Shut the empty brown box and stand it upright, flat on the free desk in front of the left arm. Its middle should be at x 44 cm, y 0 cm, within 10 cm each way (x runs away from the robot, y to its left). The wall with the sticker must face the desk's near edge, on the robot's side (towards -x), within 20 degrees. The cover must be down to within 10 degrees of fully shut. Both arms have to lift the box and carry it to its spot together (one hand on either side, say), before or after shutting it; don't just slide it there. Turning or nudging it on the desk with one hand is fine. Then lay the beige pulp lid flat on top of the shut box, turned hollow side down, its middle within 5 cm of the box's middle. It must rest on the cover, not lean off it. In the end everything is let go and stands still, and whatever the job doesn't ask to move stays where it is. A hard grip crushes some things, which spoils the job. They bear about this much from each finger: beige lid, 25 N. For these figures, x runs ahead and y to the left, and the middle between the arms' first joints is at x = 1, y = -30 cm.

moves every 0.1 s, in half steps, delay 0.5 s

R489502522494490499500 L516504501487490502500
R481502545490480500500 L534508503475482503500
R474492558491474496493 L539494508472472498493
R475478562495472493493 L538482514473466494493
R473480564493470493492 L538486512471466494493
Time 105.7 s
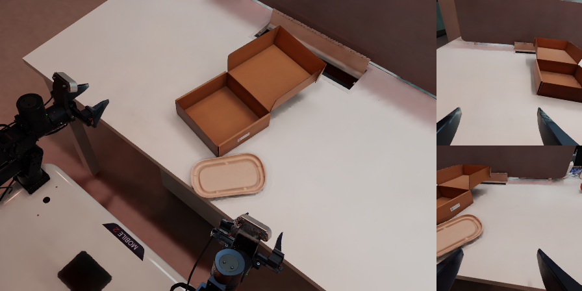C556 R520748364552522583584503447088 L413742457568510572573494432088

R473482564493470494500 L541492510471468494500
R473484564493470494494 L541498508468468496494
R473486564493470496500 L540502506466470497495
R471488563493470496495 L540504504465470499494
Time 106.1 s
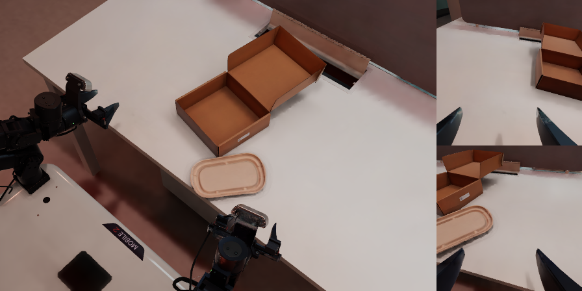C556 R516751373539532586591500459081 L420746456559528576580487442082

R469490563493470496500 L538506504465470501500
R469492563491470496494 L538508504465470501494
R469492563491470496500 L538508502467470501495
R469494561490470498495 L539510500467470501494
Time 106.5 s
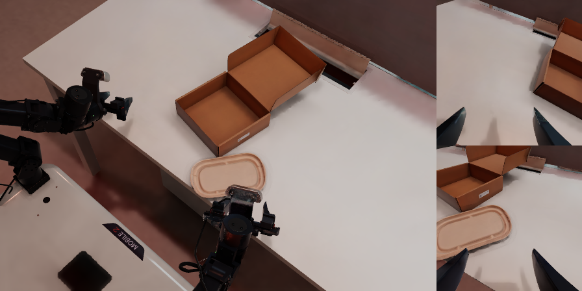C556 R511751384523540589597497476074 L429747457545544578589478461075

R468500557488470500500 L539510498465472503500
R466500556486470499494 L537510497465472503494
R466500556486468497500 L535510497465470503500
R466502556486468499494 L535510499465470503494
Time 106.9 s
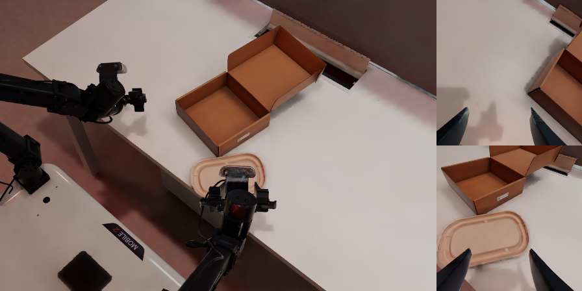C556 R506750395508546588600494494067 L438748458530561573595473483068

R466504554486470499500 L535508497464472505500
R464502554486470499495 L535508497464472505494
R464502554488468500500 L533508497464472505500
R465502552488468500494 L534508495464472505494
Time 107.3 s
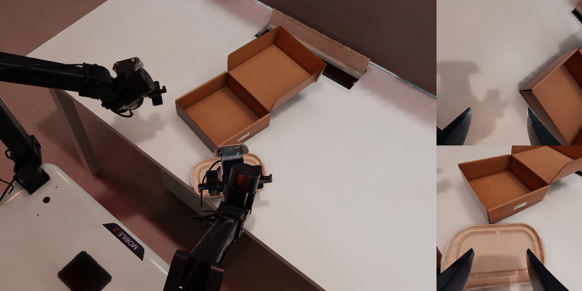C556 R501751407493554584599494512061 L447750458518577562596473506062

R465504550485468501500 L534508495464472505500
R474502529489478502500 L513504495476482505500
R475502523491480502500 L510502492478484506500
R476500528492480500500 L517498495478484506500
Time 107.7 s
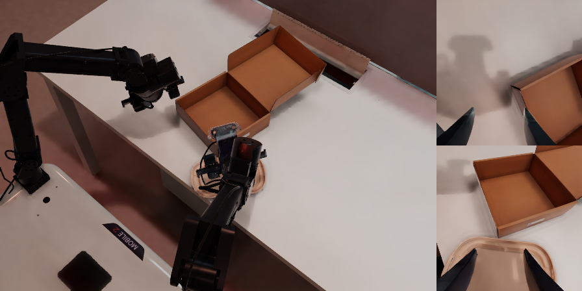C556 R496751418479561576595495530054 L456752458507589546594479527055

R475498532492480500500 L519502496477482503500
R481498514494486501500 L503502495485488505500
R483500511495488503493 L501498494487490503493
R483498513495488503493 L505496495489492504493
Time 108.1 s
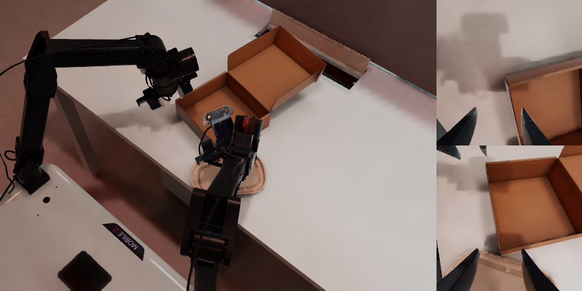C556 R493753426469567568590498543050 L462753458500595530590486542051

R483496515495488503500 L505498497489492504500
R482496510496488501500 L503498496489492504500
R483496511498490502500 L503496496489492504500
R483498511497490504500 L503496496489492504500
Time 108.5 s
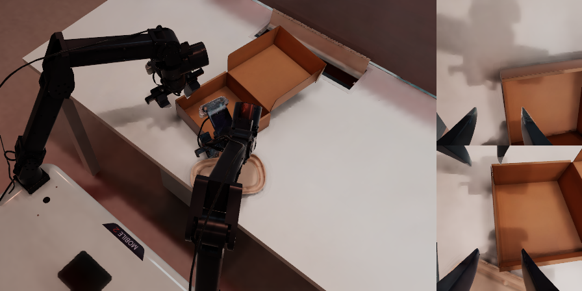C556 R491753430464570562586499550047 L466754458497598520586492551049

R485496511497490504500 L501498494491492504500
R487496505497492504500 L497498495493494503500
R488496500497494504500 L493496496
R488494498499494504500 L493494496
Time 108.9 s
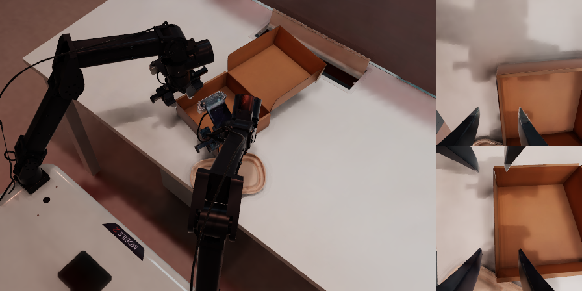C556 R489753434462571559584500555044 L469754458496599514584495555045

R490494498 L493492496
R490494498 L493494496
R492494498 L493494496
R494496499 L494494499
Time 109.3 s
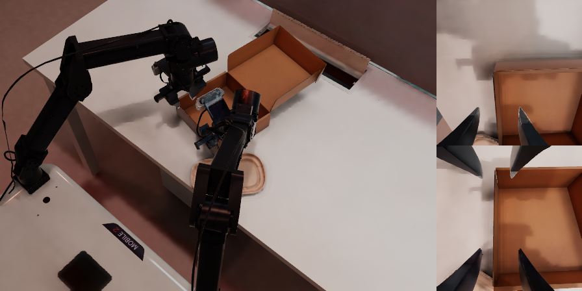C556 R488753435460572556582501557044 L470755458495599510582498557045

R496496499 L496494499
L498494500
L500496500
hold
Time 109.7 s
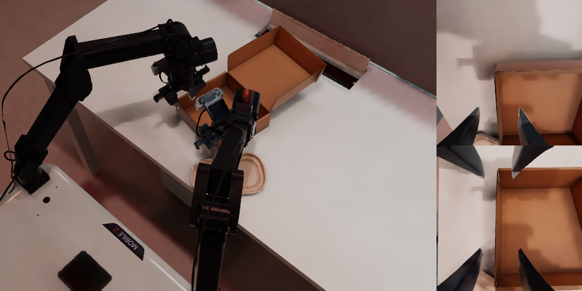C556 R488753435458572556581502558044 L469755457494599510582499558045

hold
hold
hold
hold
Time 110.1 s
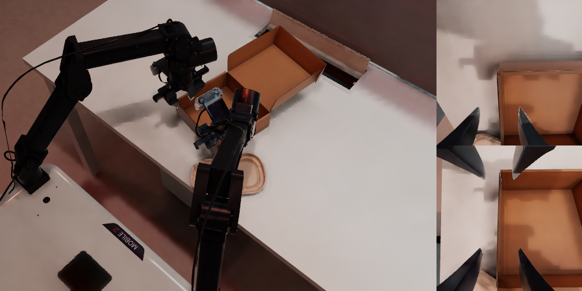C556 R487753435457572555581503559044 L469754457494599509581499558045

R491520504 L497518504497498504500
R484540509 L493536507494498507500
R483554511500500500494 L493550507496498507493
R490554508498500498494 L495556503497500505493
R498546510500502498490 L500550500500500502490
R500544508500502498493 L502548500500500500493
R503530505500504498464 L502530502500502500464
R505516503500504498468 L504512503500502498467
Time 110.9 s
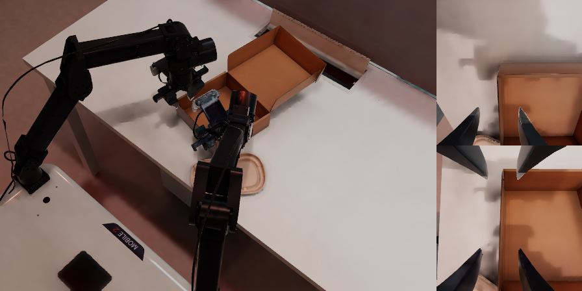C556 R484758436456571555580503560041 L468758458492599507580502559042

R505506503500504498482 L502506500500500500482
R504506501 L500506500
R502506498 L500506498
R502506498 L500506498
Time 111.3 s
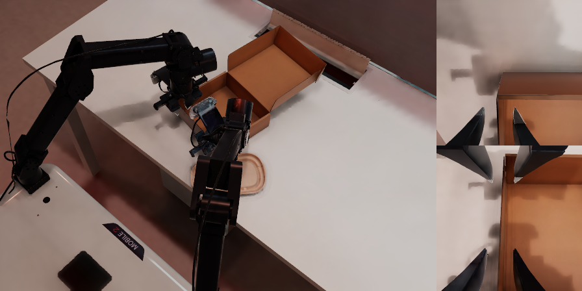C556 R483765437456571554579502561017 L468765458491599507580503559019

R502492498 L500492498
R502476498 L498478498
R501458496 L500458498
R503448496 L500448498
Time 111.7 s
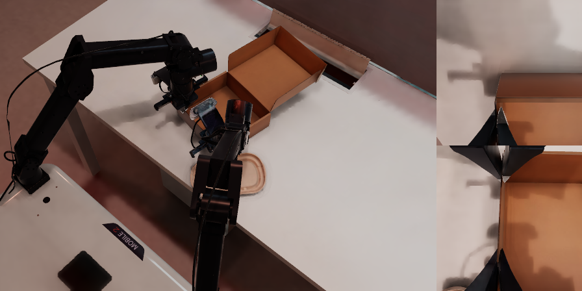C556 R484765437457571555580501560002 L468765458492599508581502559002

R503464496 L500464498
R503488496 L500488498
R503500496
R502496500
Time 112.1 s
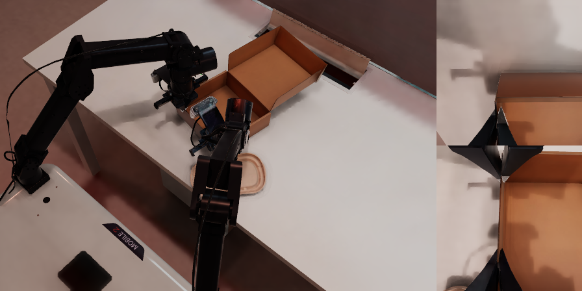C556 R483762437456571555580502560002 L468762458491599507581503559002

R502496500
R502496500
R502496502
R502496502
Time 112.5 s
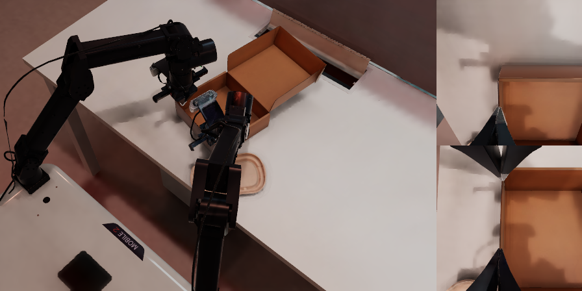C556 R484758437457571555580502559000 L468757458492599507581502559000

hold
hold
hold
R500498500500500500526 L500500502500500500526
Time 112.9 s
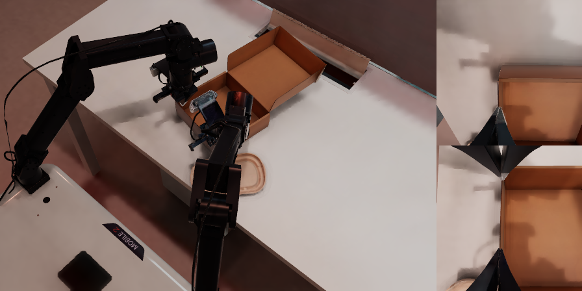C556 R484758437457572555581502559000 L468757458492599507580503559000

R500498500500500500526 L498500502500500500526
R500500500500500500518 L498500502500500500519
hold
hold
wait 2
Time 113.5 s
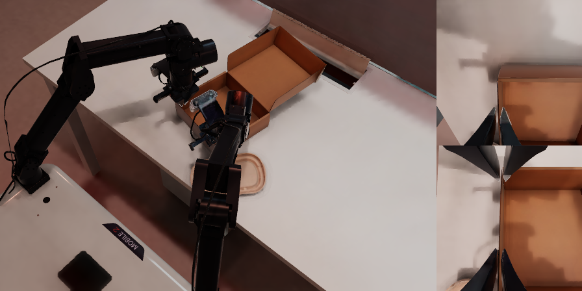C556 R484757437458572555581502559023 L468757458492599507581503559023

R500512500 L500512500
R498526500 L502526500
R498524500 L504520503
R498526502 L505518503
R500528502 L504518503
R498532500 L504518501
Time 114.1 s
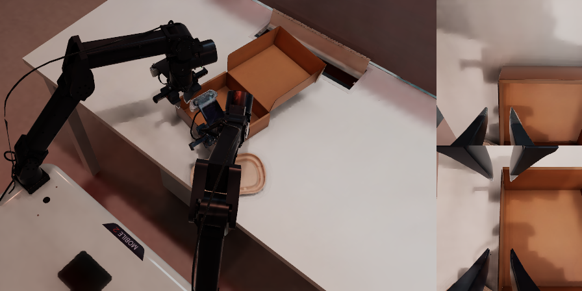C556 R484758437458572555581502559025 L467759458490599507580504559026

R498524500 L504512503
R498520502 L504510503
R498522502 L504510503
R498526500 L504512501
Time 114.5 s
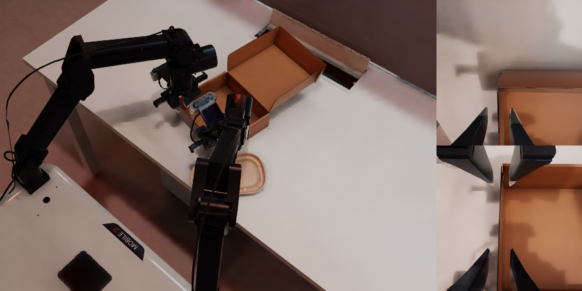C556 R484761437458571556581501559025 L467763458490599506580504559026

R500526498 L504512503
R500520500 L504508503
R500514500500500500474 L504504501502502498474
R500510500500500500474 L502500500502502498474
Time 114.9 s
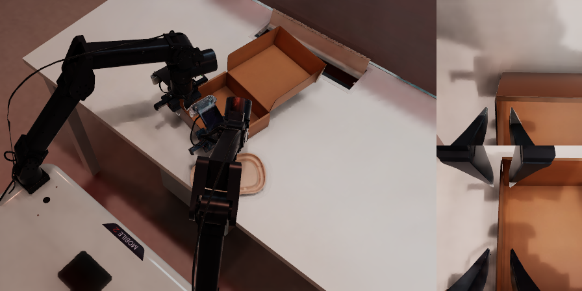C556 R483763438458571556580501559025 L467766458490599507580504560026

R500510498498500502488 L502498500500502498487
R500510498
R499510496 L503498496
R499510496 L502498498
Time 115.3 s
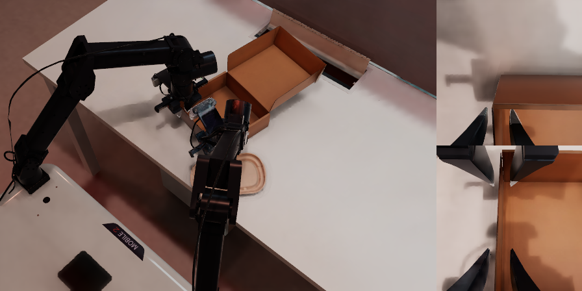C556 R483766438458571556580501559012 L468768458491599507580503560014

R498508498
R498508498
R499508496
R499506496
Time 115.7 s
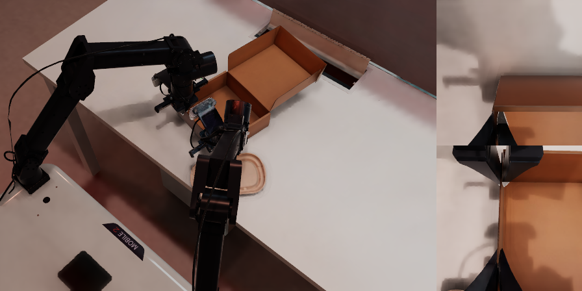C556 R483766438458571556580501560002 L468768459491599508581503559002

R499506496 L503498496
R499506496 L503498496
R499506496
R499506496
R499506494
R499506496
R499508496
R499508496
R499508496
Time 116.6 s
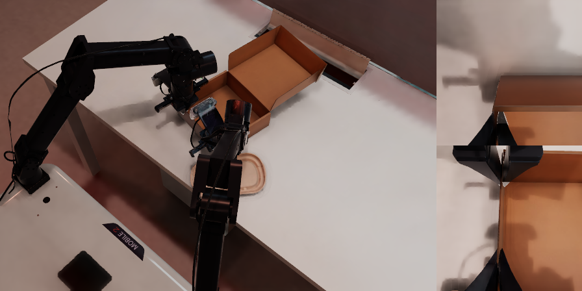C556 R484766438457571556580501560002 L468768459491599508581502559002

R499508496
R499508496
R499508496
R499508496
R499508494
R499496496 L500492498
R498486498 L500484498
R499474496 L500472498
R501468496 L502466498
R504464499499502494498 L506464501
R504466499499502494498 L506466501
R504480499499502494498 L506478501
R504494499499502494498 L506492501
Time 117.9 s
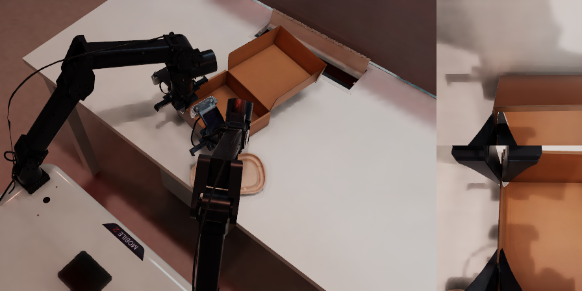C556 R483763438455570555580504560002 L467766459490599507581504559002

R504502499499502494498 L506500501
R504502499499502494498 L506500501
R504502501500502492498 L506500501
R504502501500502492498 L506500501
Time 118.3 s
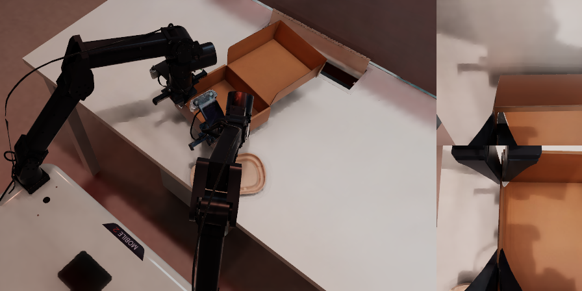C556 R483757438455570555580504560002 L467759459490599507581504559002

R504502501499502494498 L506500501
R502502498
hold
hold
hold
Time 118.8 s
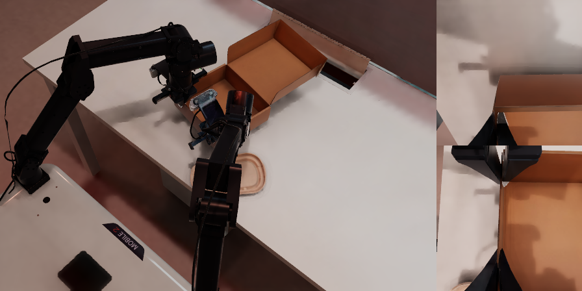C556 R483757438456570555580503560002 L467759459491599507581503559002

hold
hold
R473496513500504498498 L477494514500504500499
R446490524500508498498 L453490529500508500499
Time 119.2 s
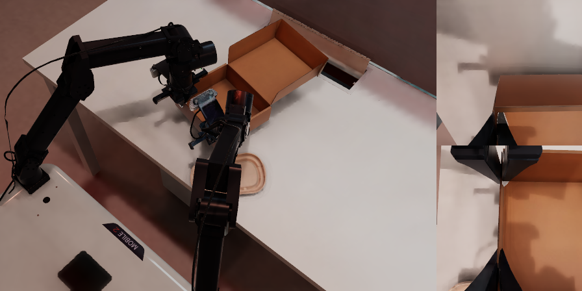C556 R483757438456571555580503560002 L468759459491599507581503559002

R450486524502506498498 L456488528502506500499
R451484529504508499498 L455484532502508500499
R443486531502510500498 L450486535502510500499
R429482536504510501498 L436484542500510500499
R429484538504510501498 L434484542500510500499
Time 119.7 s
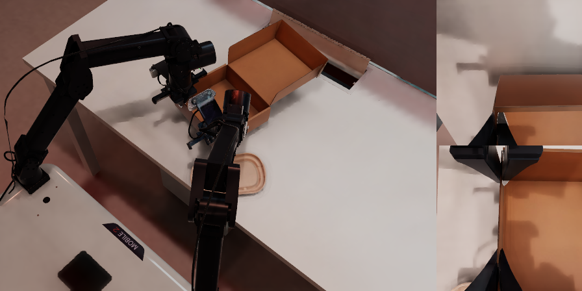C556 R479757439459572555582503557002 L464759460491599507583504556002

R429488538504512501498 L437488540500512500499
R429490536502512500498 L437492538500512500499
R430494535502512500498 L437494536500512500499
R428496534502512500498 L435498536498512500499
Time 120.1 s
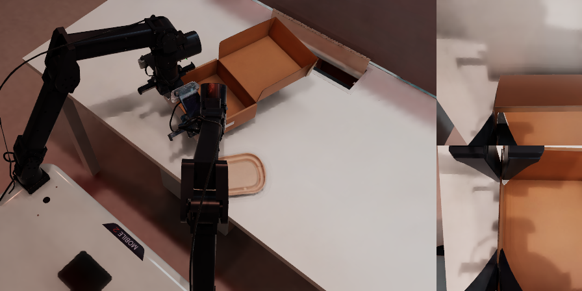C556 R469755444463573558585502552002 L455757466492599508586503551002

R428498534502512502498 L438500534498512502499
R428504534500510502498 L436504534498512502499
R428508534500510502498 L436508534498512502499
R428508532500510502498 L437510530498512502499
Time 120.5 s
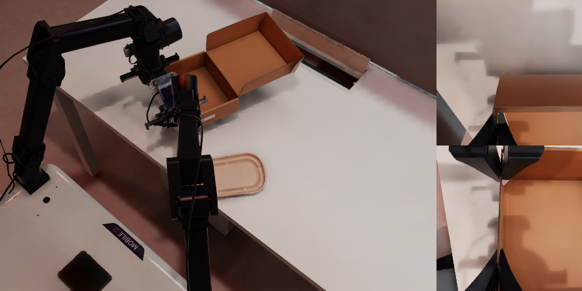C556 R456753450468572561589501546002 L444755474493599509589502545002

R430510531502512500498 L439512530496512499499
R428512532502512502498 L437514530496512501499
R432514531502510502498 L439516528496512501499
R442522525500508502498 L445524519496508501499
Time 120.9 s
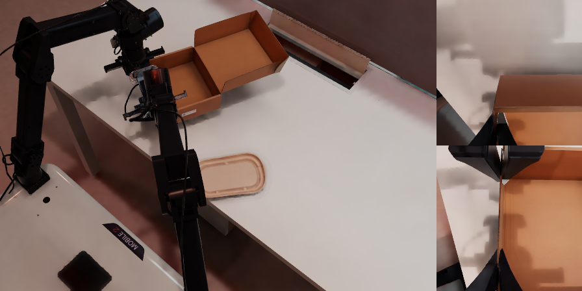C556 R443754457473572563592501539002 L433756482494599510592502538002

R451530521 L452534515496506501499
R469540512 L469542504496504501499
R485544505 L484546497
R493538503 L491540494
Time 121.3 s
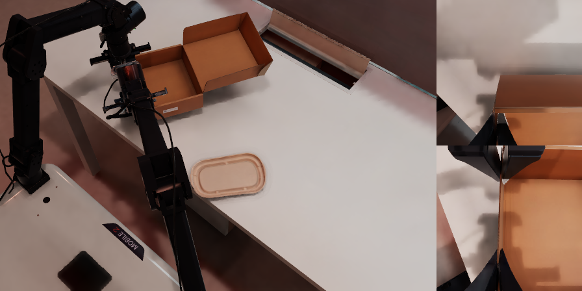C556 R430756464478572566595501531002 L422758489495599511595502530002

R495530503 L489534494495498503499
R496516501 L489520492495498503499
R494508501 L489512492495498503499
R494508501500498502530 L489510492495498503499
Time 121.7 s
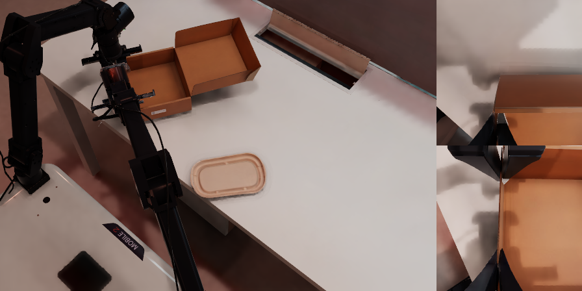C556 R425763466481572566596500528002 L418764492496599512596500527002

R496506501500498502530 L489510492495498503499
R494502501502498502521 L483510494497498505499
R497492505 L479506502498498508499
R499490504 L483504505500498508499
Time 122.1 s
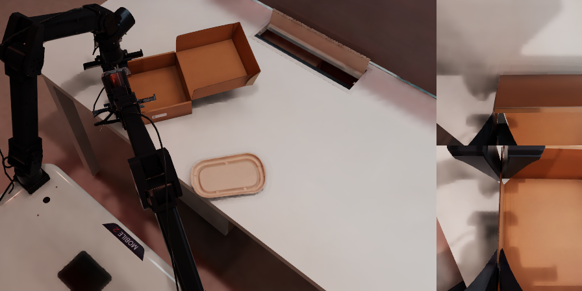C556 R425766466481572567596500527002 L418767492497599512596500527002

R502490502 L487504503501500506499
R502492502 L491500506
R504468493 L491500506
R508444481 L491500506
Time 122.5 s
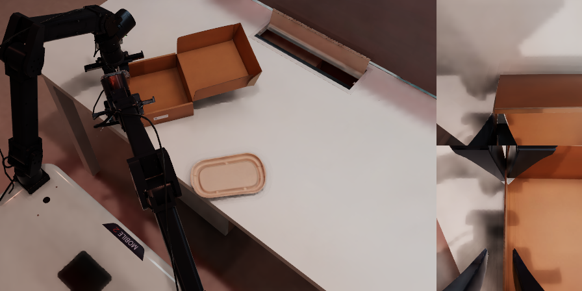C556 R424768466481573566596499528031 L418768490498600509596499527002

R513424474504498503500 L493502505
R516416473507498504500 L495502503
R520424473507498504500 L496502501
R528432473511496504500 L498500510502508502499
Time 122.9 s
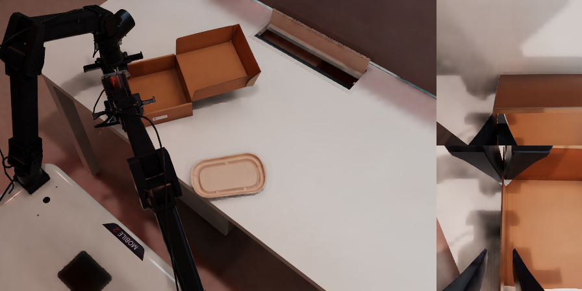C556 R424768465480573565596500529031 L418768490498600508596500527002

R536436473515492505500 L502500519502516502499
R542434476519492506500 L504500521502522502499
R524450491517494506500 L502502509500516502499
R529458490517494506500 L506502509498520500499
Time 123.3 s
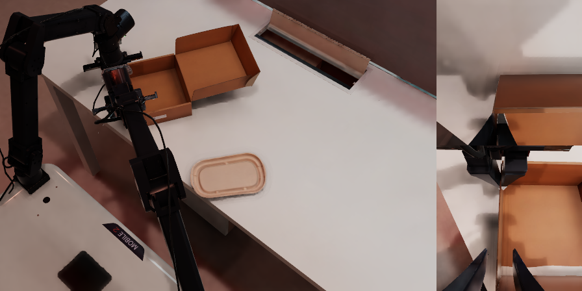C556 R428754459480572567596501528031 L417768490497600508596501527002

R535464477515490505500 L512502513496526499499
R553454472517490506500 L515502517496532499499
R535458489517494506500 L513502507496522499499
R535472489513490505494 L515500505496522497499
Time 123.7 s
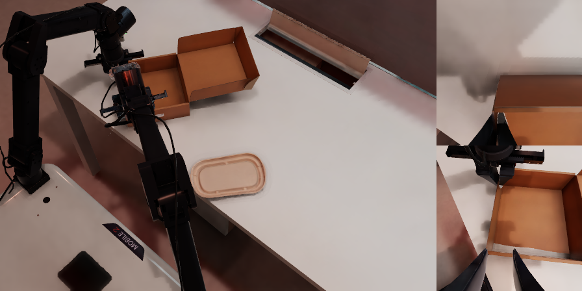C556 R436745454476566571595501531031 L418768494496599511598502519002

R540484476509486504494 L519500508496526497499
R559480469511484506500 L522502511495532497499
R540478486511490504500 L518502504495522497499
R536484485511488504494 L518502500495522495499
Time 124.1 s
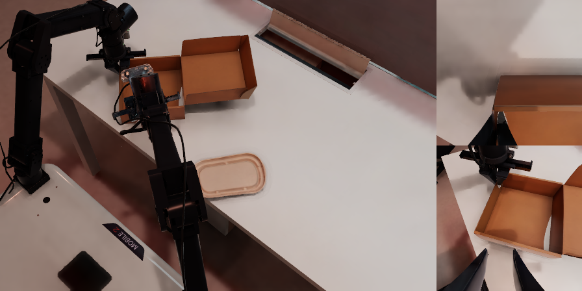C556 R446739449472560575594502534031 L419768498497599511600503505002

R538490475509484504494 L522502502493526494499
R561490472511486504500 L527504508493532496499
R540486486512490502500 L521504498493522494499
R534488483510488502495 L524504495493522494499
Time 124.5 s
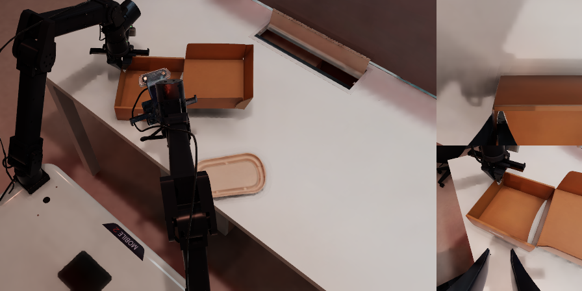C556 R456738444466556575592503540025 L421768502498599512600503491002

R542488474509484504495 L529504498493528494499
R563490470511484504500 L533504501493532496499
R539492481510488502500 L526504493493524494499
R531492480510486502494 L526504491493524494499
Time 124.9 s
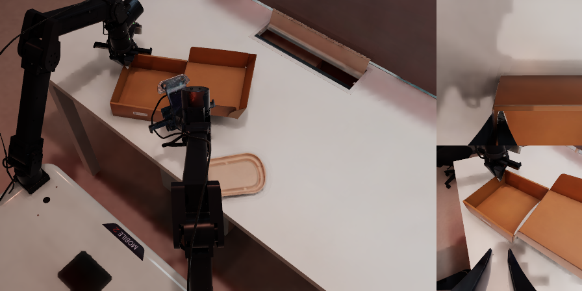C556 R465738440460553575589504545020 L423768505499599513598504478002

R540490474509484504494 L532504494493528494499
R564492468509486504500 L538504495491532496499
R537496477507488504500 L529504490491524496499
R530496475507486504500 L527504487491524496499
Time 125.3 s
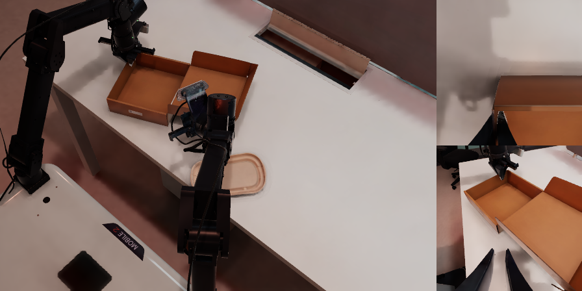C556 R476737435454549574586504551015 L426768508500599513594504465002

R541496472507484504500 L531504490491528494499
R562498466507484506500 L537506489491532494499
R537496479507486504500 L530506484491524496499
R528512483507486504490 L526504483491518496499
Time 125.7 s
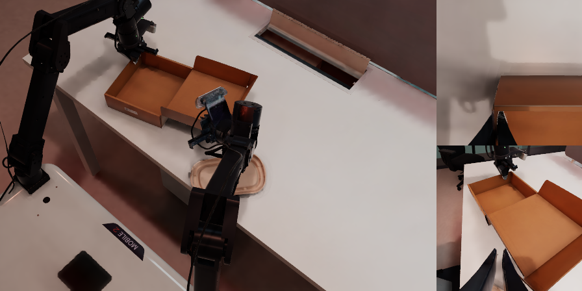C556 R486737430449545573583504556009 L430768510502599513588504453002

R536526483507484504490 L524504484493518496499
R555536479507484506500 L526506485493518494499
R534550493505488505500 L522506484493514494499
R509556504505490503500 L516504483493510496499
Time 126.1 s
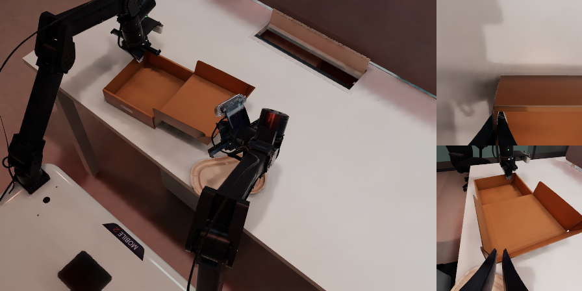C556 R496736425443542571579504561009 L433768512503599512581504441002

R498554512506494501500 L511502484493506496499
R498544512506496501500 L511504484493504496499
R498522508 L511504484493504496499
R494518507 L511504486493504494499
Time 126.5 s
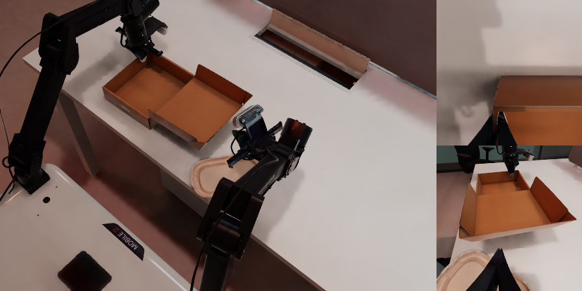C556 R505743422438538569575504566000 L435768512504599511576504435002

R494518507 L511502488495504495499
R493524507 L508502491
R493520505 L505500495
R493516505 L503500496
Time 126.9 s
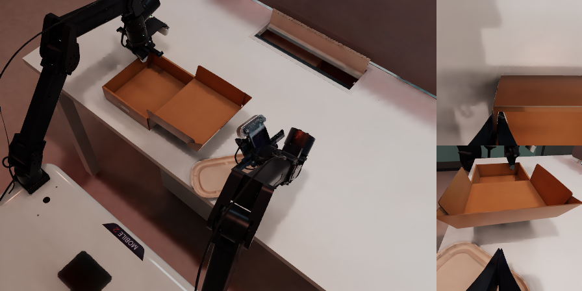C556 R505752424438538568575502567000 L435768512504599510576503435002

R493514505 L503500496
R491516504 L503500496
R491516502 L503500496
R491512502 L503500496
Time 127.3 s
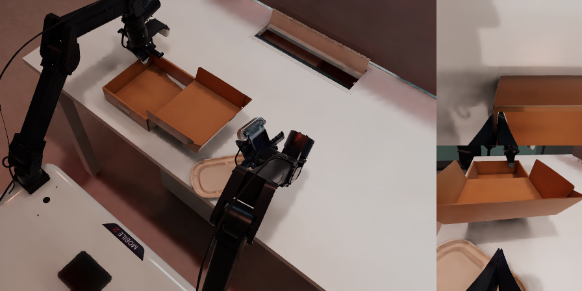C556 R506756425438538569574501567000 L436769511506599509575502433002

R494504501 L503500496
R494502501
R494502501
R494502501
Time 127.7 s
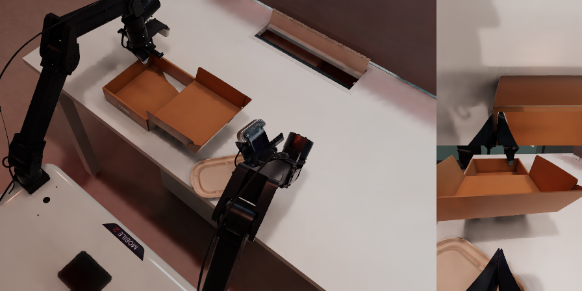C556 R505759426438537569574501567000 L436769511506599509575502433002

R494500501
R494498501
R496498501
hold
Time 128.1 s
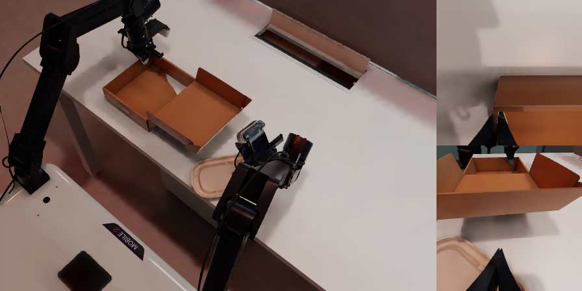C556 R506759426438537569574501567000 L436769510506599509574501433002

hold
hold
hold
R485512515
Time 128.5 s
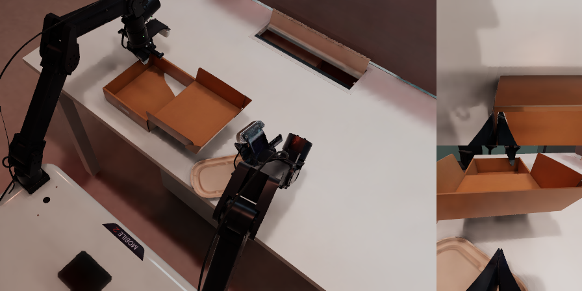C556 R505759426436537568574502568000 L436769510506599508574501433002

R469524530
R457532540498498500500
R460536545
R465524542
R467510540
R477478532501506496500
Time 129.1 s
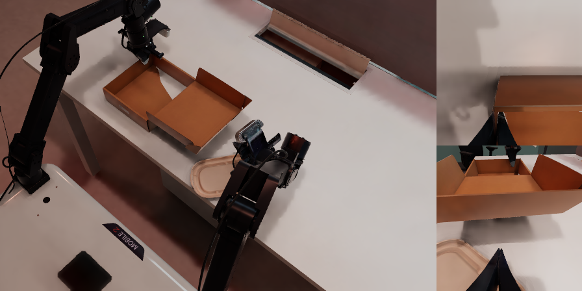C556 R502761428435535567572502569000 L436769510506599508574501433002

R487454524500506498500
R492432519500508498500
R492420517499508496500
R493442513499506496500
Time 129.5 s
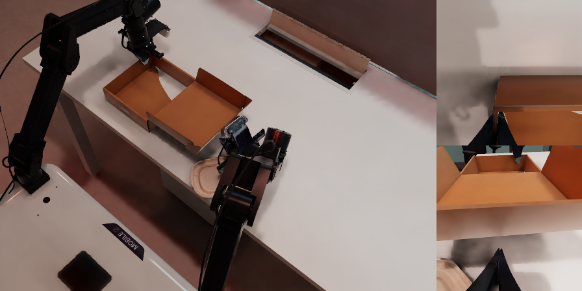C556 R493766435434536566571504570000 L436769510506599508574501433002

R487448514496506497500
R484446519495506497500
R477430524497506495500
R472430527499508496500
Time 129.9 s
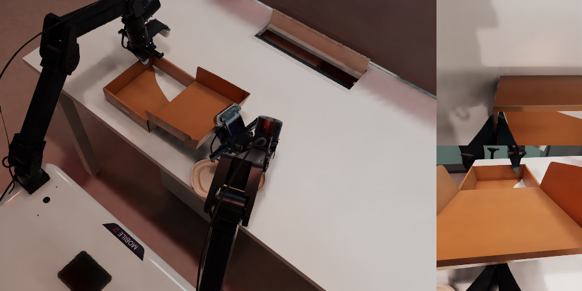C556 R490755439435536567573503568000 L437769510506599508574501433002

R470440528495510495500
R467440530495510495500
R481458521497508495500
R479464524497508495500
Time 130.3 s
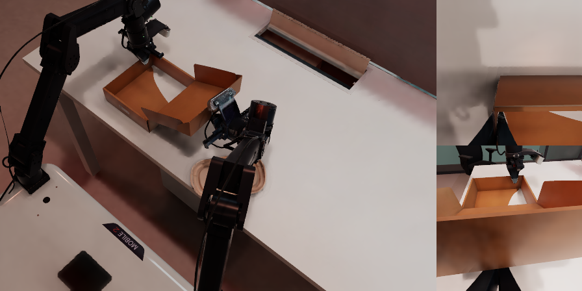C556 R485744443437538568574503568000 L437769510506599508574501433002

R471464533495512495500
R457456542495512495500
R472476527496510497500
R476486528495512497500
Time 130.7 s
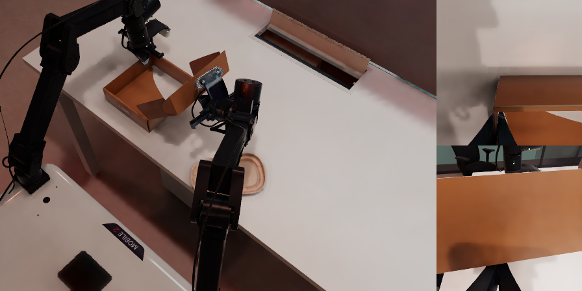C556 R479734448439540568575503566000 L437769510506599508574501433002

R467486540495514495500
R458480544495514495500
R452488543495512495500
R455498548495516495500
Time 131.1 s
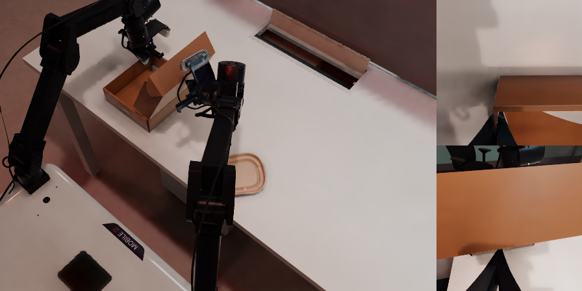C556 R471727454442542570578503563000 L437769510507599508574501433002

R468504538495514495500
R476508530495512495500 L500500502500500502525
R482506529497512495500 L500500502500500502525
R487508526497512495500 L496468509497500493526
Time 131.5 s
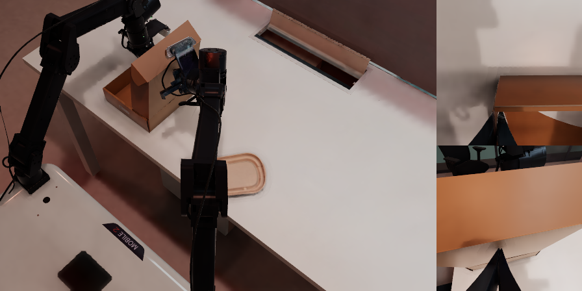C556 R463724461447545572581503559000 L437769510507599508574501433002

R488510520496510497500 L492436517495498487512
R495508513498508498500 L489430514491498484506
R497508514499508496500 L464456515500500490500
R497506514501508496500 L445474521512500492500
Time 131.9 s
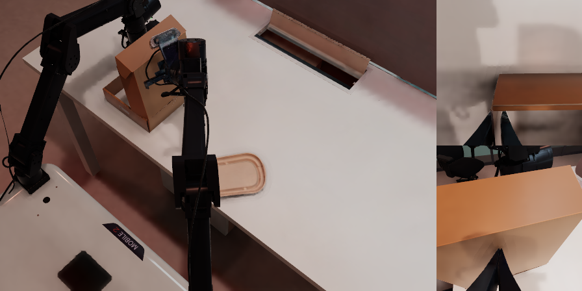C556 R455725468451548573584503554000 L436770509505600506574500433023

R495508513501508496500 L437470538524500493500
R500504512501508496500 L461468539522500492500
R497504514501508496500 L461472533522504492500
R495508515501508496500 L448476526522508490500
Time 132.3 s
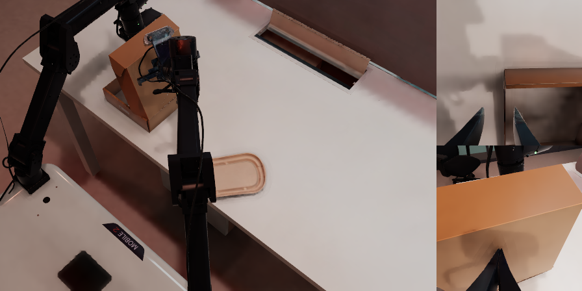C556 R452727471454550573585503552000 L433760511512599503575493434034

R495510513498506498500 L451470529520506490500
R488522518497510495500 L459468528519518486500
R481532523497514495500 L468474516514532480500
R472550525495518495500 L461472510513540478507
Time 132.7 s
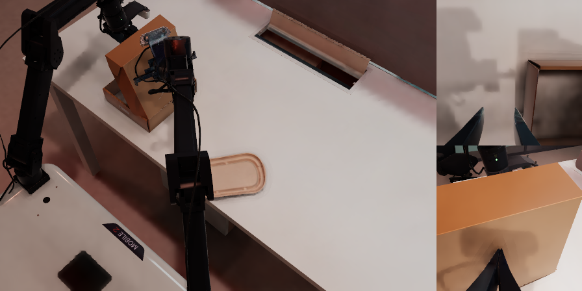C556 R450729472456551574587503550000 L423757515514598512574497433034

R468560526495518495500 L457468510515540479507
R485536521499514496500 L478474506511530484500
R494534519499514496500 L483474505511528484500
R494540519499516496500 L477474503512532482500
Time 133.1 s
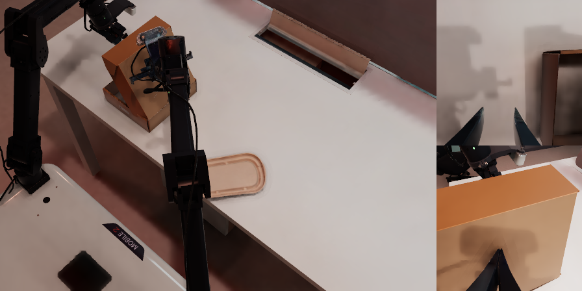C556 R446733475459553574588503547000 L414753517523596518568498426034

R495544515499514496500 L473476503511526484500
R490552510499512496500 L469474502511530484507
R496548511501512496500 L467468499512536480507
R502542511501512496500 L459466500513540478507
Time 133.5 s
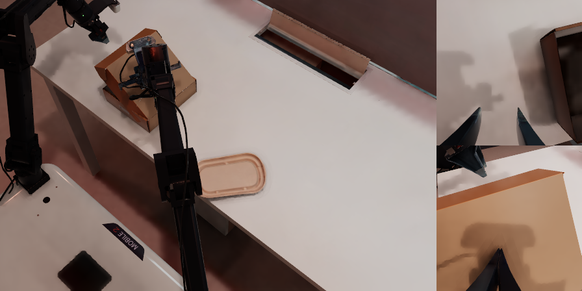C556 R440743478464557574591503542000 L407750518536592517552496415041

R505536507501508496500 L455472499513542478500
R507526507503506496500 L462474496511544478500
R507522507504506499500 L462472494511542478500
R509514506504506499500 L481480494508526483500
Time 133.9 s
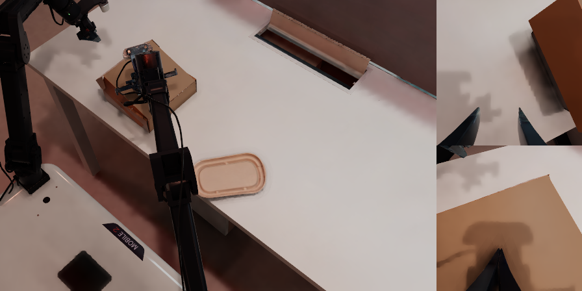C556 R437754480469559575593503537000 L400746518547587515536496407047

R509510504501506496500 L497488495504512491500
R514492493497506495500 L508490502503504495500
R515480487497504495500 L507492504503502495500
R515472485497504495500 L505494505503502495500
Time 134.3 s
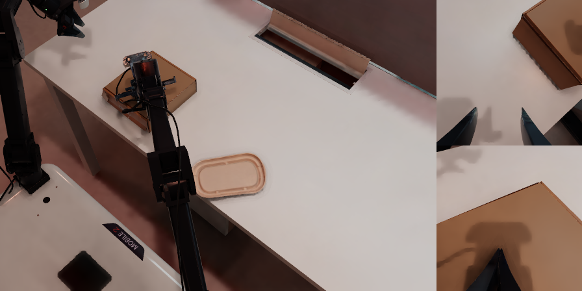C556 R436760480470559575594503535000 L391742518560580506512499401050

R514466491501504496500 L503494505503500495500
R513462495505504497500 L502496502
R513466497505504497500 L500496502
R513468498505504497500 L500496502
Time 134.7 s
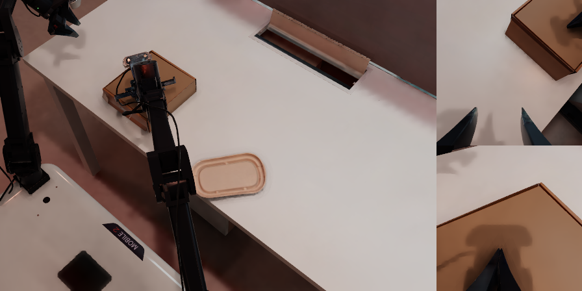C556 R436760479470559575594503535000 L390741517561579504507500400050

R515468499503504496500
R515470497503504496500
R513468497503506496500
R512470500505506497500
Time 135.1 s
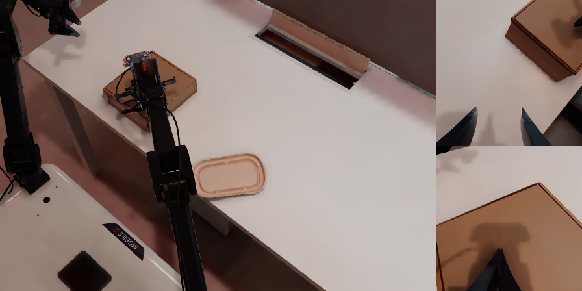C556 R437757477470560574594503535000 L391741518563577504506500400050

R512478502505504497500
R510484502
R510484502
R510482502
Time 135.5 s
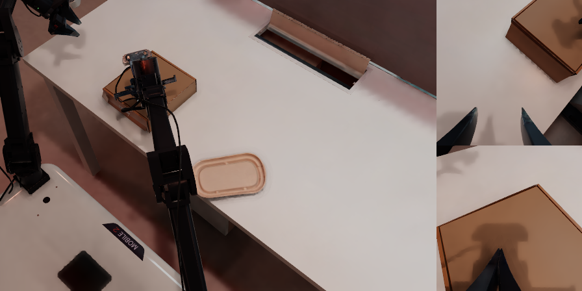C556 R437754476471560574594503535000 L391741518563577505507500400050

R509480504504504499500
R509484506504504499500
R507492504
R504494503
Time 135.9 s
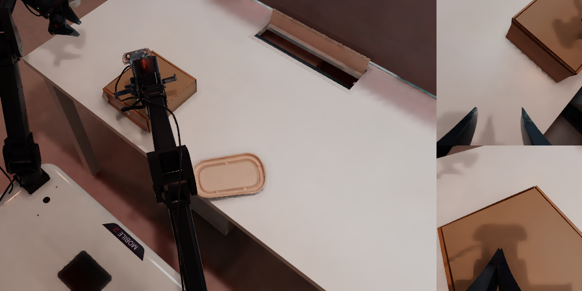C556 R438754476471561574594503534000 L391741518563577505507501400050

R502496500
hold
hold
hold
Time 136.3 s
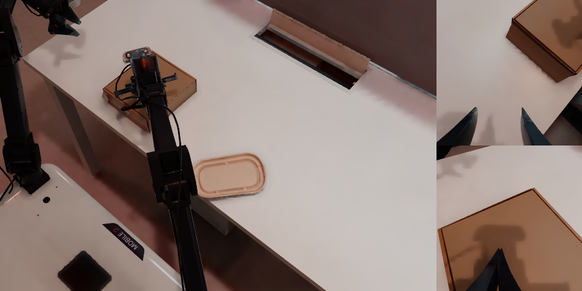C556 R439752476473560575594502533000 L391740518563577505507501400050

hold
hold
hold
hold
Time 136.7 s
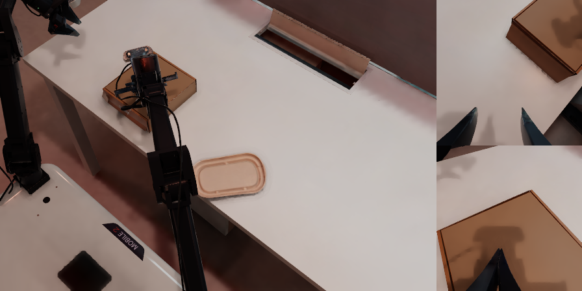C556 R439751477473559576594501533000 L391740518563577505507501400050

hold
R525496487491502502514
R553494472483504503507
R542496476485504503500
R544500472483504505504
R545510460476504505507
R555506452474504507500
R563502452476506505507
R563506452474506507507
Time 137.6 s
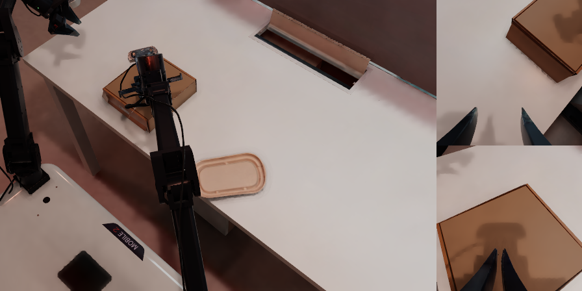C556 R446749474474563574595504530004 L391740518563577505507501400050

R557512450474506507500
R554514448474504507508
R556514448474506507507
R558514449476506507500
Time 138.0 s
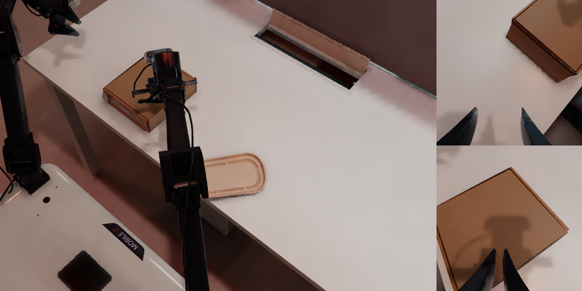C556 R457749467475571566596510526014 L391740518563577505507501400050

R556516446476506507507
R554518446476504509507
R552516445476504507500
R552518443476504507507
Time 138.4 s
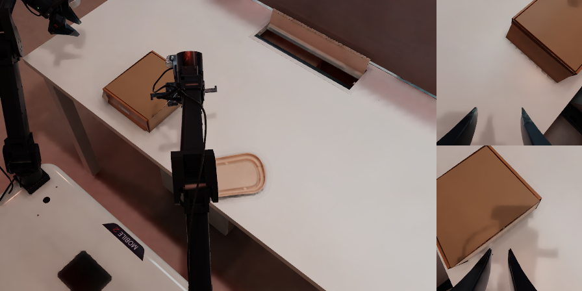C556 R469749459476579557597516519024 L391740518563577505507501400050

R551518443476504507507
R551518443478502510500
R551520441478504510500
R549518441478504510500
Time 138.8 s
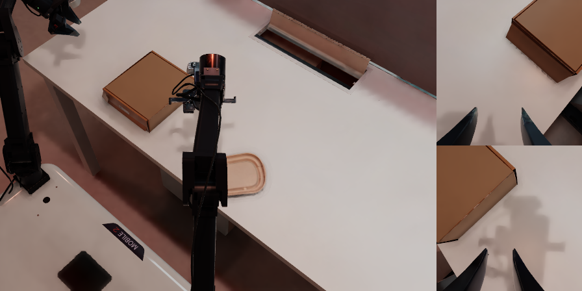C556 R481751450476584548597522510031 L391740518563577505507501400050

R547516442478504510500
R545518440478504510500
R547518438478504510500
R545518440478504510500
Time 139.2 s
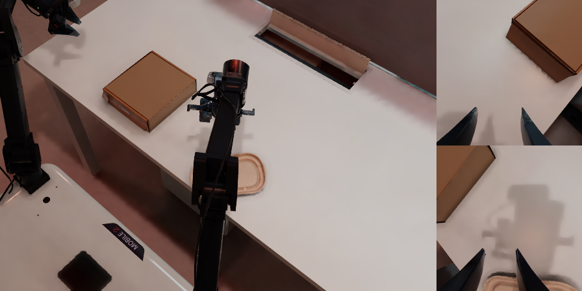C556 R493753441475589538596526503037 L391740518563577505507501400050

R545518440480506510500
R543520439480506510500
R543522439480506510500
R543520439480504510500
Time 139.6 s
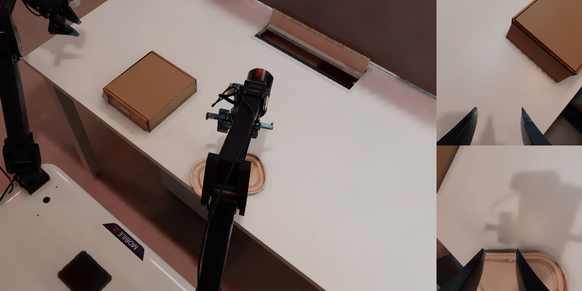C556 R504756432473592529595529494037 L391740518563577505507501400050

R538522443480504510500
R531524449482504510500
R523520460484502509500
R510514473488500508500
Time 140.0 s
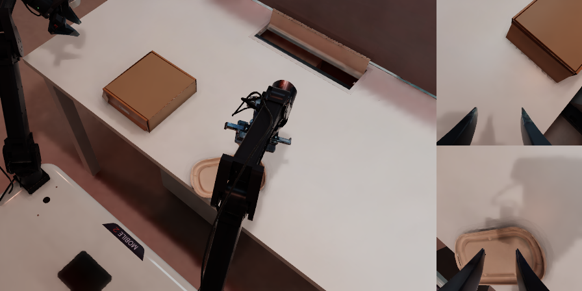C556 R515758422472594521594531486037 L391740518563577505507501400050

R505514475488500508500
R505514475491500506500
R507514475491502506500
R507514477491502506500
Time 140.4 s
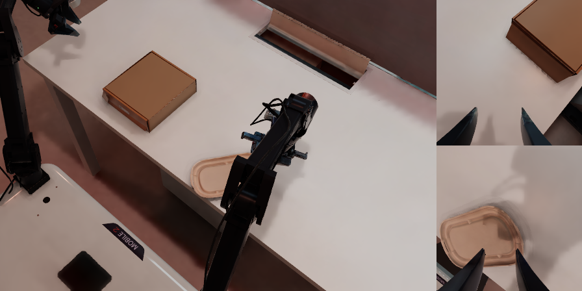C556 R523760414469594515592533479037 L391740518563577505507501400050

R502512478491500506500
R501512478491500506500
R502512478491500506500
R502514478488500508500
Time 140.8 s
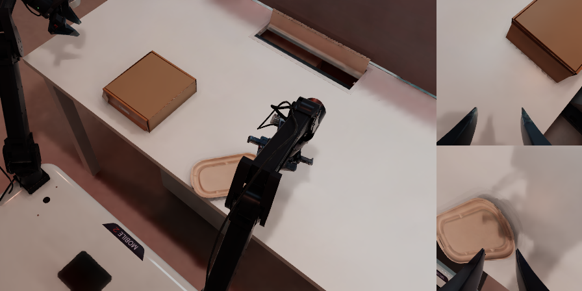C556 R526761411468594513591534477037 L391740518563577505507501400050

R498512481491498506500
R495510487493498507500
R491508492495498505500
R491506492495498505500
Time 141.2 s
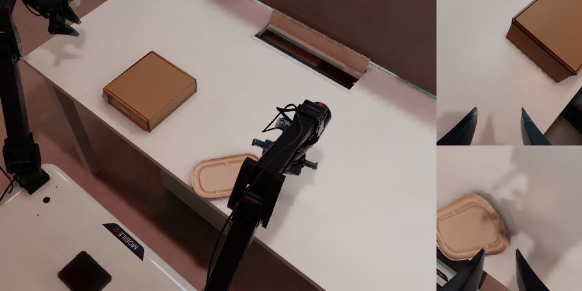C556 R528761409468594512591534475037 L391740518563577505507501400050

R491508492495500505500
R489508492495500505500
R491506494495500505500
R493504496
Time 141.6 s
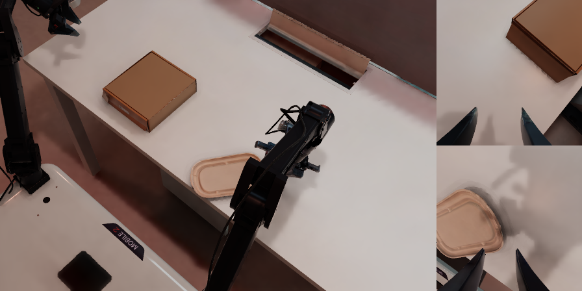C556 R529762408467594510590534475037 L391740518563577505507501400050

R496500499
hold
hold
hold
hold
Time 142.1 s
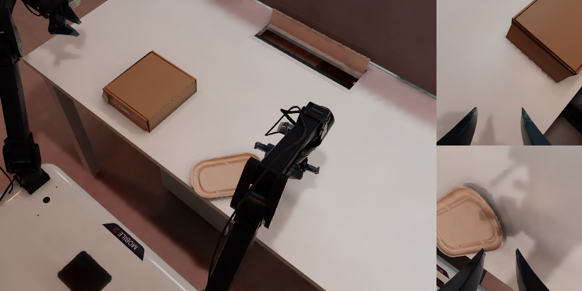C556 R528763407466594508590535474037 L391740518563577505507501400050

R494504499
R490510498500496500500
R490510498
R494506501
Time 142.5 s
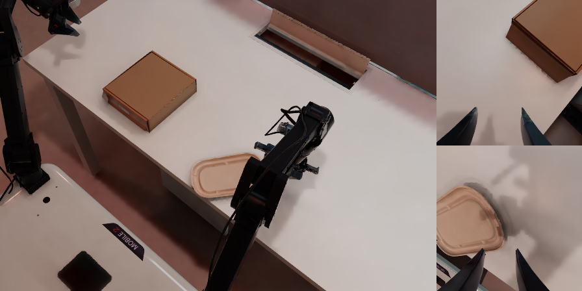C556 R528763407465593508590536474037 L391740518563577505507501400050

R494506499502496498500
R494504499
R492504498
R492506498502496498500
R494506501
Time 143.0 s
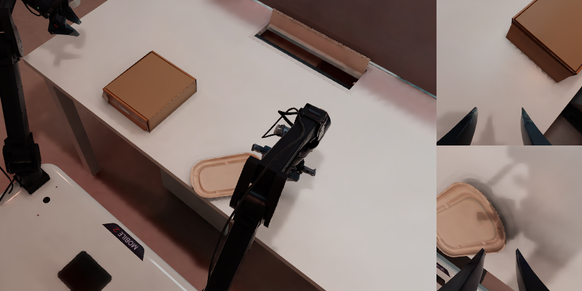C556 R526765406464593506590536475037 L391740518563577505507501400050

R496506501
R496508499
R496508499
R498508502
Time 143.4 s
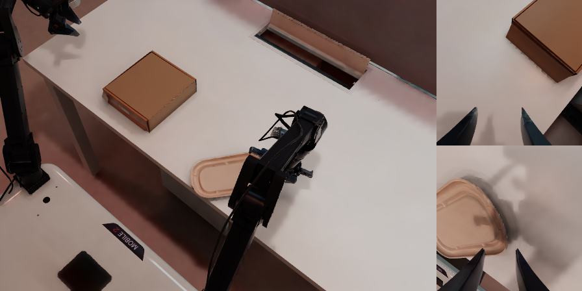C556 R524767406464593505590536476037 L391740518563577505507501400050

R500508502
R502508502
R502510500
R502512502
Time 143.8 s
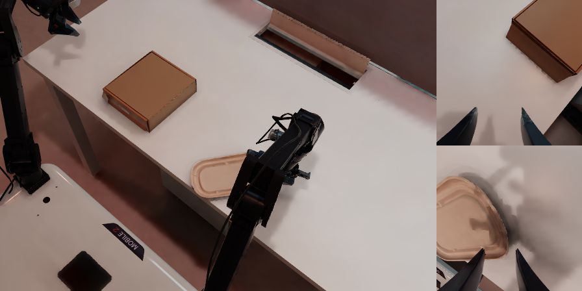C556 R523770405464593505590536477037 L391740518563577505507501400050

R500510500
R502510500
R500514500
R500516500
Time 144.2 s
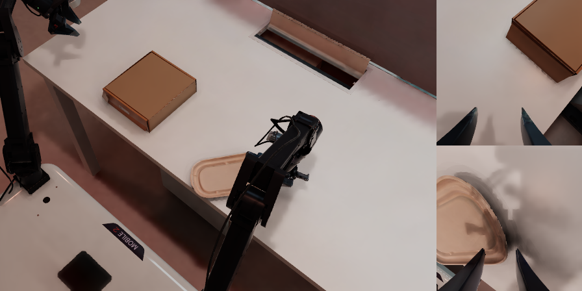C556 R523772406464593506591536478037 L391740518563577505507501400050

R500520500
R500500500
hold
hold
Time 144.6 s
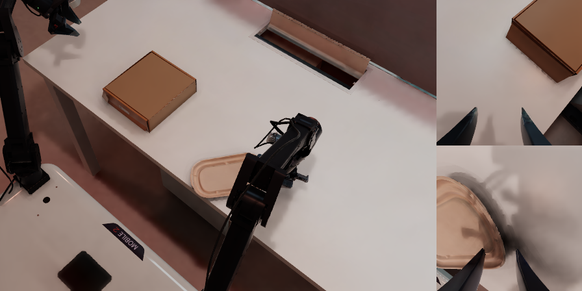C556 R523773406465593506591536478037 L391740518563577505507501400050

hold
R502502498500500500495
R502500498500500500495
R502500498500500500490
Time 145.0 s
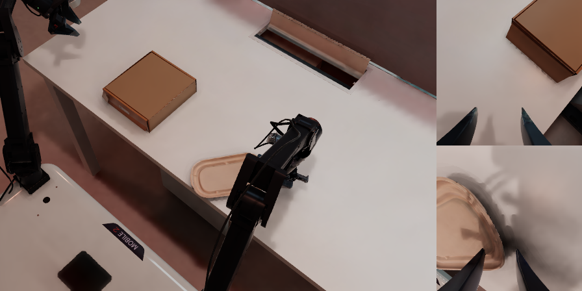C556 R523773406464593507591536478037 L391740518563577505507501400050

R502500498500500500490
R502500500500500500490
R500500500500500500490
R500500500500500500490
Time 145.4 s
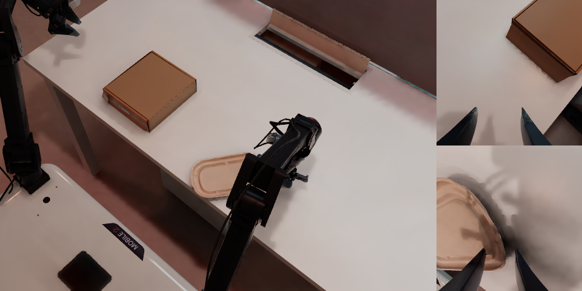C556 R523773406464593507591536478033 L391740518563577505507501400050

R500500500500500500491
R500500500500500500493
R500500500500500500495
hold
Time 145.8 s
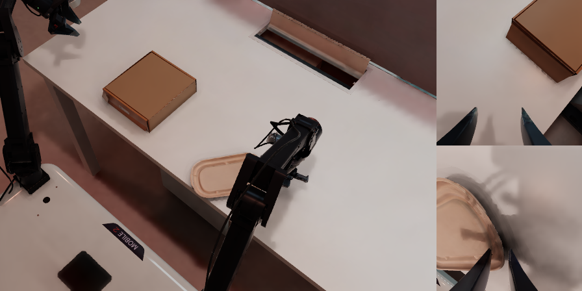C556 R523773406464593507591536478018 L391740518563577505507501400050

hold
hold
hold
hold
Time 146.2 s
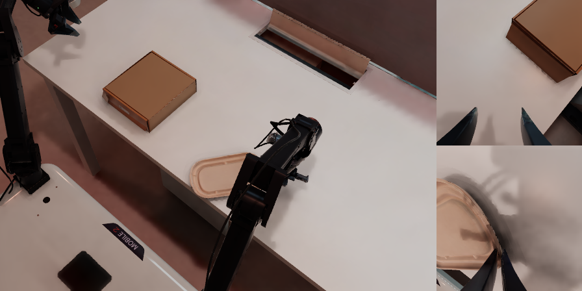C556 R523773406464593507591536478005 L391740518563577505507501400050

R500500500500500500496
hold
hold
hold
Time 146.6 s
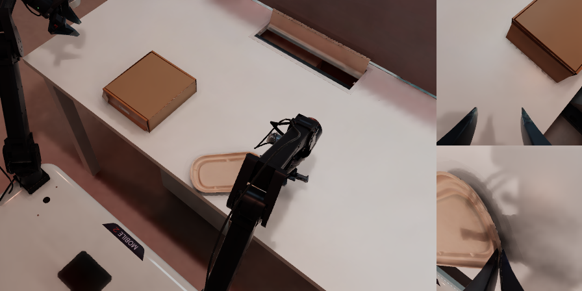C556 R523773406464593507591536478004 L391740518563577505507501400050

hold
R500488500500500500505
R500476500
R500456500
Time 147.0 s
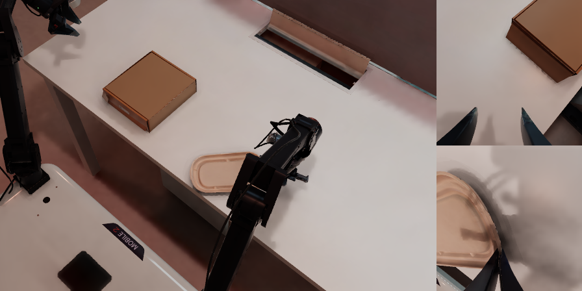C556 R523773406464593507591536478003 L391740518563577505507501400050

R500440498
R498430498
R498430498
R497456495
R497480495
R496494497
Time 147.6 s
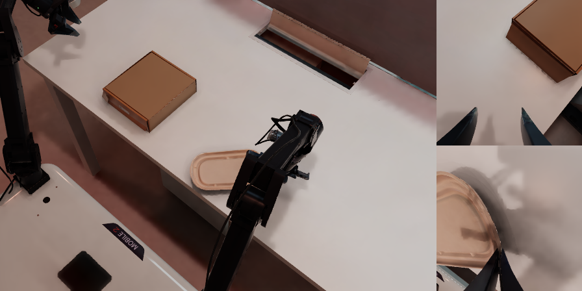C556 R523767406464593506590536478003 L391740518563577505507501400050

R500496500
R500496500
R500494502
R500496500
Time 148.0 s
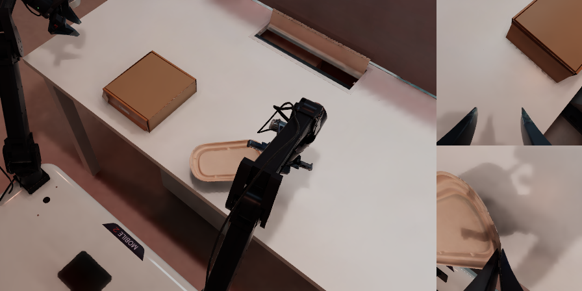C556 R523759406464593506590536478003 L391740518563577505507501400050

hold
hold
hold
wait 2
R485486511512494492500
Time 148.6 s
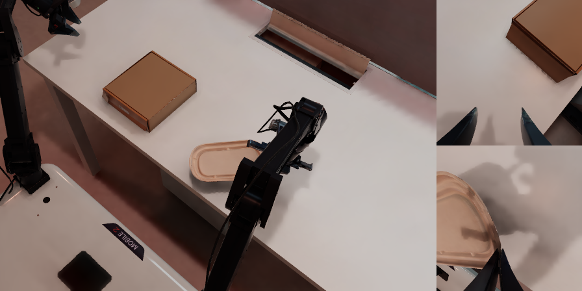C556 R523759406464593506590536478003 L391740518563577505507501400050

R471474523524490484500
R462464537533486478500
R463464539533486476500
R468466538533486476500
R466464536535486479500
R466462536537486479500
R466460538537486479500
R465460540537486479500
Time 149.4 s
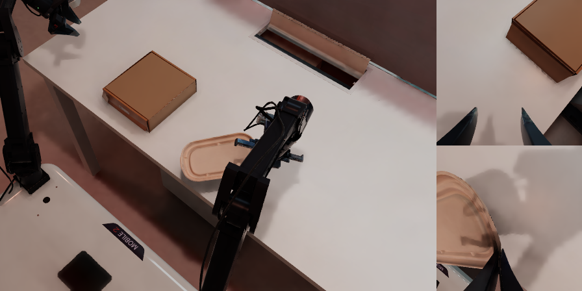C556 R516753409474595519596528492003 L391740518563577505507501400050

R465458542537486479500
R465456542537486479500
R465454542537484479500
R464452544537484479500
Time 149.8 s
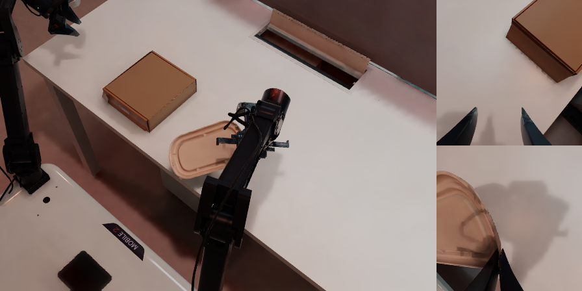C556 R508746414483591537599516506003 L391740518563577505507501400050

R464450546537484479500
R464450548539484479500
R466450548539484477500
R465448550539484477500
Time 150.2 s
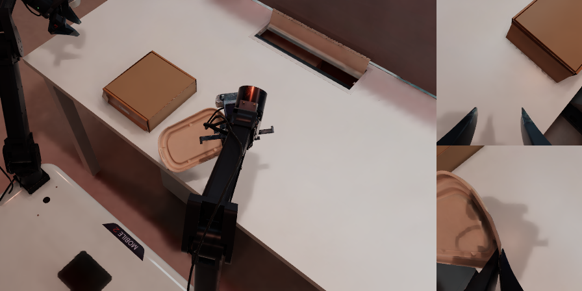C556 R500738419489583554598501518003 L391740518563577505507501400050

R465444550539484479500
R465444550539484479500
R465446552539482479500
R463448552539482479500
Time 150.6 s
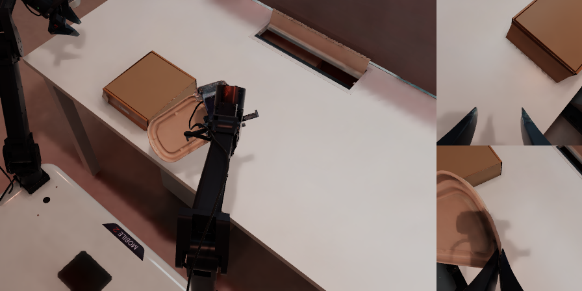C556 R492731426491572569595485528003 L391740518563577505507501400050

R465448552539482479500
R465454552537482479500
R467456552537482479500
R465458550539482479500
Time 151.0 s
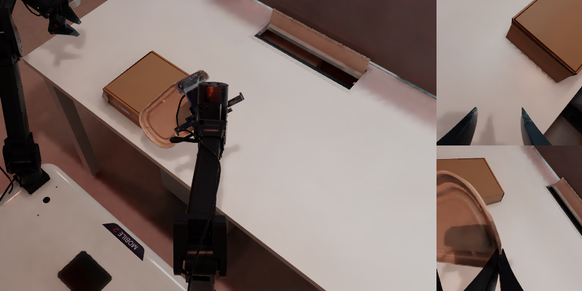C556 R484723433490557582588467534003 L391740518563577505507501400050

R463458550539482479500
R463460550539480479500
R464460548539480479500
R466458548539480479500
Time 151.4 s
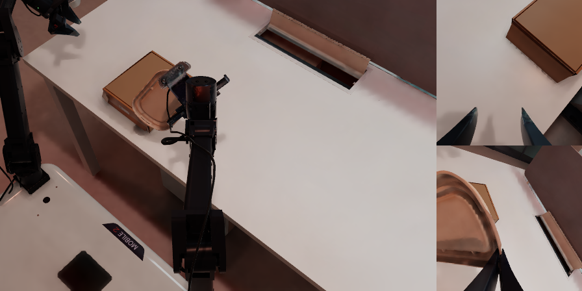C556 R477716441486540591578448535003 L391740518563577505507501400050

R466456548541480480500
R466462546541480480500
R466468544541482480500
R466472544541482480500
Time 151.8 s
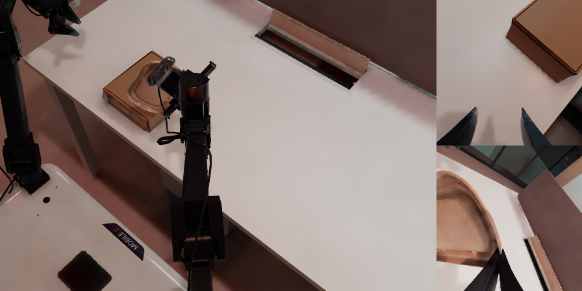C556 R471712449478524595566432532003 L391740518563577505507501400050

R466474544541482480500
R467478542541482480500
R467484540539482477500
R468492538539482477500
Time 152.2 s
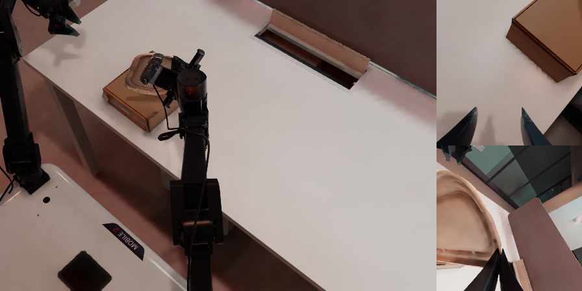C556 R465708457468508594553419525003 L391740518563577505507501400050

R468498536541484478500
R481496523529490488500
R484498517525492489500
R484494517527492489500
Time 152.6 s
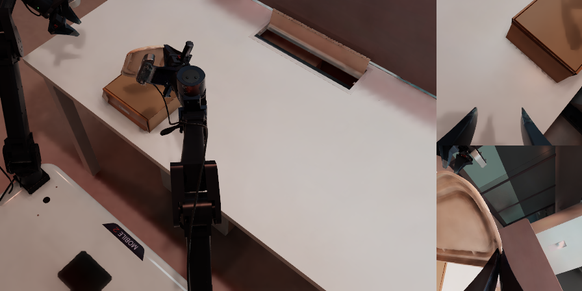C556 R459708466457493590540409512003 L391740518563577505507501400050

R484504519527492487500
R489506512518496491500
R492498509518498493500
R494492507517498495500
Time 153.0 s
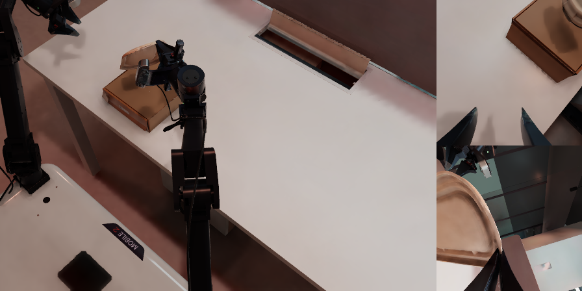C556 R454710471447484584529404500003 L391740518563577505507501400050

R493500507517496495500
R492504509515496495500
R492502509515496495500
R493500507515496495500
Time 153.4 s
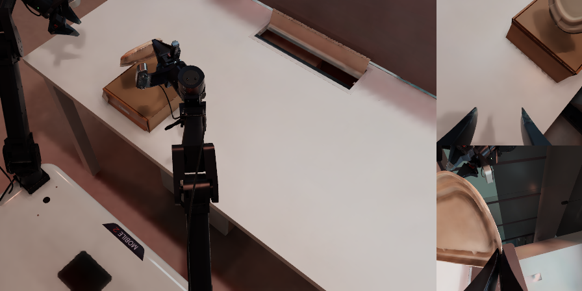C556 R452712474443479579523403492003 L391740518563577505507501400050

R497498504513498497500
R500496502509500498500
R502492500506502499500
R504490501
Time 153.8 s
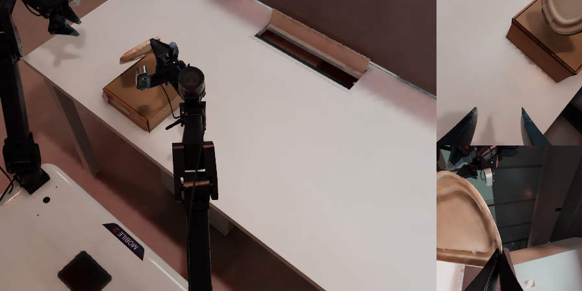C556 R450714476440476576520403486003 L391740518563577505507501400050

R504492501
R504492501
R504492501
R504496501
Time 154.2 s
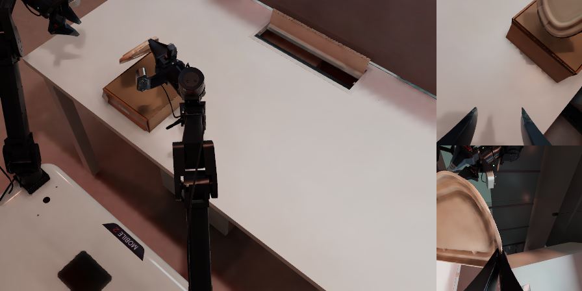C556 R449715476438475575518403483003 L391740518563577505507501400050

hold
hold
hold
hold
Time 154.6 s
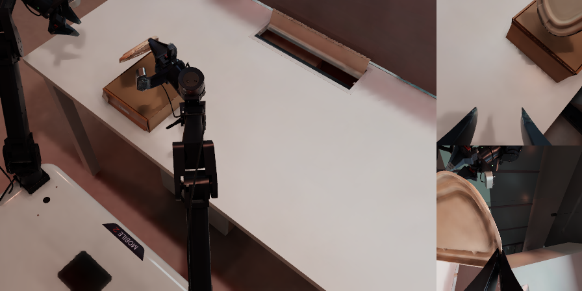C556 R449714476438474574518403482003 L391740518563577505507501400050

hold
hold
R500516500
R500532500
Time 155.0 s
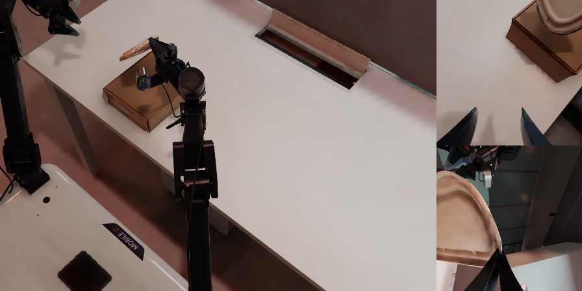C556 R450714476439474574518404481003 L391740518563577505507501400050

R503546496
R506548493
R515544479495500497500
R523544466491498494500
R526542461492498490500
R523542460492496490500
R518554463488496489500
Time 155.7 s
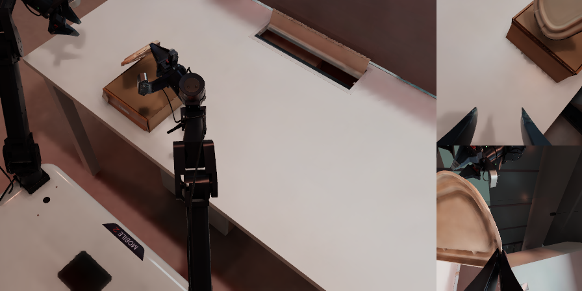C556 R450721476439474575518404481003 L391740518563577505507501400050

R517562465486496489500
R515568468484496490500
R512574470484496490505
R508578473484496490500
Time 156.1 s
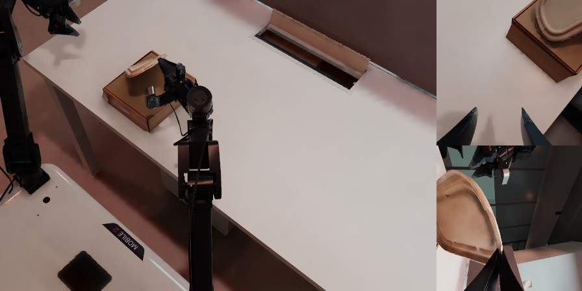C556 R456729469439479577514402485003 L391740518563577505507501400050

R505582475482494490500
R497566485484494490514
R491556492481494492512
R488538498483496492527
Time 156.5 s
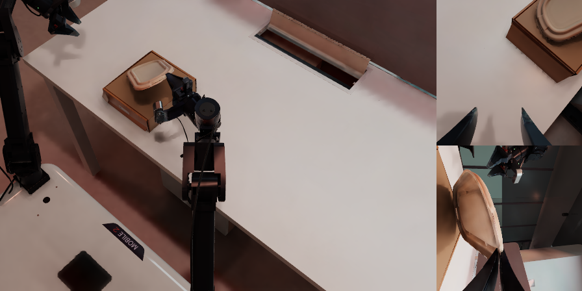C556 R460738464439487578509401490005 L391740518563577505507501400050

R488524500486496491519
R490516500486496489530
R492506500488496487521
R494502499490498490530
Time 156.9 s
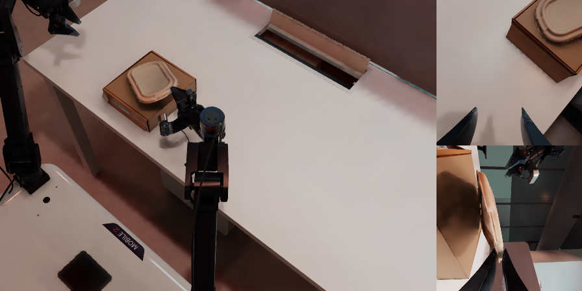C556 R462748462438497578504400499017 L391740518563577505507501400050

R493502496489498492520
R493500494491496494523
R495496493495496495514
R507494477496496497507
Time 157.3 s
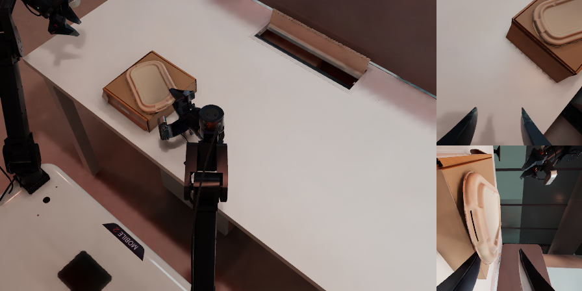C556 R461753462437507578498400507055 L391740518563577505507501400050

R520492463
R529488447
R532484441
R531464431499502496500
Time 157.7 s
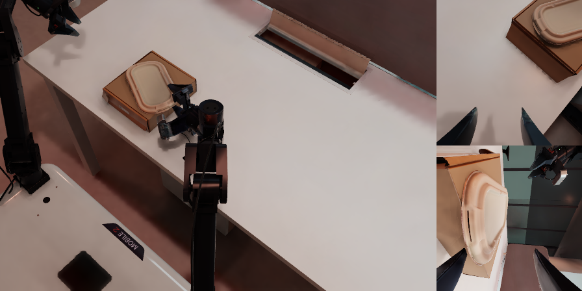C556 R461754462438514577493401513086 L391740518563577505507501400050

R526448424493508493500
R523430417488514489500
R528430414482518488500
R525440417480516490500
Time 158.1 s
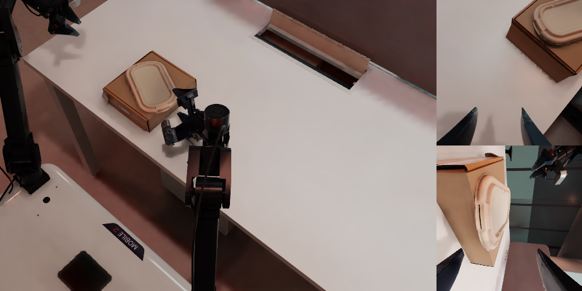C556 R467753454439516577493401515087 L391740518563577505507501400050

R524454425481514492500
R512486451485508495500
R502506478490502498500
R496516491492498500500
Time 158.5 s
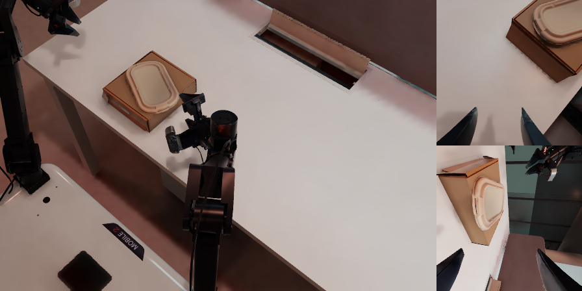C556 R473739439447523582489403520087 L391740518563577505507501400050

R495510493
R495508495
R495504495
R495502497
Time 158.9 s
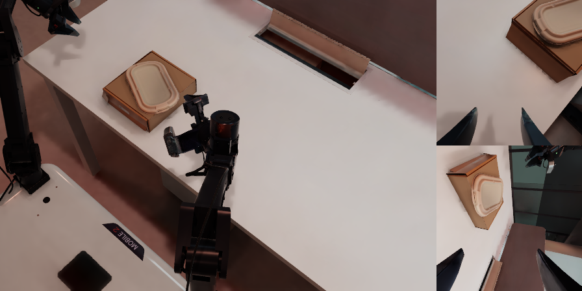C556 R476731430454530584486405527087 L391740518563577505507501400050

R495502497
hold
hold
hold
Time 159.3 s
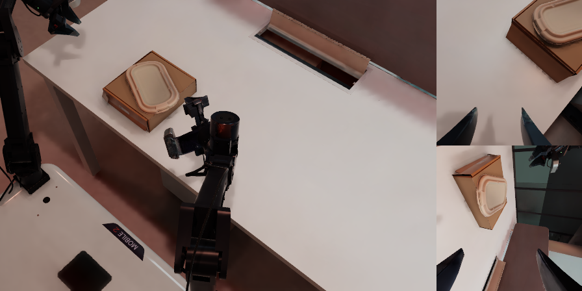C556 R476732430454532583486405528087 L391740518563577505507501400050

hold
hold
hold
hold
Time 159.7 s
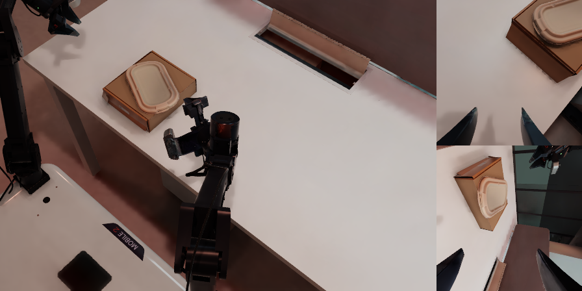C556 R476733430453532582486405529087 L391740518563577505507501400050

hold
hold
hold
hold
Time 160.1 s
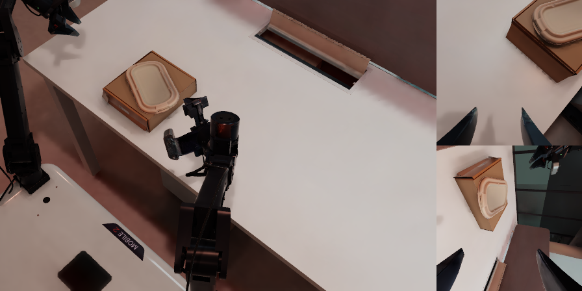C556 R476733430453532582486405529087 L391740518563577505507501400050

hold
hold
hold
hold
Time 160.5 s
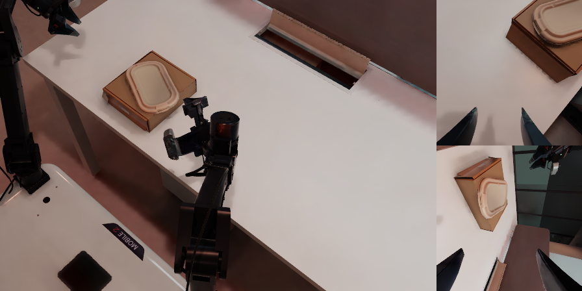C556 R475733430453532582486405529087 L391740518563577505507501400050

done
